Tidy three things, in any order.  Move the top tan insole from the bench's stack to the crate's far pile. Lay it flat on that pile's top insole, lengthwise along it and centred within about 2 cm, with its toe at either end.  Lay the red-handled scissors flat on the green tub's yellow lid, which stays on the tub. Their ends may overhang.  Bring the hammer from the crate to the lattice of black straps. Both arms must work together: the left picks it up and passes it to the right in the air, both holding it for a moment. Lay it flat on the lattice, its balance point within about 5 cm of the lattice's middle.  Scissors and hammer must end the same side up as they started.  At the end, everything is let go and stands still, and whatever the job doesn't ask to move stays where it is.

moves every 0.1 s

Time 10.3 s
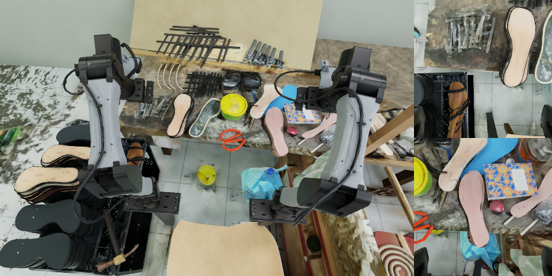C561 R582643357505587549599501489098 L439644366504589545600500492098

L506510508498500500500
L512520516496501500500
L517530524495501499500
L517533529495500500500
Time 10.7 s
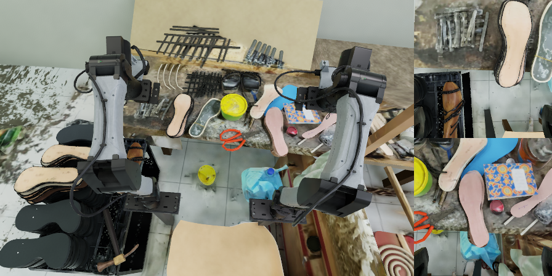C561 R582643357505587549599501489098 L444651369506592540599498488098

L516532531497499500500
L516529531498498500500
L516529531498498500500
L516529532497498500500
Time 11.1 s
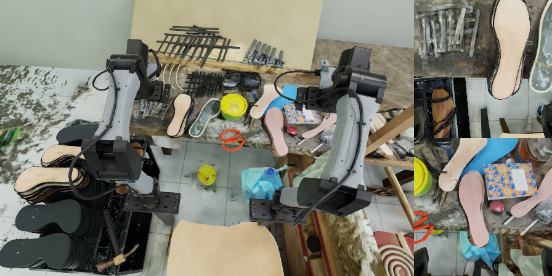C561 R582643357505587549599501489098 L450662378507594534599498487098

L517531531497499500500
L517531530496499500500
L517531529496499500500
L518531529496499500500
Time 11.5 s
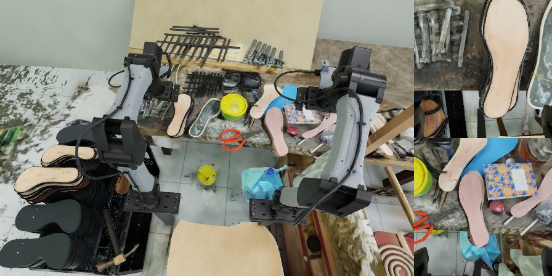C561 R582643357505587549599501489098 L456673386507596527599496486098

L518530530497499500500
L519527531498499500500
L518523532499499500500
L516519530500499500500
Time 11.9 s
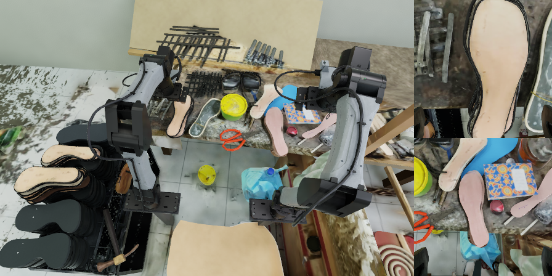C561 R582643357505587549599501489098 L463684393508598521599496485098

L513515525500499500500
L510512520
L509509517500499500500
L508507514
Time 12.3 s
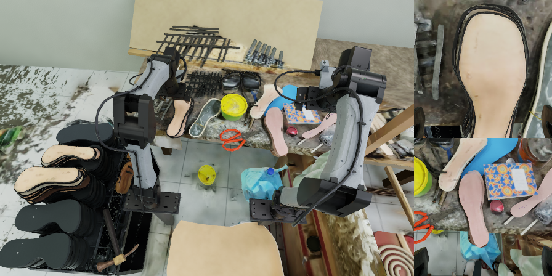C561 R582643357505587549599501489098 L466689398508598519599495485098

L507506512499499500500
L506505510
L506504509
L505505507
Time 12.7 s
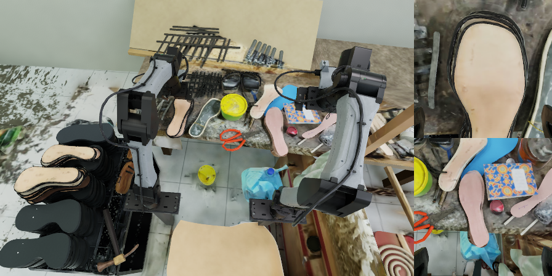C561 R582643356505587549599501489098 L467692401508598518599495485098

L506505508499500500500
L506504508
L505502507
L503500503
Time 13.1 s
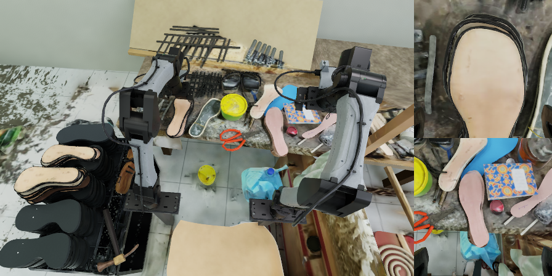C561 R582643356505587549599501489098 L468693402508598518599495485098

L503499503
L503499503
L503499503
L503499503
L503499503
L502499502
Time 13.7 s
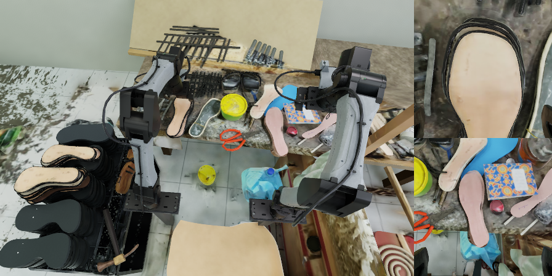C561 R582643356505587549599501489098 L469693403508598518599495485098

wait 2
L499501498
L499501498
L499501498
L499501498
L499501498
L499501498
hold
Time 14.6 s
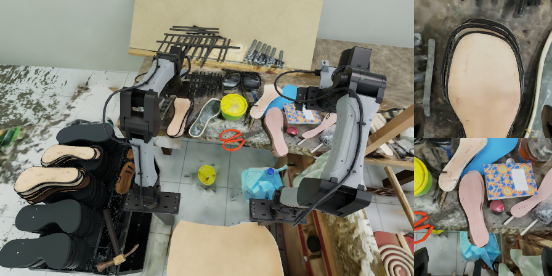C561 R582643356505587549599501489098 L469693403508598518599495485098

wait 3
L500506499
L501511499501500501500
L501512499
L501513498
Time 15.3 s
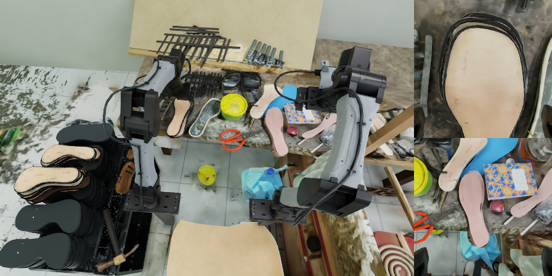C561 R582643356505587549599501489098 L469695402508598517599495485098

L502510501503500500500
L502509501503500500500
L501507501503500500500
L501504502503500500500
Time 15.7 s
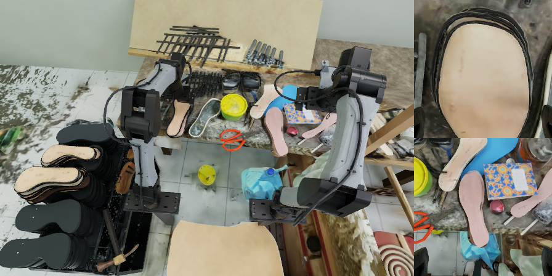C561 R582643357505587549599501489098 L469699401508598517599495485098

L501503502503500500500
L501504501
L501505501
L501505500
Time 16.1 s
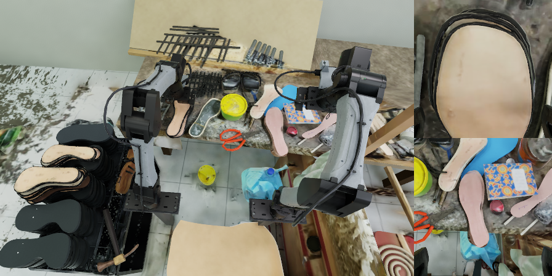C561 R582643357505587549599501489098 L469700402508598518599495485098

L501503500
L500502500
hold
hold
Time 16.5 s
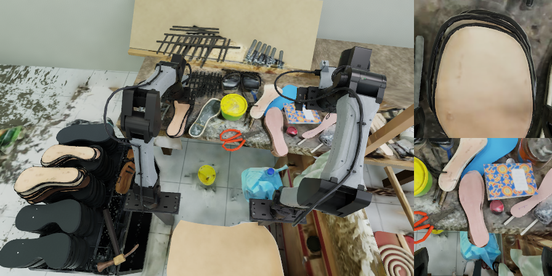C561 R582643357505587549599501489098 L469701402508598518599495485098

hold
hold
hold
hold
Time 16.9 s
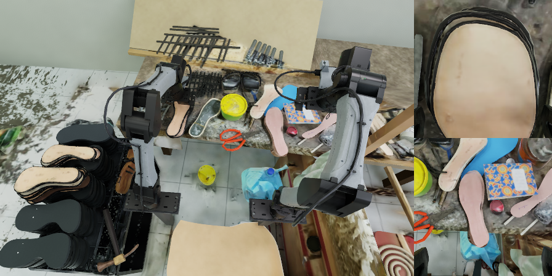C561 R582643357505587549599501489098 L469702402508598518599495485098

L501497501
L501497501
L501497500
L500497500
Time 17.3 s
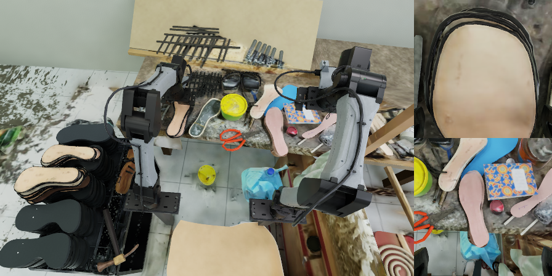C561 R582643357505587549599501489098 L469702402507598518599495485098

L500497500
L500496500
L500496500
L500496500
L500496500
L500496500
L500496500
L500496500
L500497500
L500497500
L500497500
L500497500
L500497500
L500497500
L500498500
hold
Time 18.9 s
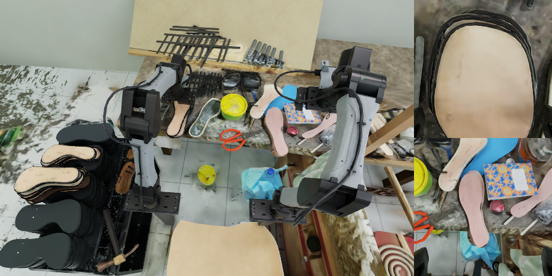C561 R582643357505587549599501489098 L469701402508598519599495485098

hold
L500500499500500500495
L500500500500500500495
L500500500500500500493
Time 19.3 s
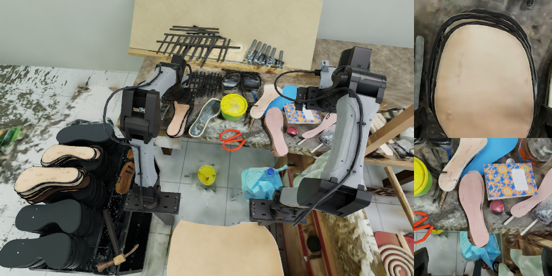C561 R582643357505587549599501489098 L469701402508598519599495485093

L500500500500500500493
L500500500500500500493
L500500500500500500493
L500500500500500500493
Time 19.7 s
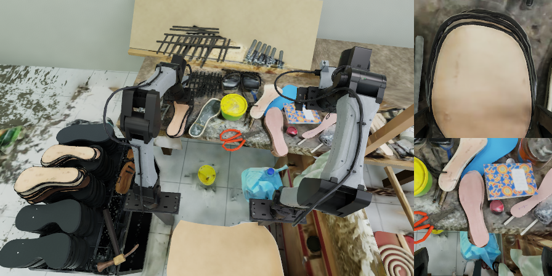C561 R582643357505587549599501489098 L469701402508598519599495485084

L500500500500500500493
L500500500500500500493
L500500500500500500493
L500500500500500500495
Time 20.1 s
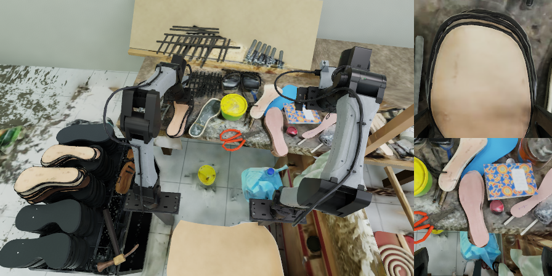C561 R582643357505587549599501489098 L469701402508598519599495485082

L500500500500500500495
L500500500500500500506
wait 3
L499486500
L497472499
L486462496500495500500
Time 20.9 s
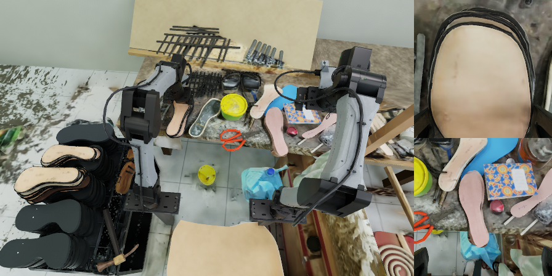C561 R582643357505587549599501489098 L469698401507598519599495485082

L476455493501490500500
L465464487500485501500
L455475484499481501500
L458486486498482501500
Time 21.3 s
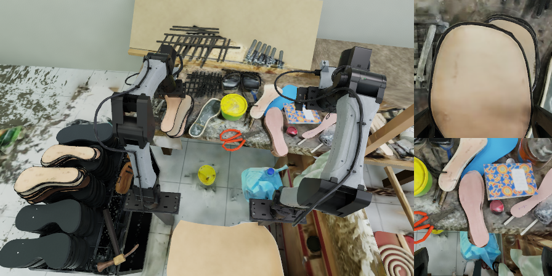C561 R582643357505587549599501489098 L460687399505597523600496498082

L459493484498481501500
L459496482497481501500
L462496483497482501500
L459493484498482501500
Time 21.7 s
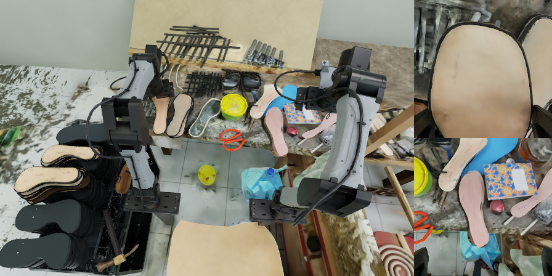C561 R582643357505587549599501489098 L448684396500597522599497516082

L458492484498481501500
L462494484498483501500
L461494483498482501500
L461495481498481501500
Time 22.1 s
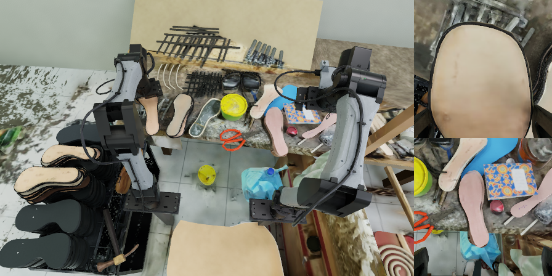C561 R582643357505587549599501489098 L437682393496597522595497531082

L466496483498483500500
L463496481498482501500
L462496480497481501500
L466497481497483500500
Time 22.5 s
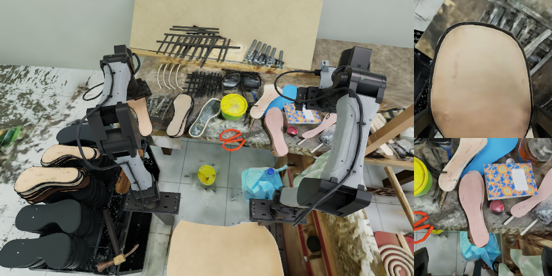C561 R582643357505587549599501489098 L424680388491597521587498549082

L464498479498482500500
L462497479498481501500
L466496480499483501500
L464497478498483501500
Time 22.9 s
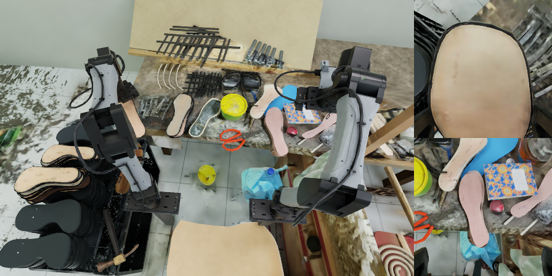C561 R582643357505587549599501489098 L413678383487597518577499564082

L464498477498484500500
L463499476498484500500
L461499474498484500500
L462499474498485500500
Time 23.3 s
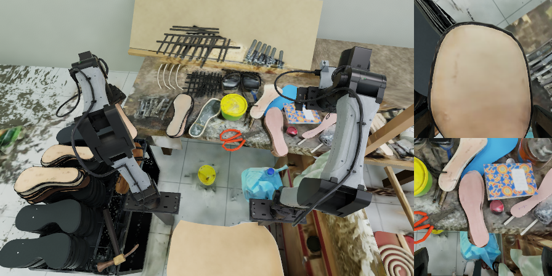C561 R582643357505587549599501489098 L401678377484598515565499576082

L461499473498485500500
L461500473498485500500
L461500473498485500500
L461500473498485500500
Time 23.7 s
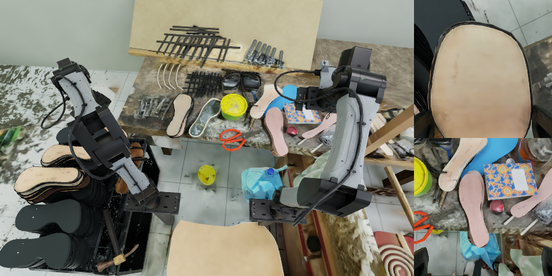C561 R582643357505587549599501489098 L389678368482598512552500585082

L460502474498486500500
L460504474498486500500
L460507474497486499500
L462509476497487499500
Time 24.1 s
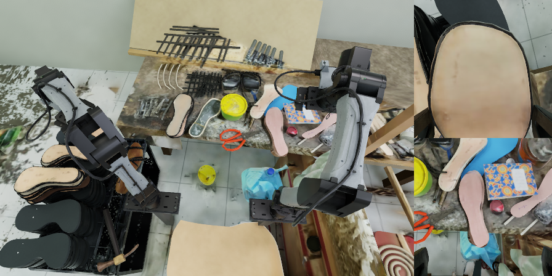C561 R582643357505587549599501489098 L377678360480598508538500592082

L465508479498489499500
L471507482498490499500
L475506486498492499500
L478506489498494499500
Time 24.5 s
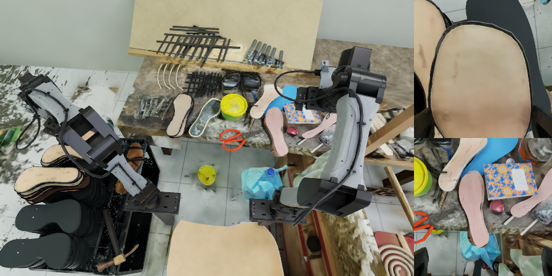C561 R582643357505587549599501489098 L369679354479598506529500596082

L484506493498496499500
L486506493498496499500
L487506494498496499500
L486505493498496499500
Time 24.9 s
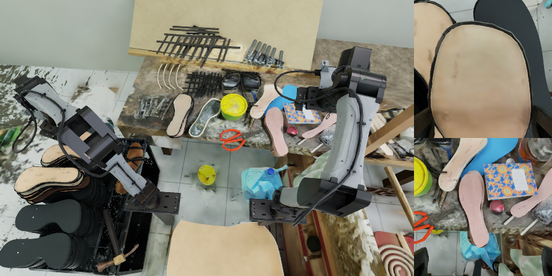C561 R582643357505587549599501489098 L367679353479598505526501597082

L485506492498495499500
L486506492498495499500
L486506493498495499500
L488506494498496499500
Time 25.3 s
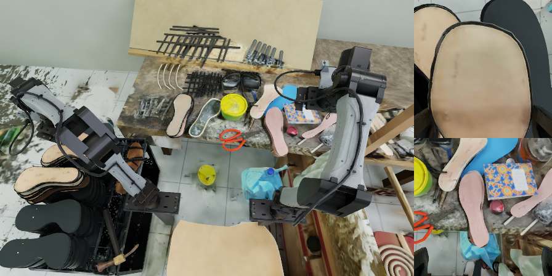C561 R582643357505587549599501489098 L364679351478598504523501597082

L490506496498497499500
L492506497499498498500
L492506498499498498500
L493506498
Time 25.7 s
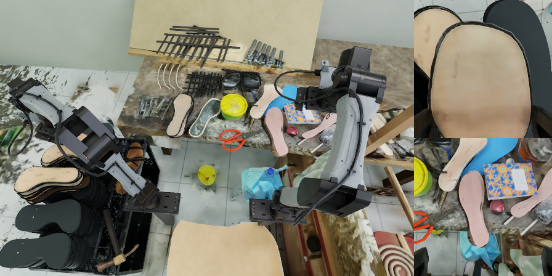C561 R582643357505587549599501489098 L364679350478597504522501598082

L493506499
L494506499
L494506499
L494506499
L494506499
L494506499
L495505499
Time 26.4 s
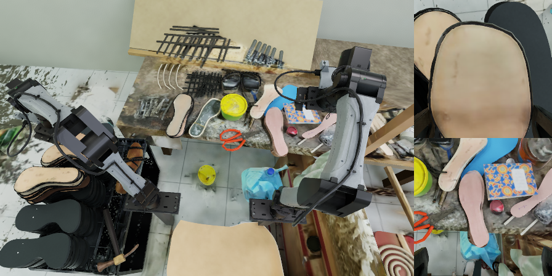C561 R582643357505587549599501489098 L362680350479598503521501598082

L498503499
hold
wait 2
L499501498500499499500
L497503496500498498500
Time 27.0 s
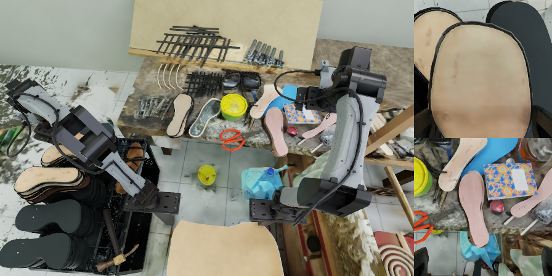C561 R582643357505587549599501489098 L362681350480598502521502598082

L497504495500498498500
L497506495500497497500
L498506495500498496500
L498506496500498496500
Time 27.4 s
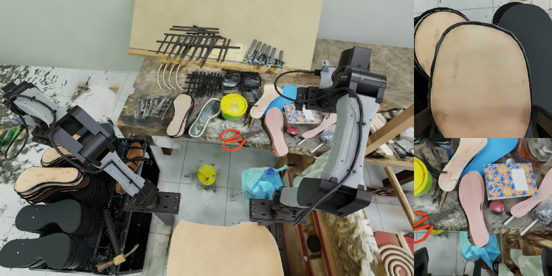C561 R582643357505587549599501489098 L360682348481598501518502598082

L498506496500498496500
L498506496500498496500
L498505497501498496500
L498506496501498496500
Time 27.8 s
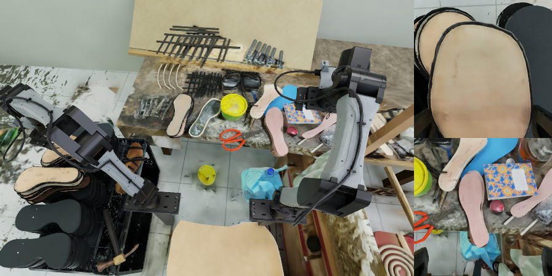C561 R582643357505587549599501489098 L358684346484599500515503599082

L499506496501498495500
L499506496500498495500
L499506497500498495500
L499507496500498495500
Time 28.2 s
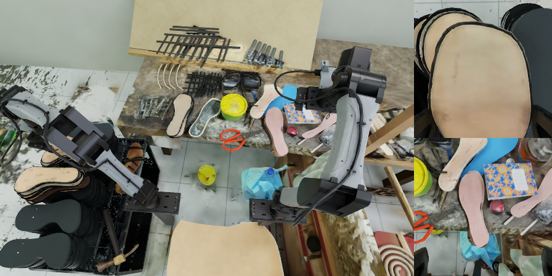C561 R582643357505587549599501489098 L357685345487599499513503599082

L500506496501498495500
L500507495501498495500
L500506496501498495500
L500506497501498496500
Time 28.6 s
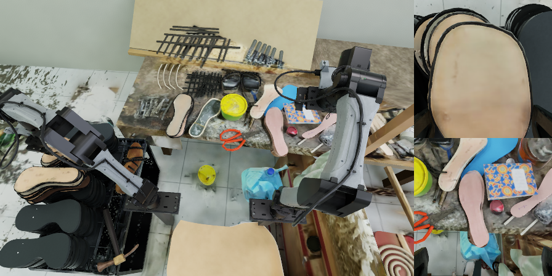C561 R582643357505587549599501489098 L355686343490599499510502599082

L499506497500498496500
L499507496500498495500
L499506496500498495500
L500507495501498495500
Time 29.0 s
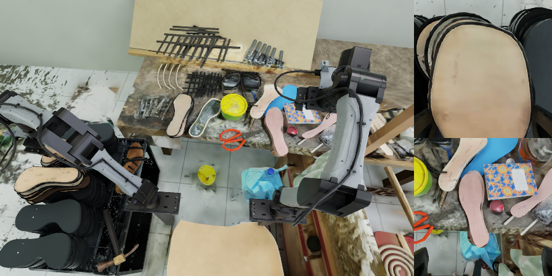C561 R582643357505587549599501489098 L353688341492600498508502600082

L501507495501498495500
L501506496501498495500
L500507497500498495500
L500508497500498494500
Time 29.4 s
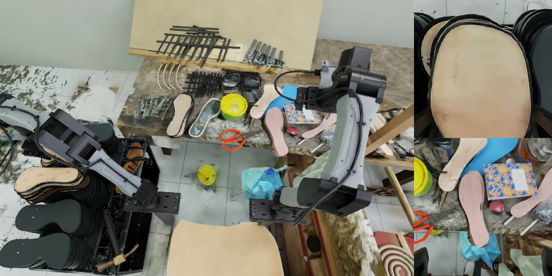C561 R582643357505587549599501489098 L352689340495600498505502600082

L501508497500498495500
L502508497501499495500
L504509498501499496500
L504509500501500497500
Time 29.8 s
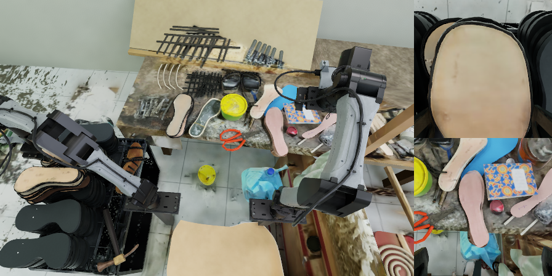C561 R582643357505587549599501489098 L351690338497600498504502600082

L504511501
L505514501500500497500
L506516500500500497500
L505516501500500497500
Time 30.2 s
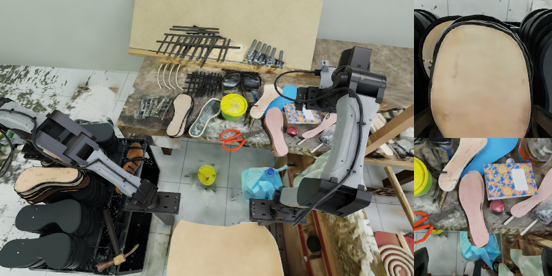C561 R582643357505587549599501489098 L351692338498600497504503600082

L505515501
L504514502
L505516501
L505513501
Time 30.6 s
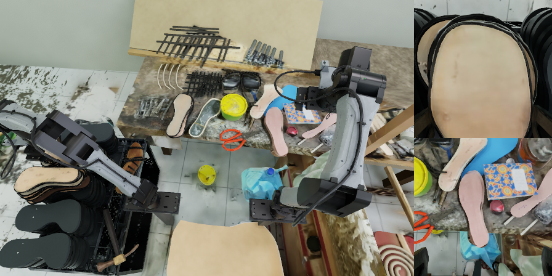C561 R582643357505587549599501489098 L352695338498600497504503600082

L505511501
L500500500500500500500
hold
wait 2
L500500501500500500514
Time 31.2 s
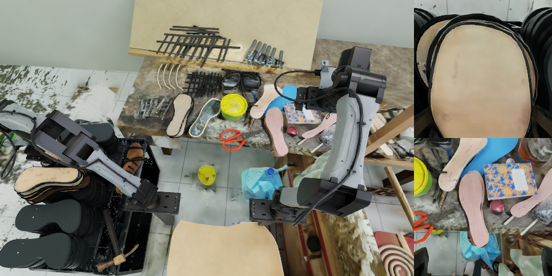C561 R582643357505587549599501489098 L352695338498600497504503600083

L500500500500500500513
L500500501500500500509
hold
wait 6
L502487499
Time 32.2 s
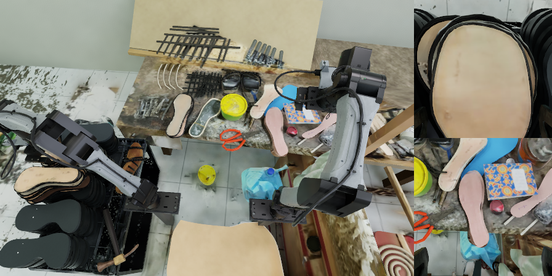C561 R582643357505587549599501489098 L351694338497600498503502600094

L505472498
L510460495501494503500
L519456490500489505500
L527455484500483507495
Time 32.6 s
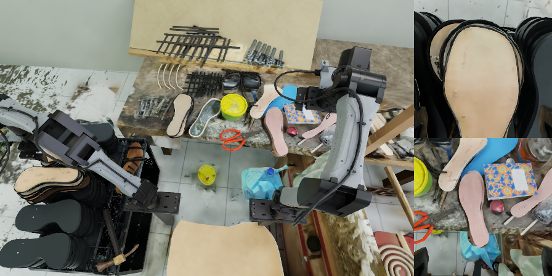C561 R582643357505587549599501489098 L351685338493600499497501600093

L530450480500479511495
L530455475500477512493
L529464473500476512500
L529474469499475509494
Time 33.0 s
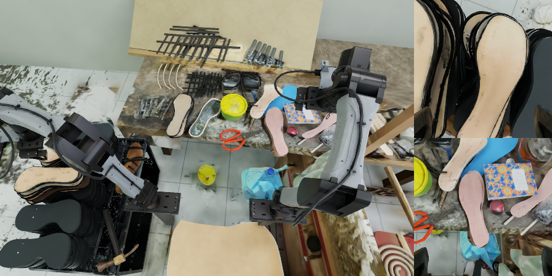C561 R582643357505587549599501489098 L360671331482598498476497597085

L527481466499473507500
L526486462499473505495
L527491456499472503500
L522495464499479501500
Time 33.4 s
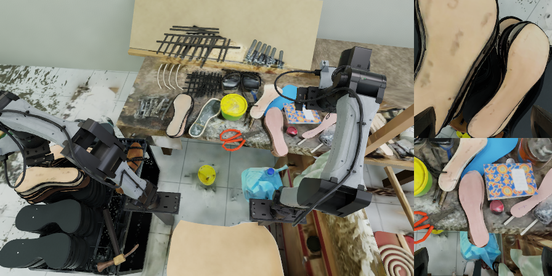C561 R582643357505587549599501489098 L367667321478597494452494588080

L523497464499480501500
L524500463499480501500
L522501468498483501500
L523499466498482502495
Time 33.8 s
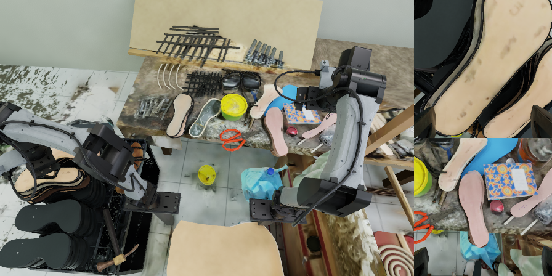C561 R582643357505587549599501489098 L372666312479597490436494577079

L524500465499480502495
L522502470499483501495
L523502467499481501494
L526504466498480501495
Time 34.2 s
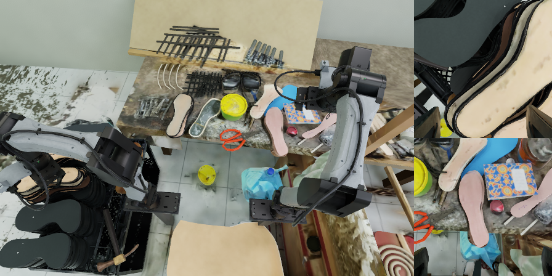C561 R582643357505587549599501489098 L377667303480597487423492563072

L523505473498484500500
L525506470498482501500
L527508469499481501500
L524508475499485500500
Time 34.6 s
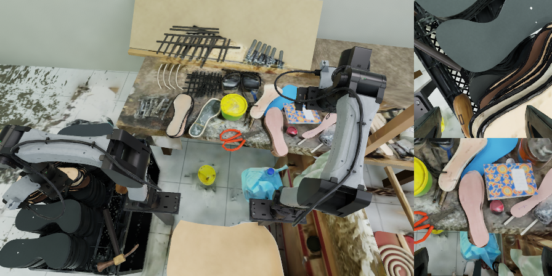C561 R582643357505587549599501489098 L383669293483597484412492547071

L525509473500483500495
L526511473501483499495
L525513477501485498495
L527514478503484498494
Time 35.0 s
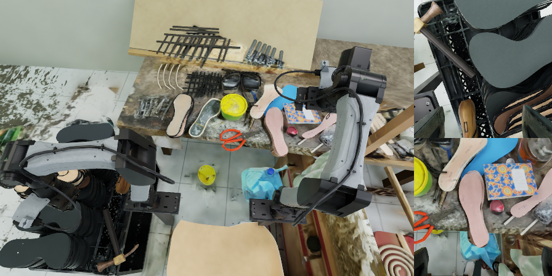C561 R582643357505587549599501489098 L389671284487597481405493530064

L528516480504483498495
L525515483504486498500
L527517484504485498500
L528520484504485498500
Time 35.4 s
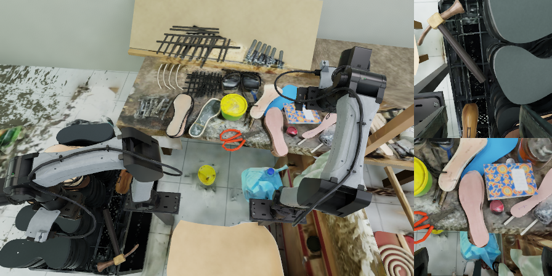C561 R582643357505587549599501489098 L397676277493598483401495513061

L526518487504486498500
L526521486504485498495
L525524486504484499495
L521522490504487499494
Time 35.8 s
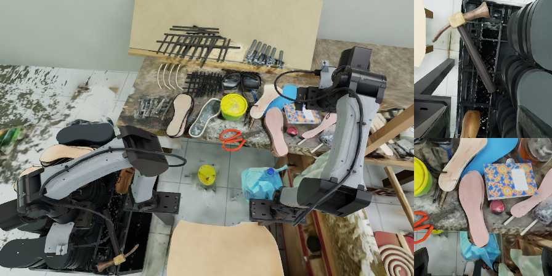C561 R582643357505587549599501489098 L404682271499599485400498493056

L520524489504485499493
L519528489504484499495
L516524492504486499500
L514529493503488499500
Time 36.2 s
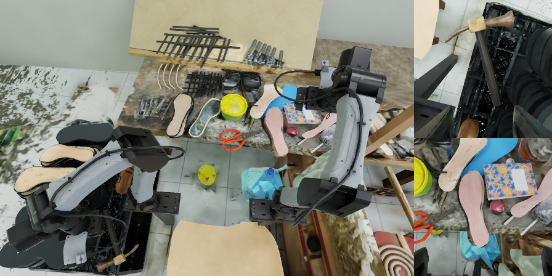C561 R582643357505587549599501489098 L410689267503599489403500477051

L511534492503489501500
L513540492503489501500
L511541492503488501500
L504537494501491502500
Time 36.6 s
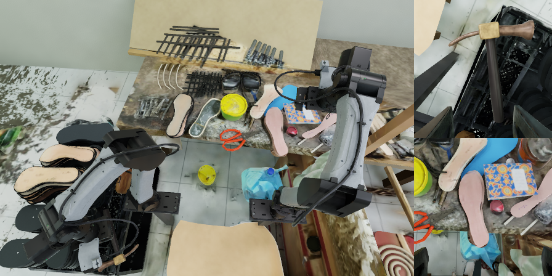C561 R582643357505587549599501489098 L413700264505600492407502464051

L501534495500492503500
L500529496500493503500
L500523497500493503500
L500520498500495502500
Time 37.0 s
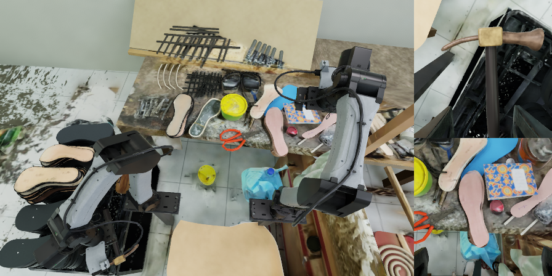C561 R582643357505587549599501489098 L413709262504600492409501458051

L502517500501496501500
L503516502501496501500
L504514503502496501500
L504514504502497500500
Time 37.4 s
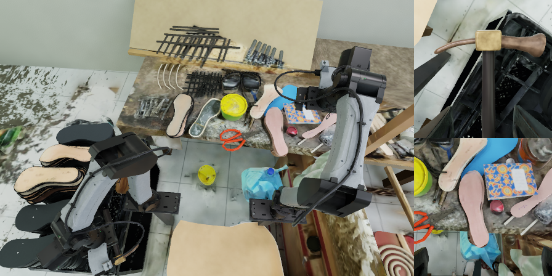C561 R582643357505587549599501489098 L413712261503600492411499455051

L504514504502497500500
L505513505502497500500
L505510505
L505507505
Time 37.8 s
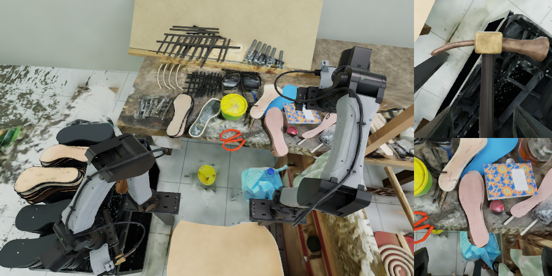C561 R582643357505587549599501489098 L413714260503600492412499453051

L505505506
L506505507
L506505507
L506505507
L506505508
L506505508
L506505508
L506505508
L506505508
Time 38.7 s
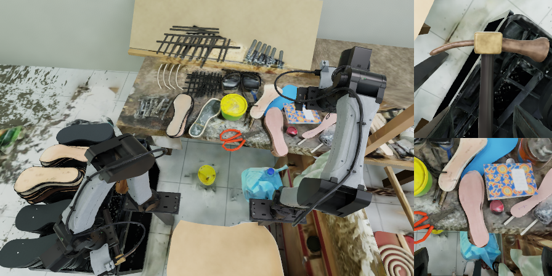C561 R582643357505587549599501489098 L413715260503600492412499452051

L505504506
L503502504
L502500501
hold
hold
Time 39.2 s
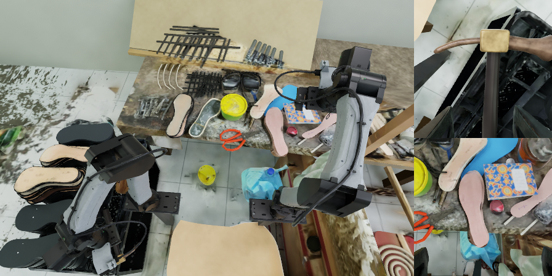C561 R582643357505587549599501489098 L414716261503600494412500452051

hold
hold
hold
hold
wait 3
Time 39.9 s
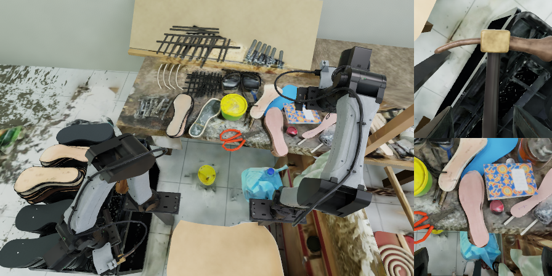C561 R582643357505587549599501489098 L414716261503600494413500451051

hold
L498511499507501503500
L496522497514502507500
L494531495520503511500
L488533494520505514500
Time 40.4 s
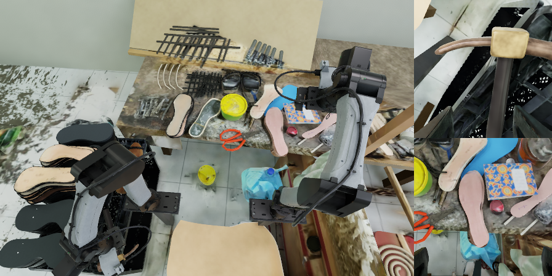C561 R582643357505587549599501489098 L416723262501599510414506449051

L484521493513506513500
L482516490508506513500
L483513488505506512500
L487512490504504509500
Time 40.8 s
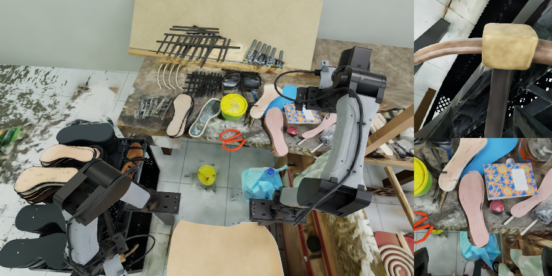C561 R582643357505587549599501489098 L414729261493597523412504453051

L490512492502503506500
L490510493500502505500
L492511492499502504500
L494509493
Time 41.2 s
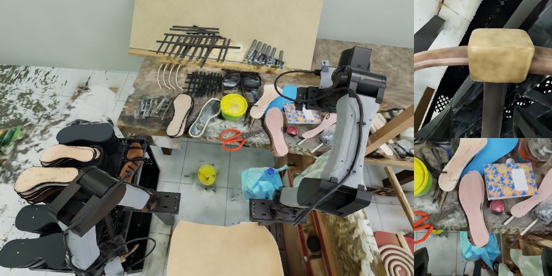C561 R582643357505587549599501489098 L413732260490596525411502454051

L495509495
L496510496
L497511498
L497512499
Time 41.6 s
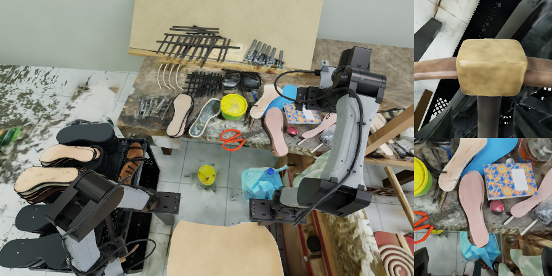C561 R582643357505587549599501489098 L412734259489597524411501455051

L498509500
L498506500
L498504500
L499504501
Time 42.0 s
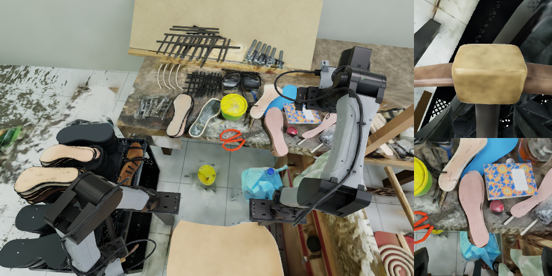C561 R582643357505587549599501489098 L412735259488597523411500455051

L499504501501500500460
L499504502501500500460
L499504502501500500468
L500504503502500499481
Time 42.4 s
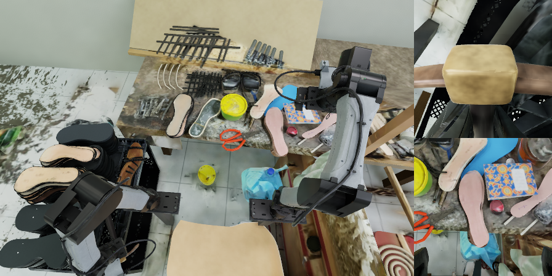C561 R582643357505587549599501489098 L411735259488597523411499455020

L500504502501500499481
L501504502501500499481
L501504502
L501504502
L501504502
L501504502
L500504502
L500504502
L500504502
L501504502
L504492502
L507481502
L512468502501502499490
L516455501499503499490
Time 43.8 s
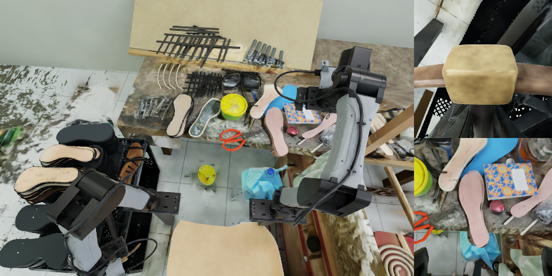C561 R582643357505587549599501489098 L414732259489597523411501454020

L512458500499504500490
L507455500498507499490
L503453501498509499490
L501447502497510498490
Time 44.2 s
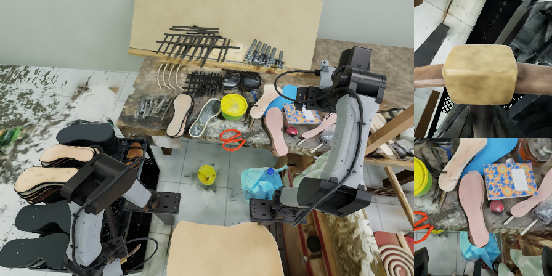C561 R582643357505587549599501489098 L417720258491598520409500458020

L500455501497508499490
L499454503497509498490
L500453505498510497490
L500446505496511497490
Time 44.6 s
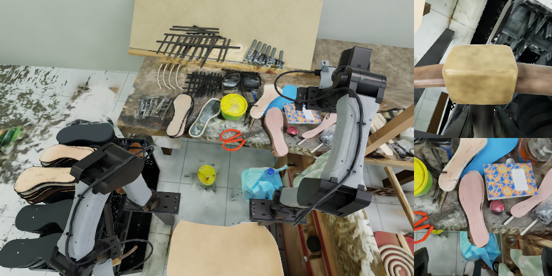C561 R582643357505587549599501489098 L416709257495598517406501466020

L499453502496509499490
L498453504495510499490
L496452507494511499490
L494452507493512499490
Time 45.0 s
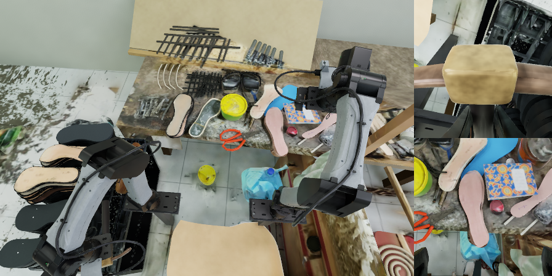C561 R582643357505587549599501489098 L415697258497599512403500475020

L489448506489514501490
L486448506487516502490
L489458505489514502490
L488460506487514503490
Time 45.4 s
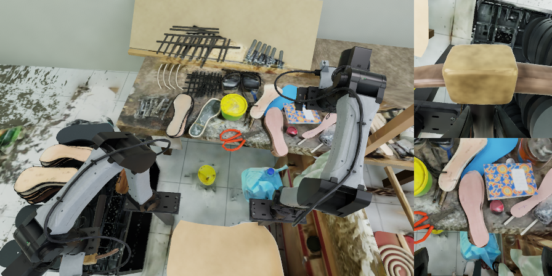C561 R582643357505587549599501489098 L410686260496600504401497490020

L486460506485516503490
L481457512483519504490
L477455515482521506490
L478459521485520507490
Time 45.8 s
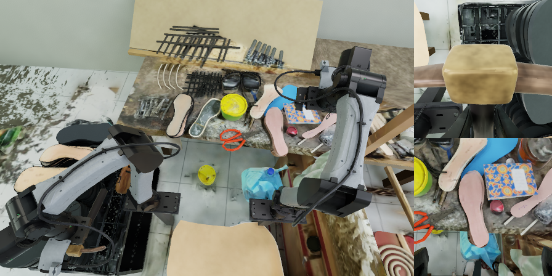C561 R582643357505587549599501489098 L404678266494600493401495513020

L479464526489519507490
L482469522492514506490
L483473525493513507490
L482474528493512508490
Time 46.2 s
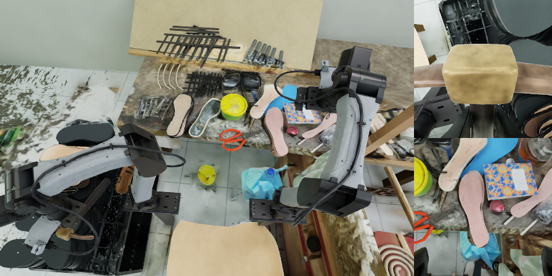C561 R582643357505587549599501489098 L400673276492599491406496534020

L480475531494513509490
L481475534494514510490
L482475534494515511490
L486478526495511511490
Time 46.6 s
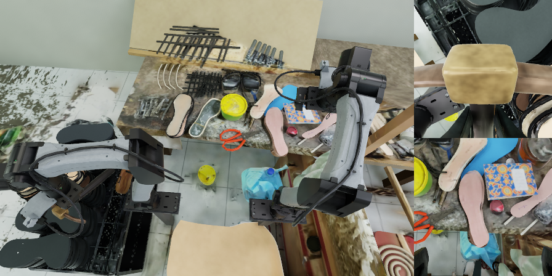C561 R582643357505587549599501489098 L396671289489599491415495553020

L489478527495512512490
L490478530495513512490
L491478526496512512490
L494479529499512511490
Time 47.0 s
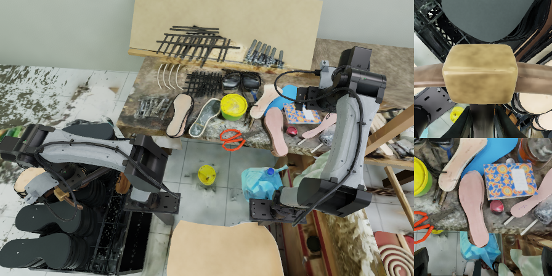C561 R582643357505587549599501489098 L395670300485598491426495567020

L497479530500512510490
L498479529500512510490
L502480533502513509490
L505481534503513508490
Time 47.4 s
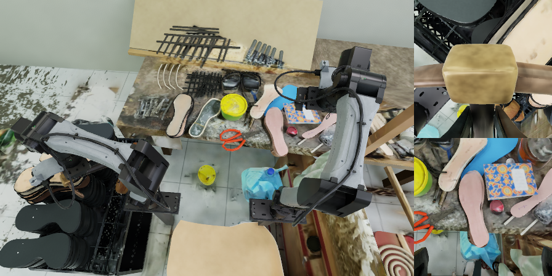C561 R582643357505587549599501489098 L398670310484598494439495579020

L506482534504512507490
L510482536505512507490
L513484536506512506490
L516485539507513505490
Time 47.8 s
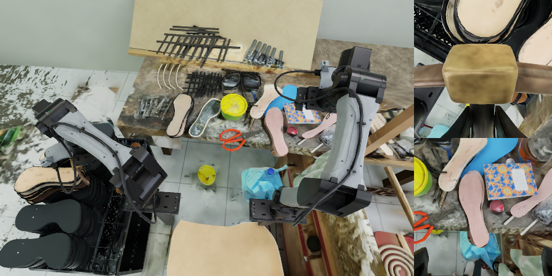C561 R582643357505587549599501489098 L403669321484599497454495589020

R490503499501497501500 L519486539508513504490
R481506498502493501500 L521487539508513503490
R475508497503491501500 L522487538508512503490
R465508497506488502491 L523489538509512502490
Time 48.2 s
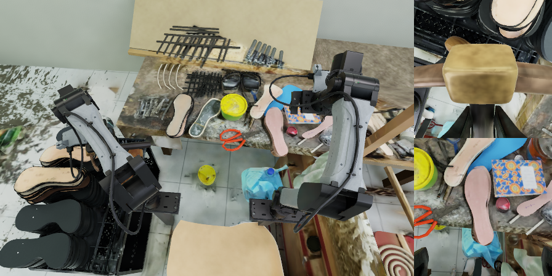C561 R578646355502587548600501495096 L412669331485599502471493596020

R460507498508486503491 L524490538509512501490
R458508499508485504495 L523490537509512501490
R458507500508485504494 L524491537510513501490
R457508502508486504494 L526491538511513500490
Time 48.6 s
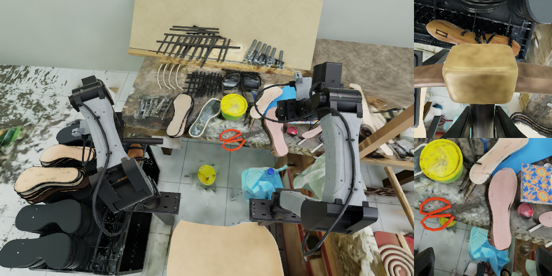C561 R564651354491585552599502513086 L422671340489599506488493599020

R458508502508486504500 L525491537511513500490
R459507503508487505494 L528492537508512498490
R460506504508488505494 L530493537506512498490
R459506505508487505500 L533493538505512497490
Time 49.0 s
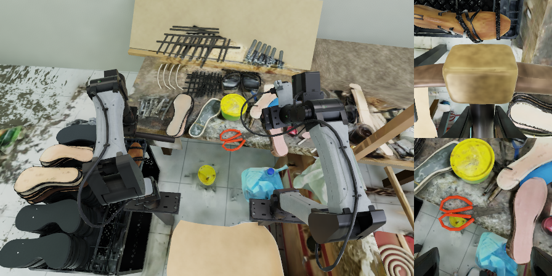C561 R551655353481582553596503529079 L432673348494600506505494600020

R470503505507491505500 L523489531507508498490
R471502506507491505495 L525488529506507497490
R468502506508490505495 L529489529505508496490
R460505505508487505500 L536491531504511495490
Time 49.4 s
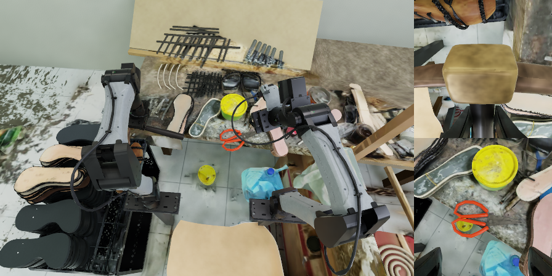C561 R542658354473580554591504541075 L440674355497600505516496599020

R469503505506491505500 L530491524504509496490
R469502507507491505494 L530491523504508495490
R467503509507490505494 L533491524504509495490
R460507508507487505500 L540492526503511494490
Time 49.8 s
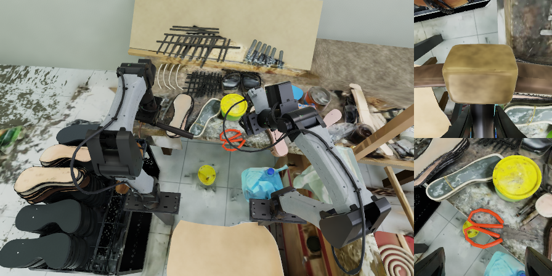C561 R532661355465576554586504551069 L450676361501600501527499596020

R468505508505490505500 L534492521503509495490
R467505510506489505494 L534492521503509494490
R464505511507488505494 L536491522503510493490
R458508510507485505500 L542492525502512493490
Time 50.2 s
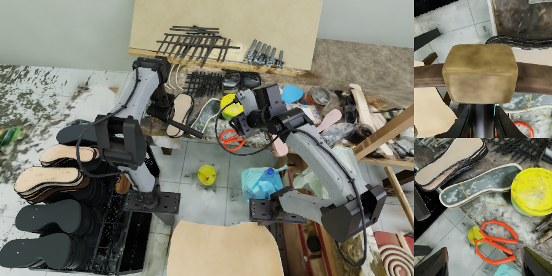C561 R523665357457574552580504560064 L460678366504600497538501593020

R466506508506488504500 L536492519502510493490
R467504509507488504494 L535492517501510493490
R468502509507488504494 L532491515501510493490
R467504508507487504500 L532490516501511493490
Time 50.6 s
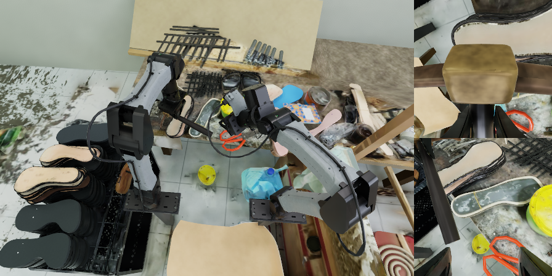C561 R514667360450571550573503568058 L470680371508599493547502588020

R470505507505489503500 L531491513501510494490
R475503505505490503500 L527490508501509494490
R481500504504493503500 L518488504501506495490
R484499503504493503500 L516487503501505495490
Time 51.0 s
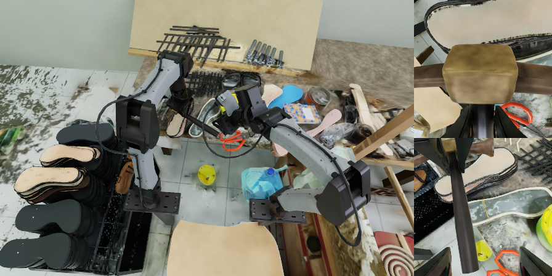C561 R508669362446569548568502574058 L476682374510599491553502585020

R485500503504494503500 L514486503501505495490
R484502502503493502500 L516487504501505495490
R484503502503494502500 L516488503501505495490
R485503501502494502500 L516488503501505495490
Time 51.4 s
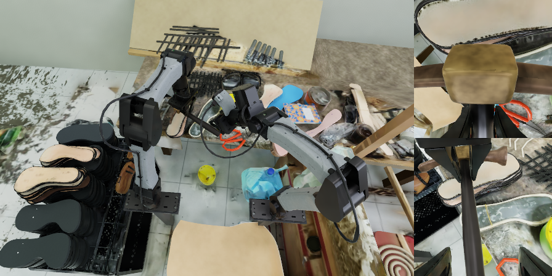C561 R505670363443568547565501576058 L479682375510599490556503583020

R485502501503494502500 L516488502501505495490
R487502501503494502500 L515487502501504495490
R489502500502495502500 L513486501502503496490
R492501500501496501500 L510486500502503496490
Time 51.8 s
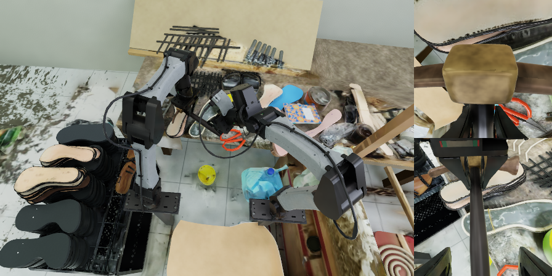C561 R503670363442566547563501578058 L481683376511599489558503581020

R493501499501497501500 L508486499502502496490
R494501499501497501500 L507486499502502496490
R494500499501497501500 L507486499502502496490
R494500499501497501500 L507486499502502496490
R494500499501497501500 L507486499502501496490
R494500499501497501500 L507486499502501497490
R494500499501497501500 L507486499502501497490
R495500499 L507486499502501497490
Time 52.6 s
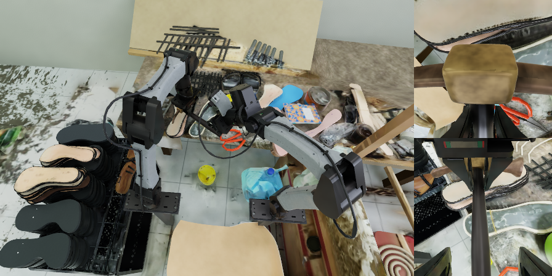C561 R502670363441566546561501579058 L481683376511599488559503581020

R497500500 L507486500502501496490
L507486500502501496490
L507488500502501497490
L506490499501501497490
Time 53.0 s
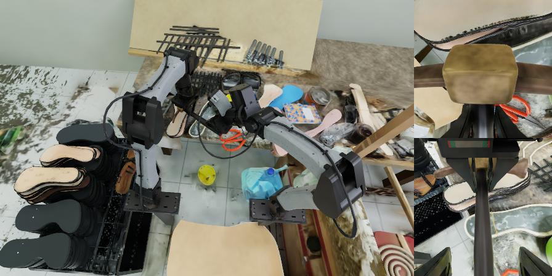C561 R502670363440566545560500580058 L482682376512599489559502581020

L505490499
L505490499501501497490
L505490500501501497490
L505491500502501497490
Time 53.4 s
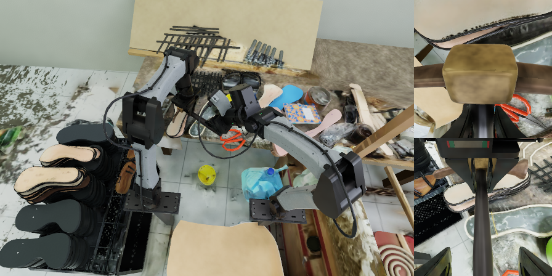C561 R501670363440565545560500580058 L482681376512599489559502581020

L505491500502501498490
L505492500
L505491500502501498490
L504491500502501498490
L504491500
L504492500
L504491500
R494507503 L504491500
R488514507 L504491500502501498490
R483520510499500501500 L504491500
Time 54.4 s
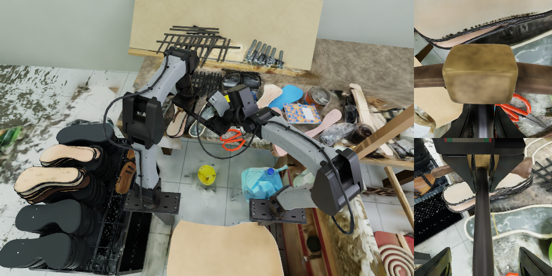C561 R500674364439566544559501580058 L482681376512599489559502581020

R482521511 L504492500
R487511509 L504491500
R488506509502501503500 L504491500
R489504509502501503500 L504491500
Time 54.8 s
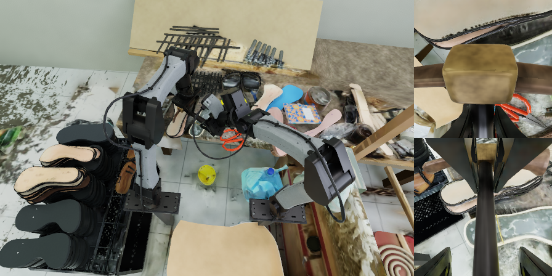C561 R496679367439566543558501581058 L482681376512599489559502581020

R488506509501501503500 L504491500
R490507506 L504491500
R492506504 L503492500
R492504504 L503494500
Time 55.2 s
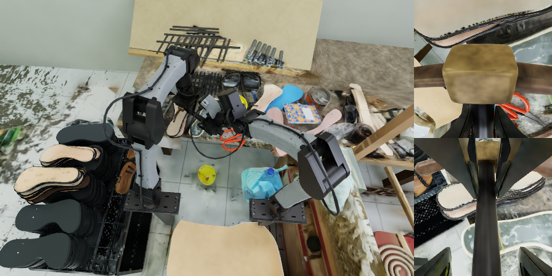C561 R493682369438566543558501581058 L482680376512599489559501580020

R492504504 L502495499
R493505504 L501496499
R493505504 L501496499
R494503504 L501496500
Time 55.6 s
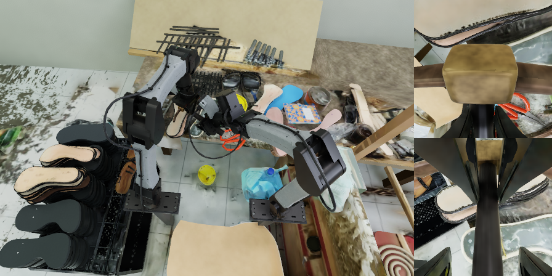C561 R492684370437565543558502582058 L483680376513599489560501580020

R496501503 L501496500
R498500502 L501496500
R498498502 L501496500
R499498502 L501496500
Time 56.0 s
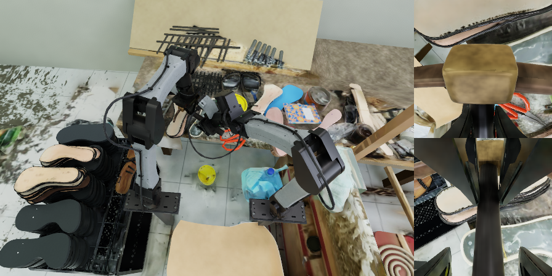C561 R491685370437565543558502582058 L483680376513599489560501580020

R499499501499502501460 L501496500
R499499501499502500460 L501496500
R499499501499502500461 L500497500
R498499500499501500477 L501497501
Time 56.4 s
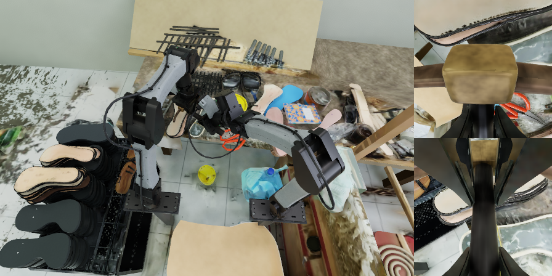C561 R491685370438565544559502581023 L483680376513599489559502580020

R498499500500500500478 L501497501
R498499500500500500478 L501497501
R498499499 L501497501
R498499500 L501497501
R498499499 L501497501
R498499499 L501497501
R498499499 L501497501
R498499499 L501497501
R498499500 L501497501
R498499500 L501497501
R498499500 L501498501
R498499499 L501498501
R498500499 L501498500
R498500499
R498500499
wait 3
R499501498
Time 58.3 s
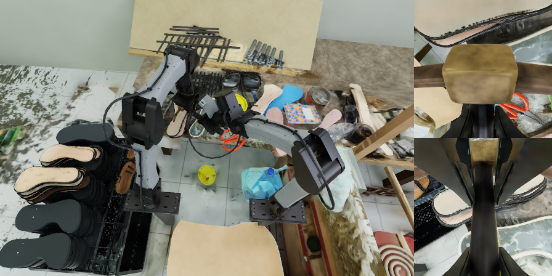C561 R491684371438564545559501581023 L482680376513599490560500580020

R499501498
R499501498
R499501498
R499501498
R499501498
R499501498
R500501498
R500501498
R500501498
R500501498 L502501499499500499536
R500501498 L502501499499500499536
L500501500499499500528
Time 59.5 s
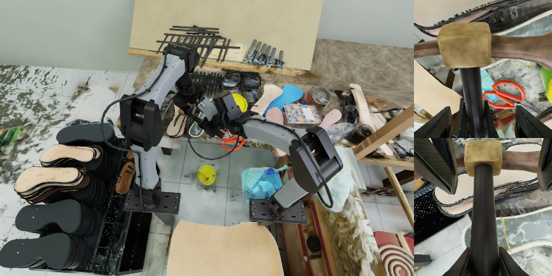C561 R492689368441570539559504581023 L485676375519598492561495579054

R497486506504500504490 L492509503498498505500
R495476512508501507490 L488517504496497508500
R494475513509501508490 L486520504495497509500
R494475513509501508490 L486520504496497509500
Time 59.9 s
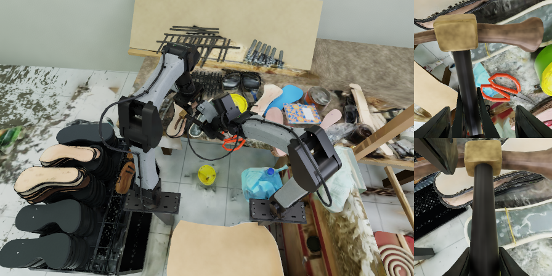C561 R492691367442572537559505581023 L486674375522597493561492579054

R495475513509501507490 L482505506499500512508
R494475513509501507490 L478491507502503515508
R494475513509500507490 L476484507504505516505
R494475513509500507490 L464490500504506519509
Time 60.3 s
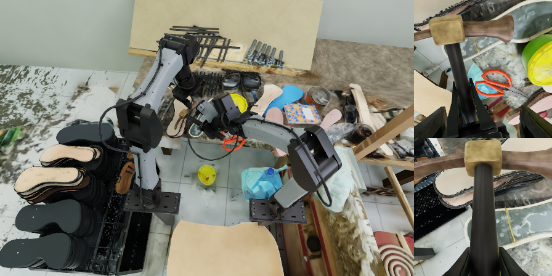C561 R492691367442572537559506581023 L486665376522598500565485574064

R495475513509500507490 L451498493503507522509
R495475513509501507490 L445500491503507523505
R495475513509501507490 L440503490503507523509
R494475513509500507490 L435508490503506523508
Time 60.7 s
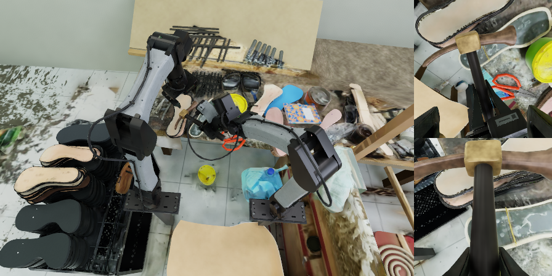C561 R492691367442572537559506581023 L477658372515598510574482565076

R495475513509501507490 L433512490502506523505
R495475513509501507490 L446514497501504521500
R496476522509501507490 L448512499502505520509
R497477531509502506490 L447512500503505520509
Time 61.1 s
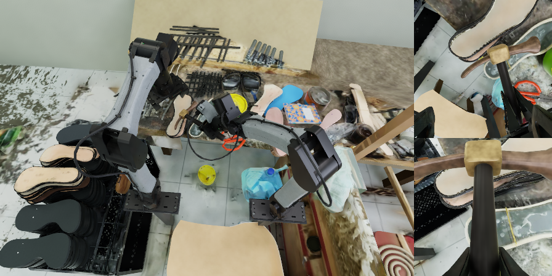C561 R492691367442572537559506581023 L465656367507598516580485558084

R497478538509502506490 L439510498504505521505
R496477537509502506490 L448509502503503519500
R498477543510502505490 L449507502504504519508
R498478549510501505490 L447509502503505519508
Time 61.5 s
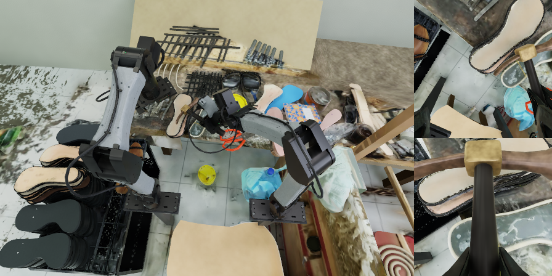C561 R493692374443573538561507579023 L454653364502597525585485550092

R499479557510501504490 L441509500503505519505
R501481561510502503490 L445507501503505518505
R503482559509501503490 L453507503502504517500
R502482556509501502490 L458510505500504516500
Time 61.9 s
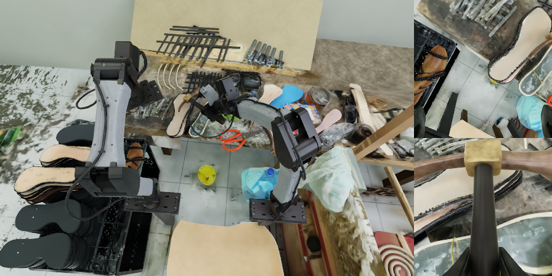C561 R495693390445573541565506576023 L443650361497594535590487542098

R502482556508500502490 L466514508497501514500
R503483556508501502490 L472516510496498511500
R504483555508501502490 L478516511495496510500
R505486554508501502490 L479517510494495509500
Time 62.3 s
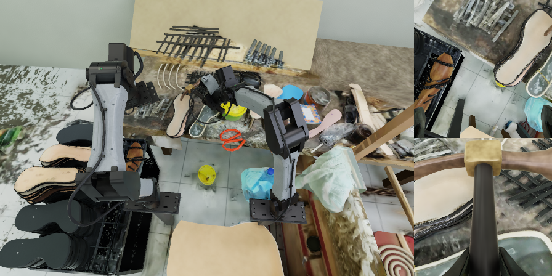C561 R496694405447573543567505574023 L441650361495593538592489537098

R505489554507501501490 L479516509494494508500
R504490554507501501490 L479516509494493508500
R503493554507501501490 L479516509494493508500
R503495552507501500490 L479516509494492508500
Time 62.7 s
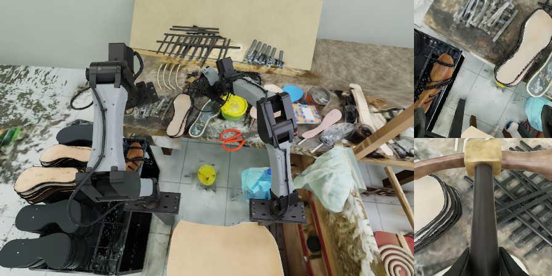C561 R497698419449574544569505572023 L440650361495593538593490536098

R504496552507501500490 L479516509494492508500
R504498548507501500490 L479516509495492508500
R504498543507501500490 L479516509494492508500
R505496537506501500490 L479516509494492508500
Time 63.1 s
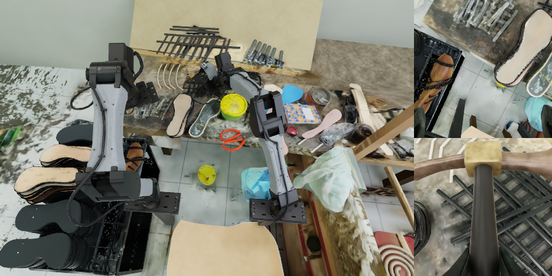C561 R497702431450574545570504571023 L440650361495592538593490536098

R505497533506501500490 L479516509494492508500
R507498528505502500490 L479516509494492508500
R507494524506502500490 L479516509494492508500
R507489523507501500490 L480515508495493507500
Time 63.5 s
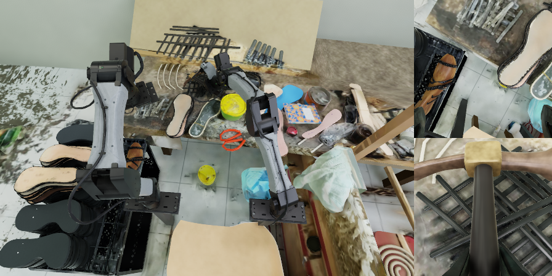C561 R497708436451576543571505570023 L439652362493593535592493538098

R506484524508501500490 L484511506496494506500
R506482525509501501490 L489504503499496505500
R507484524509502501490 L492501501500497504500
R508487523508502500490 L493501500499497504500
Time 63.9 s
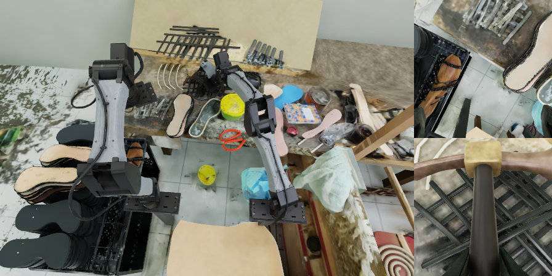C561 R496708438451576544571505570023 L437654363490594534592495540098

R508487521508502500490 L493501500499497503500
R508485519508502500490 L493501499499497503500
R508483516508501500490 L494501499499497503500
R508481517508501501490 L494501499499497503500
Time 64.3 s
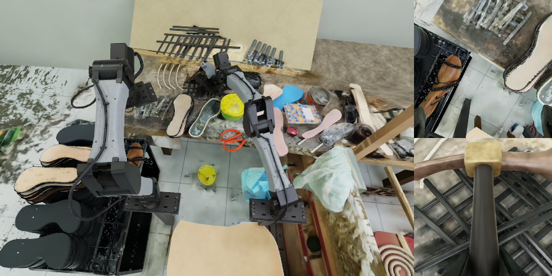C561 R496710439452576543571505570023 L437654363490594534591495540098

R507480518509501501490 L494501499499498503500
R507480518509501501490 L494501499499498503500
R507481517509501501490 L494501500499498503500
R507481517509501501490 L494501499499498503500
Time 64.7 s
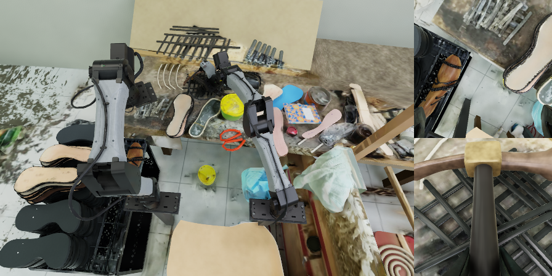C561 R496710439452576543571505570023 L437654363490594534591495540098

R507481517509501501490 L494501499499498503500
R507481517509501501490 L494501499499498503500
R507481517509501501490 L494501499499498503500
R507481517509501501490 L494501499499498503500
R507481517509501501490 L494501500499498503500
R507481516509501501490 L495501500499498502500
R504483514508501501490 L497502500
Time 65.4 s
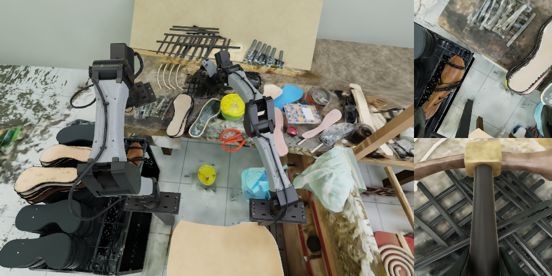C561 R499708441453575546572503569023 L436654363488593534591497541098

R501486510506500501490 L498502500
R497488506505500501490 L499502500
R496488504504499501490
R496492503503499501490
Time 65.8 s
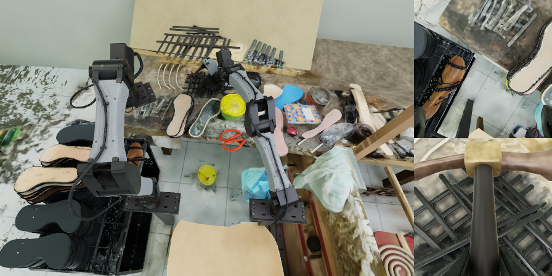C561 R499707443453574548572501569023 L436654363487593533591498542098

R496492502
R496493502
R497495501
R497495501
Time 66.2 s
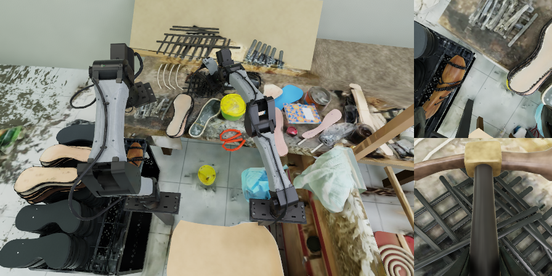C561 R499706443453574548572501569023 L435654363487593533591498542098

R497495501
R497495501
R497495501
R497495501
R497498501
R497502500
R497504500
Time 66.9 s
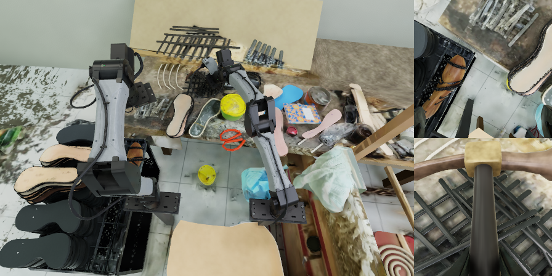C561 R499706444452573549572500569023 L435654363487594533591498542098

R498507499
R498506499
R498506499
R498506499
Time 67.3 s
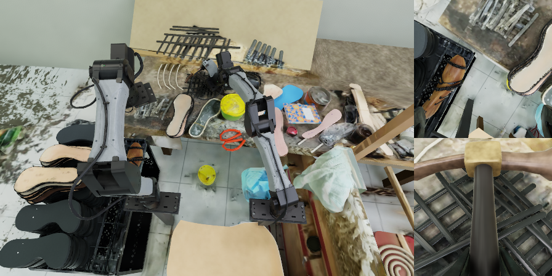C561 R499710443453573549572501569023 L435654363487594533591498542098

R498505499
R497502500
R497502500
R497501500
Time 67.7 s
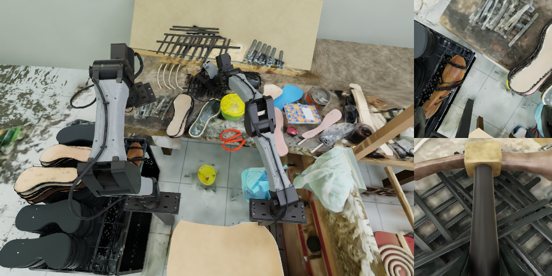C561 R499712443453573549572501569023 L435654363487594533591498542098

R498502500
R498504499
R498503499
R498505499
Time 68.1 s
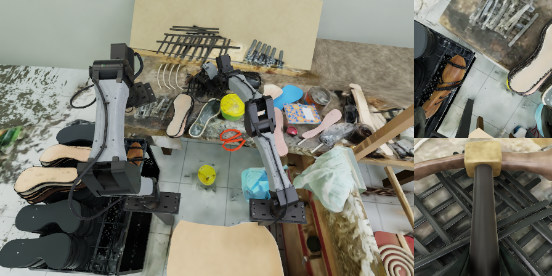C561 R499713444452572550572500569023 L435654363487594533591498542098

R499508498
R500510497
R500513497
R500515496
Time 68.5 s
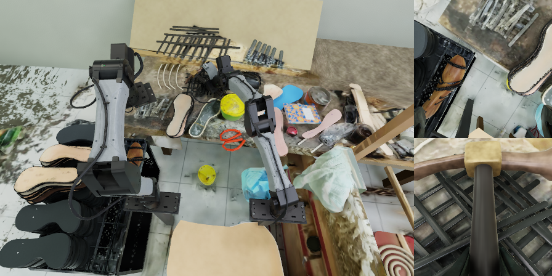C561 R498713445451571551572499570023 L435654363487594533591498542098

R500500500500500500490
R500500500
hold
hold
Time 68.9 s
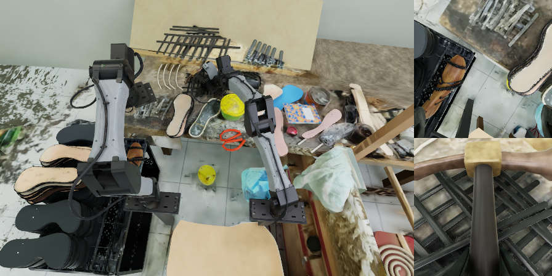C561 R498713445451570551572499570023 L435654363487594533591498542098

R499501499500500500524
R499501499500500500524
R500501499499500500521
R502507493496500498500
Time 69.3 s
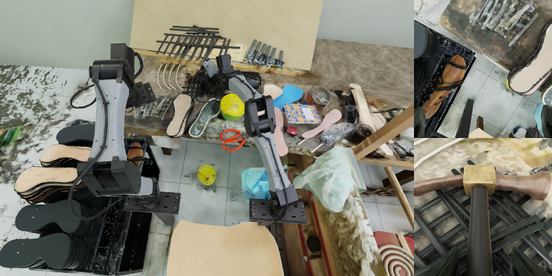C561 R497710448449566555572497570046 L435654363487594533591498542098

R503511490494500498500
R503516488492500497500
R504518487492500497500
R504518487491500497500
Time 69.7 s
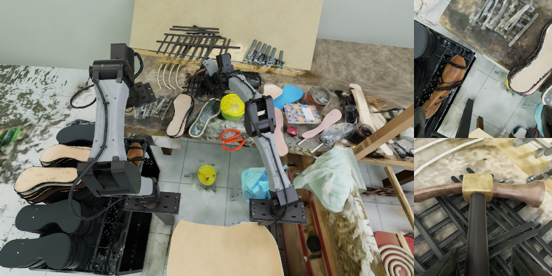C561 R497709448449565556572496570046 L435654363487594533591498542098

R504519487491500497500
R504519486491500497500
R504520486491500497500
R504521486491500497500
R504520486491500497500
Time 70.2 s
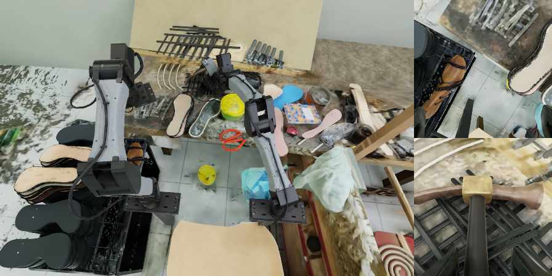C561 R497708449449564557571495570046 L435654363487594533591498542098

R504521485490500497500
R504521485490500496500
R504521485490500496500
R505521485490500496500
R505522485490500496500
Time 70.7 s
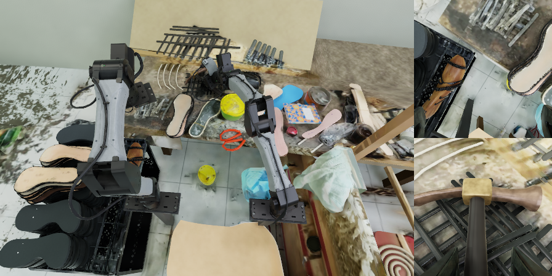C561 R497708449449564557571495570046 L435654363487594533591498542098

R505523485490500496500
R505523485490500496500
R505523485490501496500
R505523485490501497500
R505523485490501497500
R506523485489501496500
R505524484489501496500
R505524484489501496500
R506524484489501496500
R506524485489501496500
R506524485489501496500
R506524484489501496500
R506524484489501496500
R511511479489501496500
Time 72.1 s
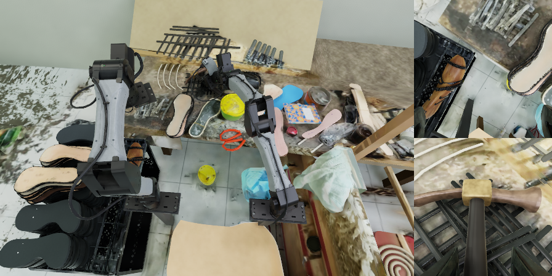C561 R497707449448564557571495570046 L435654363487594533591498542098

R515498473489501496500
R520483462489499495500
R523466456490497495500
R523467451489492492500
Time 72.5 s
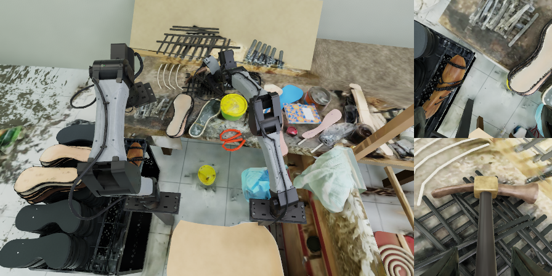C561 R500698442448566555570494572046 L435654363487594533591498542098

R523479447487488489500
R520503449484488488500
R519521442479486485500
R520527436477485483500
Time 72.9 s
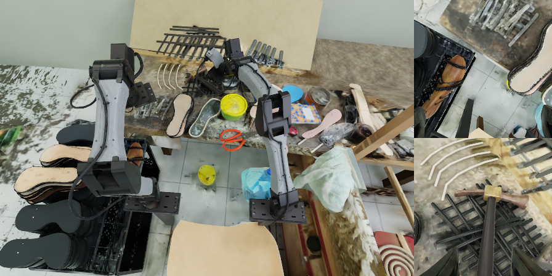C561 R503686434447569549560489579046 L435654363487594533591498542098

R519524438478486484500
R520511436480485485500
R521503434481484485500
R520502438482486487500
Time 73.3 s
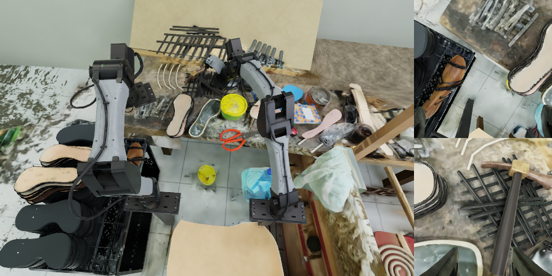C561 R505686422450579536547490587046 L435654363487594533591498542098

R521504435482485486500
R522505432481484485500
R520508436481486486500
R522512432482484485500
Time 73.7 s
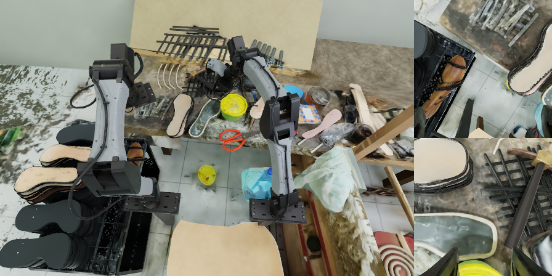C561 R509682412453585526534490594046 L435654363487594533591498542098

R524514430484483483500
R524516436485485484500
R524517434486484483500
R524520433487483483500
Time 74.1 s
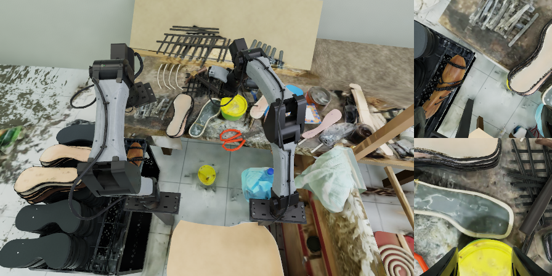C561 R512681401458589518519489598046 L435654363487594533591498542098

R523522436486485483500
R524522436487484483500
R526522435488483482500
R526524438487485483500
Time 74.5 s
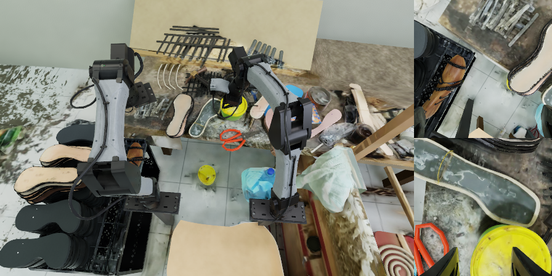C561 R515684389466593512503488599046 L435654363487594533591498542098

R526523437488484483500
R527523436489483482500
R526523440488485483500
R526525442489483482500
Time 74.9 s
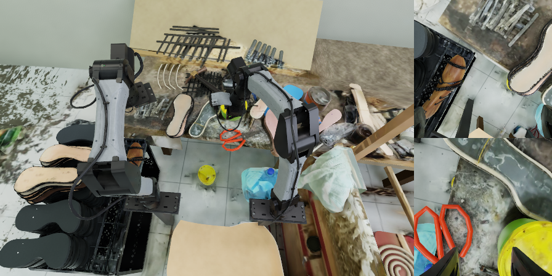C561 R518687378474596508487489598046 L435654363487594533591498542098

R527530444490481481500
R526529449489485483500
R523532456489490486500
R521532465490494489500
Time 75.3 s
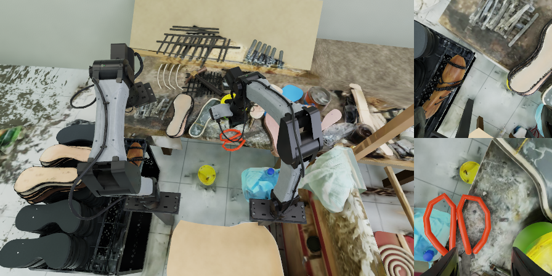C561 R521692371481598505474490596046 L435654363487594533591498542098

R521535465489496490500
R519532465489497491500
R517524468489498491500
R516521470489499492500
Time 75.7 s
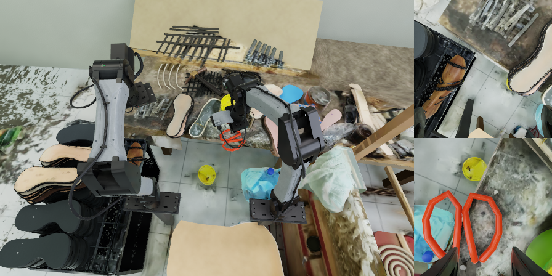C561 R522700369483598505471490595046 L435654363487594533591498542098

R515519471489499492500
R516522469488499492500
R517522468487500491500
R517523467487500491500
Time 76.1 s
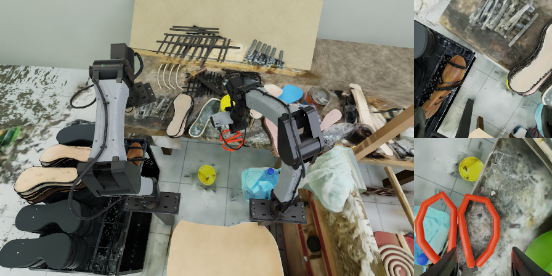C561 R522702370482598507471488595046 L435654363487594533591498542098

R517523468487500491500
R517524467486500491500
R517521467486500491500
R517519467485500491500
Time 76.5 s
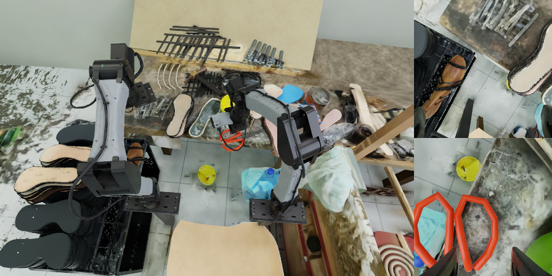C561 R522703371482598508471487595046 L435654363487594533591498542098

R517519465485500491500
R518519465485500490500
R518519465485500490500
R518519464484500490500
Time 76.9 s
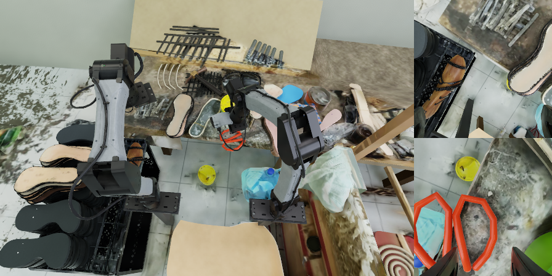C561 R522703371482598509471486595046 L435654363487594533591498542098

R518519464484500490500
R518519464484500490500
R518519464484500490500
R518519464484500490500
R518519464484500490500
R516517467485500491500
R514513471487500493500
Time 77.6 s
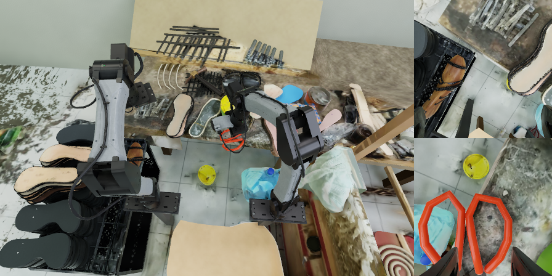C561 R523706367485599504470491595046 L435654363487594533591498542098

R511508478490500494500
R510505482491500495500
R509504483492500496500
R508504483492500496500
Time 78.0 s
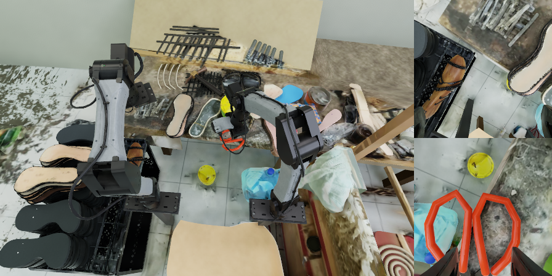C561 R524707366486599503470493595046 L435654363487594533591498542098

R508504484492500496500
R508504484492500496500
R508504484492500496500
R508504484492500496500
R508504484492500496500
R507503485493500497500
R506502489495500497500
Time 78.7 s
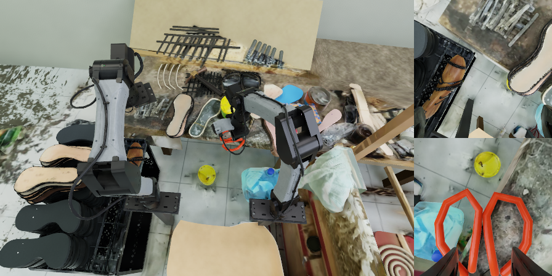C561 R525707364488599499470497595046 L435654363487594533591498542098

R504501492497500498500
R503501494
R502501495
R502501495
R503503496
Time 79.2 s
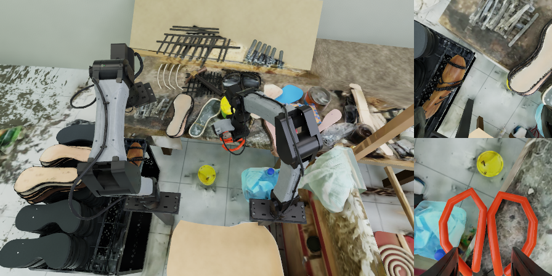C561 R525708363489599497470499595046 L435654363487594533591498542098

R504506498
R504507499
R504508501
R505509503
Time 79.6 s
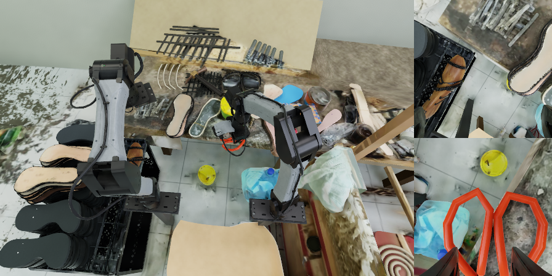C561 R526709362490599495469501595046 L435654363487594533591498542098

R504508504500500501500
R503508505
R504508506
R504508506
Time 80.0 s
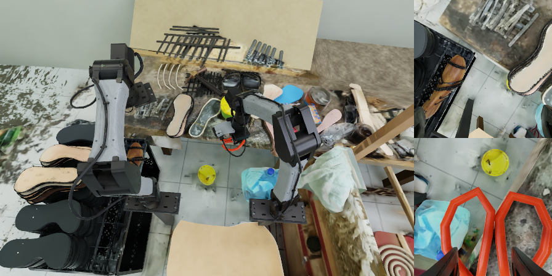C561 R526712362490599494469502595046 L435654363487594533591498542098

R504508506
R504509506
R503507506500500501500
R503508505
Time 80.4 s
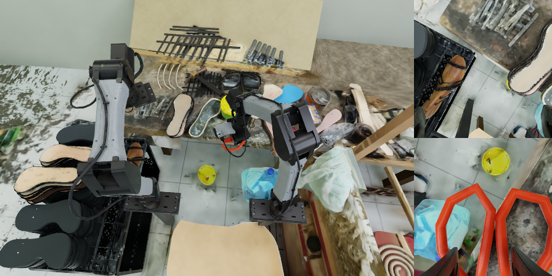C561 R527714362490599494469503595046 L435654363487594533591498542098

R502507505
R501507505
R501507504
R502509503
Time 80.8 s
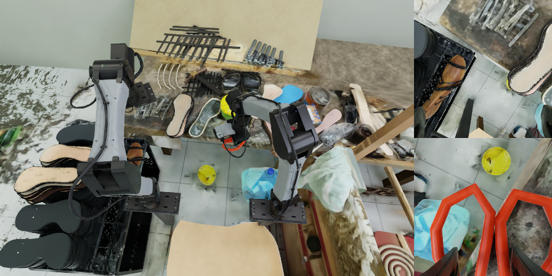C561 R527716363490599494468503595046 L435654363487594533591498542098

R502509504
R502509504
R500500500500500500500
hold
R500499500
R502498501
R502497501
R502497501
R502495501
R502495501
R502495501
R502495501
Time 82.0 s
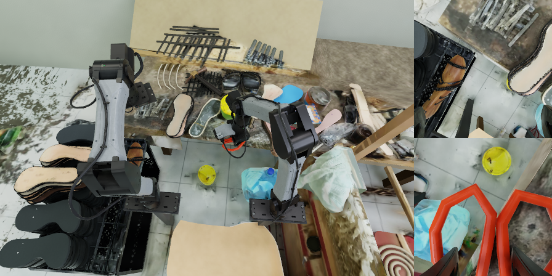C561 R527717363490599493468503595046 L435654363487594533591498542098

R502495501500501500495
R501495501500501500495
R501495501500500500492
R500495502501500500492
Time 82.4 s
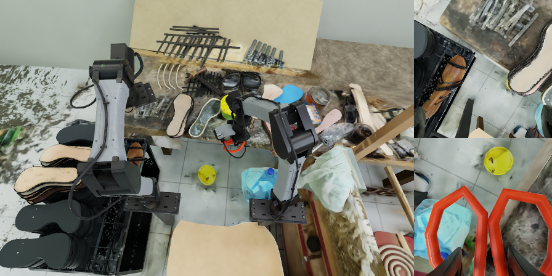C561 R528716362491599492468504595038 L435654363487594533591498542098

R500495502501500501492
R500496502501500501492
R500496503501500501492
R499496502501500501492
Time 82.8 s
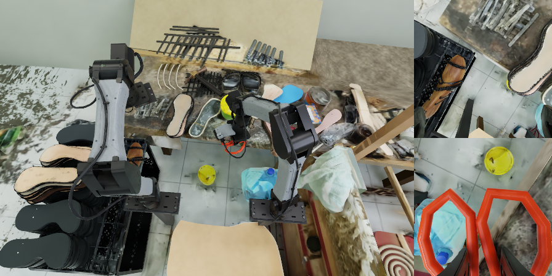C561 R528716362491599492468504595028 L435654363487594533591498542098

R499496502501500501492
R499496502501500501495
R499496503501500501495
R499483503502500501506
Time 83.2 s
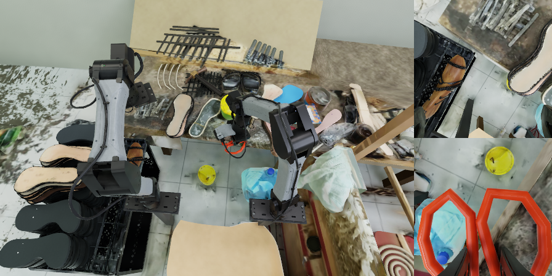C561 R528716362491599492468505595028 L435654363487594533591498542098

R499471503
R498454504
R498441504503500501500
R498431508503501502500
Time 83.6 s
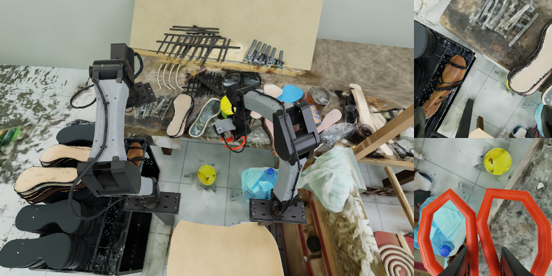C561 R527706364491599493468504595028 L435654363487594533591498542098

R499429510502502501500
R498449519502506501500
R497470527501509501500
R498491531500512501500
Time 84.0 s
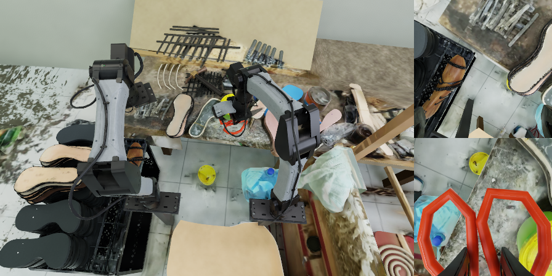C561 R525689372488599499471497596028 L435654363487594533591498542098

R496504537499513501500
R494505540501514502500
R491500543503514503500
R491498542504513504500
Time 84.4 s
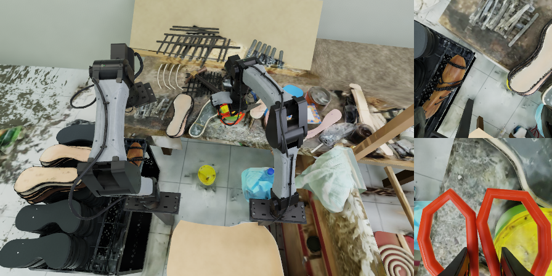C561 R523691385488599501482497598028 L435654363487594533591498542098

R493498538504512503500
R494499531503511503500
R495500526502509503500
R496499521502508502500
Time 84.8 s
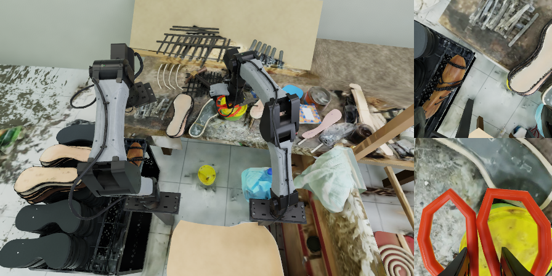C561 R521691394486599505490494599028 L435654363487594533591498542098

R497499519502507502500
R498499516501506502500
R499499515501506502500
R499500515502505502500
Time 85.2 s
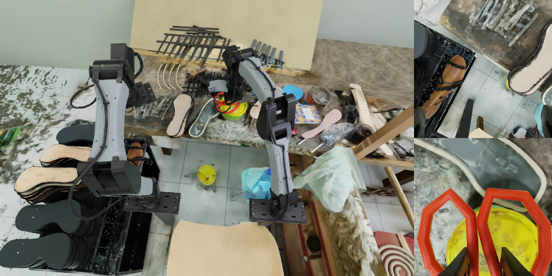C561 R520691398486599506494493600028 L435654363487594533591498542098

R499500514502505502500
R498499514502505502500
R499499513502504502500
R500499511502504502500
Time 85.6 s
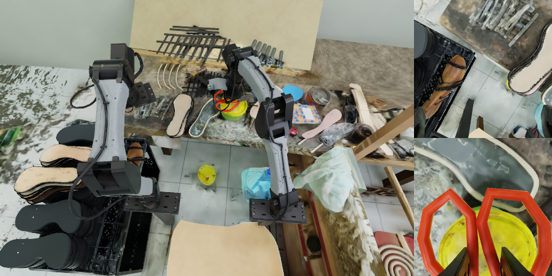C561 R520691400486599507496492600028 L435654363487594533591498542098

R501500508501503502500
R500499507501503502500
R499499507502503502500
R499499507502502502500
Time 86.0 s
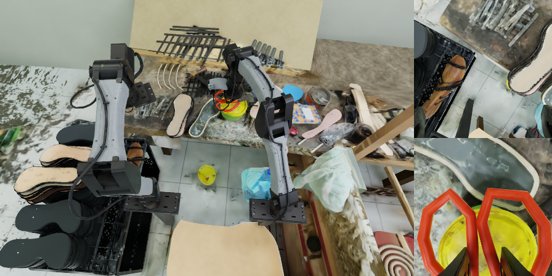C561 R520691400486599507497493600028 L435654363487594533591498542098

R499500507502502502500
R499499507502502502500
R499499507502502502500
R499499507502502502500
R499499507502502502500
R499499507502502502500
R499499507502502502500
R498499506
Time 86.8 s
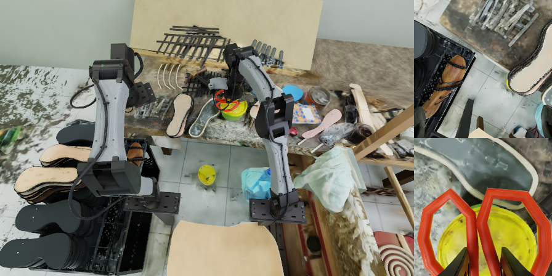C561 R521691401486599507499493600028 L435654363487594533591498542098

R498500505
R497500503
R497500503
R497500503
R497500503
R497500503
R497500503
R497500503
R497500503
R498500503
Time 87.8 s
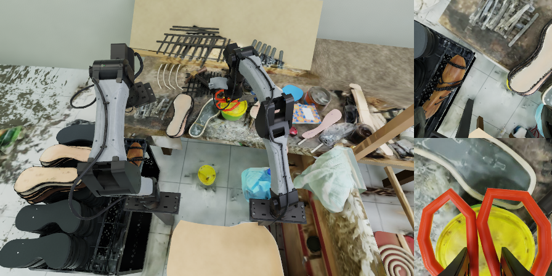C561 R521691401485599508499492600028 L435654363487594533591498542098

R498500502
hold
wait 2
R500503502499502499500
R500505503498504499500
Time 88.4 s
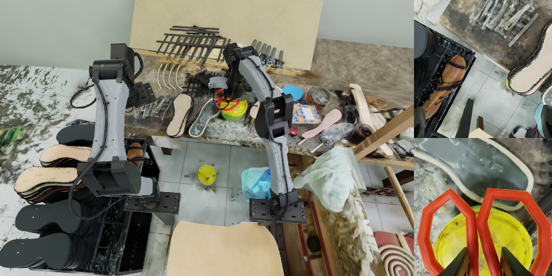C561 R520691402485598508500492600028 L435654363487594533591498542098

R500507503497505498500
R502508501496507498500
R503508499495507497500
R504507497495507497500
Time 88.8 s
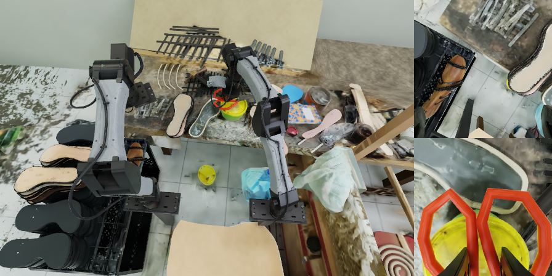C561 R519694405485599508506493600028 L435654363487594533591498542098

R504507497495507496500
R505508496495507496500
R505507496495507496500
R506507495496505496500
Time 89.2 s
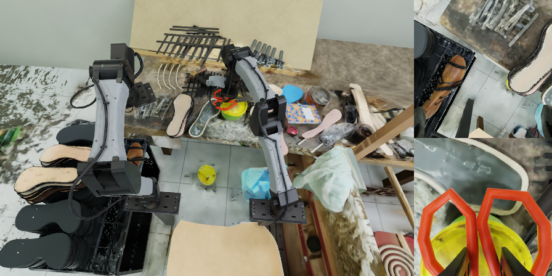C561 R519696406485599506512496599028 L435654363487594533591498542098

R506507495497503496500
R506507495498501496500
R506510495498501496500
R505509496499500497500
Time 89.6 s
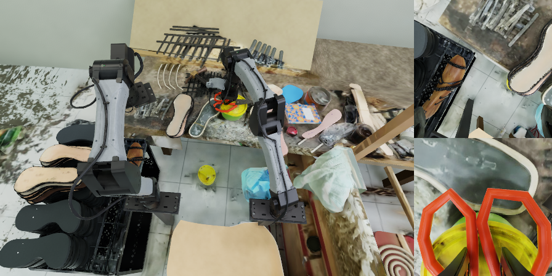C561 R520699404487599503514499599028 L435654363487594533591498542098

R504506498
R500500500500500500500
hold
hold
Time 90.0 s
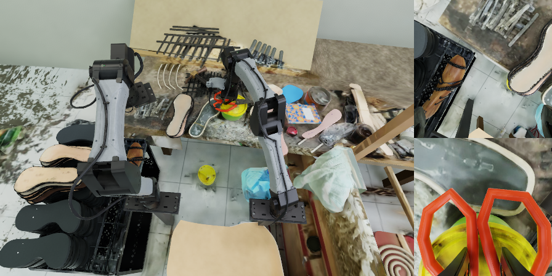C561 R519699405486599504514498599028 L435654363487594533591498542098

R501502498
R501502497
R501501497499500499516
R501501497499500499516
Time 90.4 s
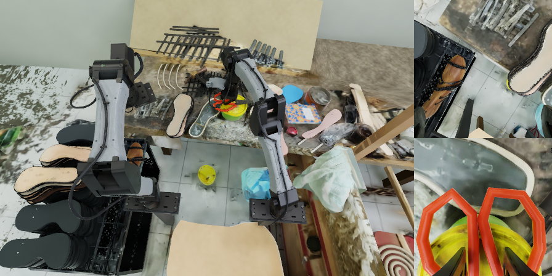C561 R519699405486599504514498599033 L435654363487594533591498542098

R501501497499500499510
R501501497
R501501497
R501501497
R501486496502500501500
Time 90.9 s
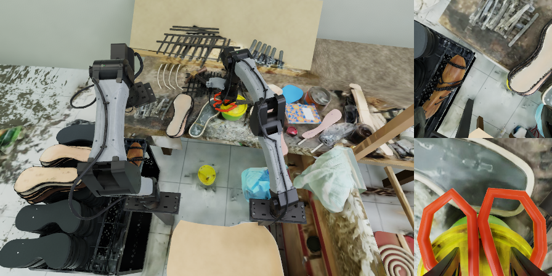C561 R519699405486599504515498599043 L435654363487594533591498542098

R502471494506500502500
R510458484507506505508
R516443478510512508508
R521442474511517509515
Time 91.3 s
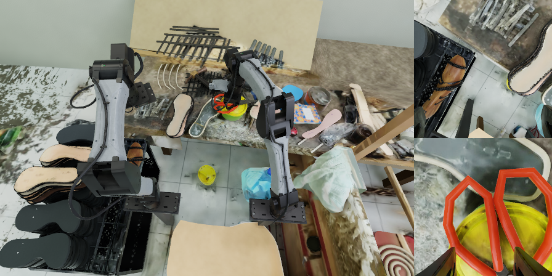C561 R523693396485599504520499598053 L435654363487594533591498542098

R522449478511519510511
R518465483508518510506
R517474482506518509511
R518477479504518509511
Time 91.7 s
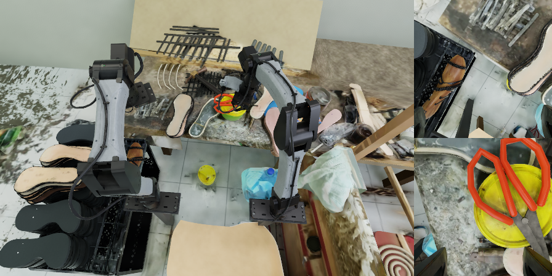C561 R531683387481597512538496592069 L435654363487594533591498542098

R517475478504517509506
R518469478506517509511
R519468477506518509511
R518472477505517509506
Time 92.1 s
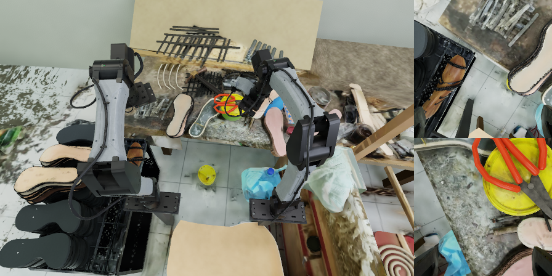C561 R538676378478596518554497584082 L435654363487594533591498542098

R518475477504517509511
R516478479504515508511
R514481481504513507506
R511482485504511506500
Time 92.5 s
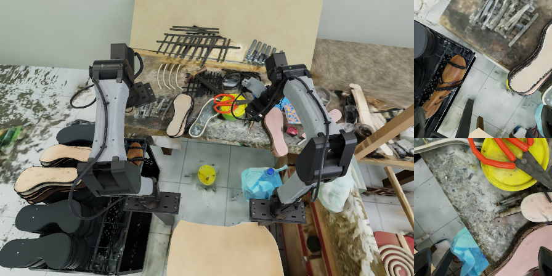C561 R543671371476594524567498574092 L435654363487594533591498542098

R507485489503508505500
R506488491502507504506
R505491490501506504506
R505492489501505503500
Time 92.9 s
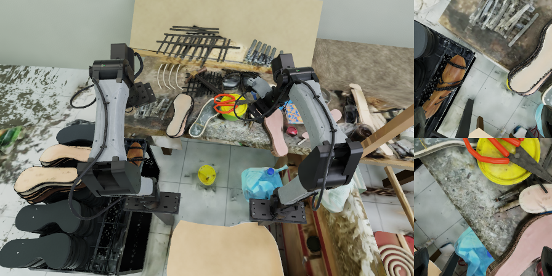C561 R545668368475593527572499569098 L435654363487594533591498542098

R505491489501504503500
R505490490502504503500
R505490490502504503500
R505491490502504503500
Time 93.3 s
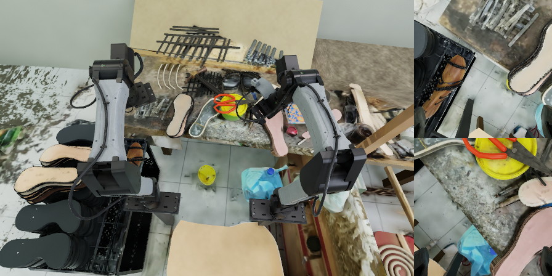C561 R547667366475593528575500566098 L435654363487594533591498542098

R503492492502503503500
R501494495
R500496496
R499496497
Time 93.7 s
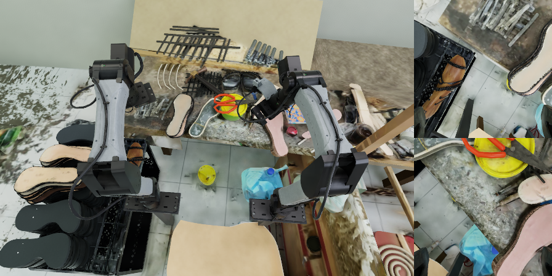C561 R548666365474592529576501565098 L435654363487594533591498542098

R500496497
R500496498
R500496498
R500496498
R500496498
R500495498
R500495498
R499496499
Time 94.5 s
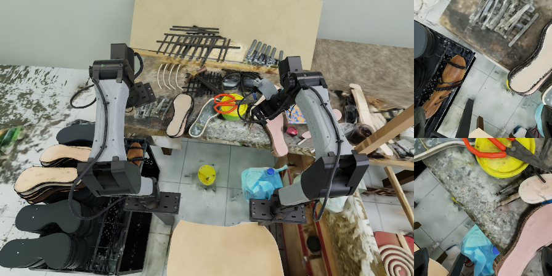C561 R548666365474592530576501564098 L435654363487594533591498542098

R499498500
R500498500
hold
hold
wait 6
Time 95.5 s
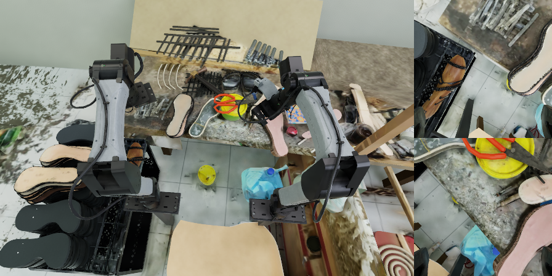C561 R548665364473592530577501564098 L435654363487594533591498542098

hold
hold
hold
hold
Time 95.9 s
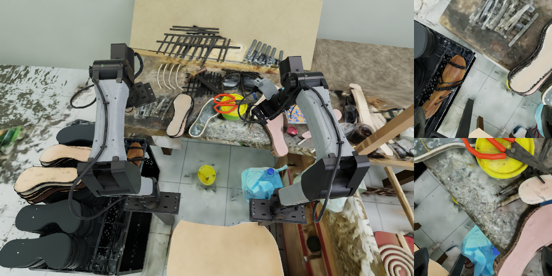C561 R548665364473591530577501564098 L435654363487594533591498542098

hold
hold
hold
hold
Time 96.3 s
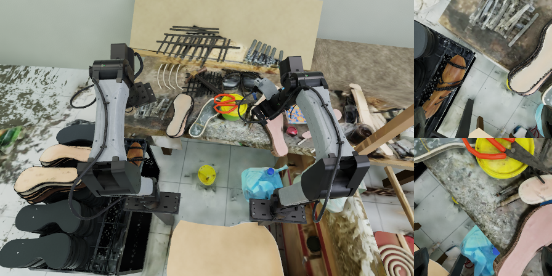C561 R548665364473591530577501564098 L435654363487594533591498542098

hold
hold
hold
hold
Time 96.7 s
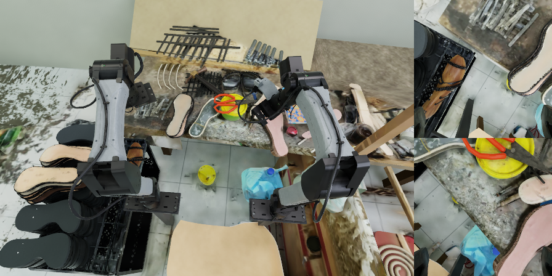C561 R548665364473591530577501564098 L435654363487594533591498542098

done
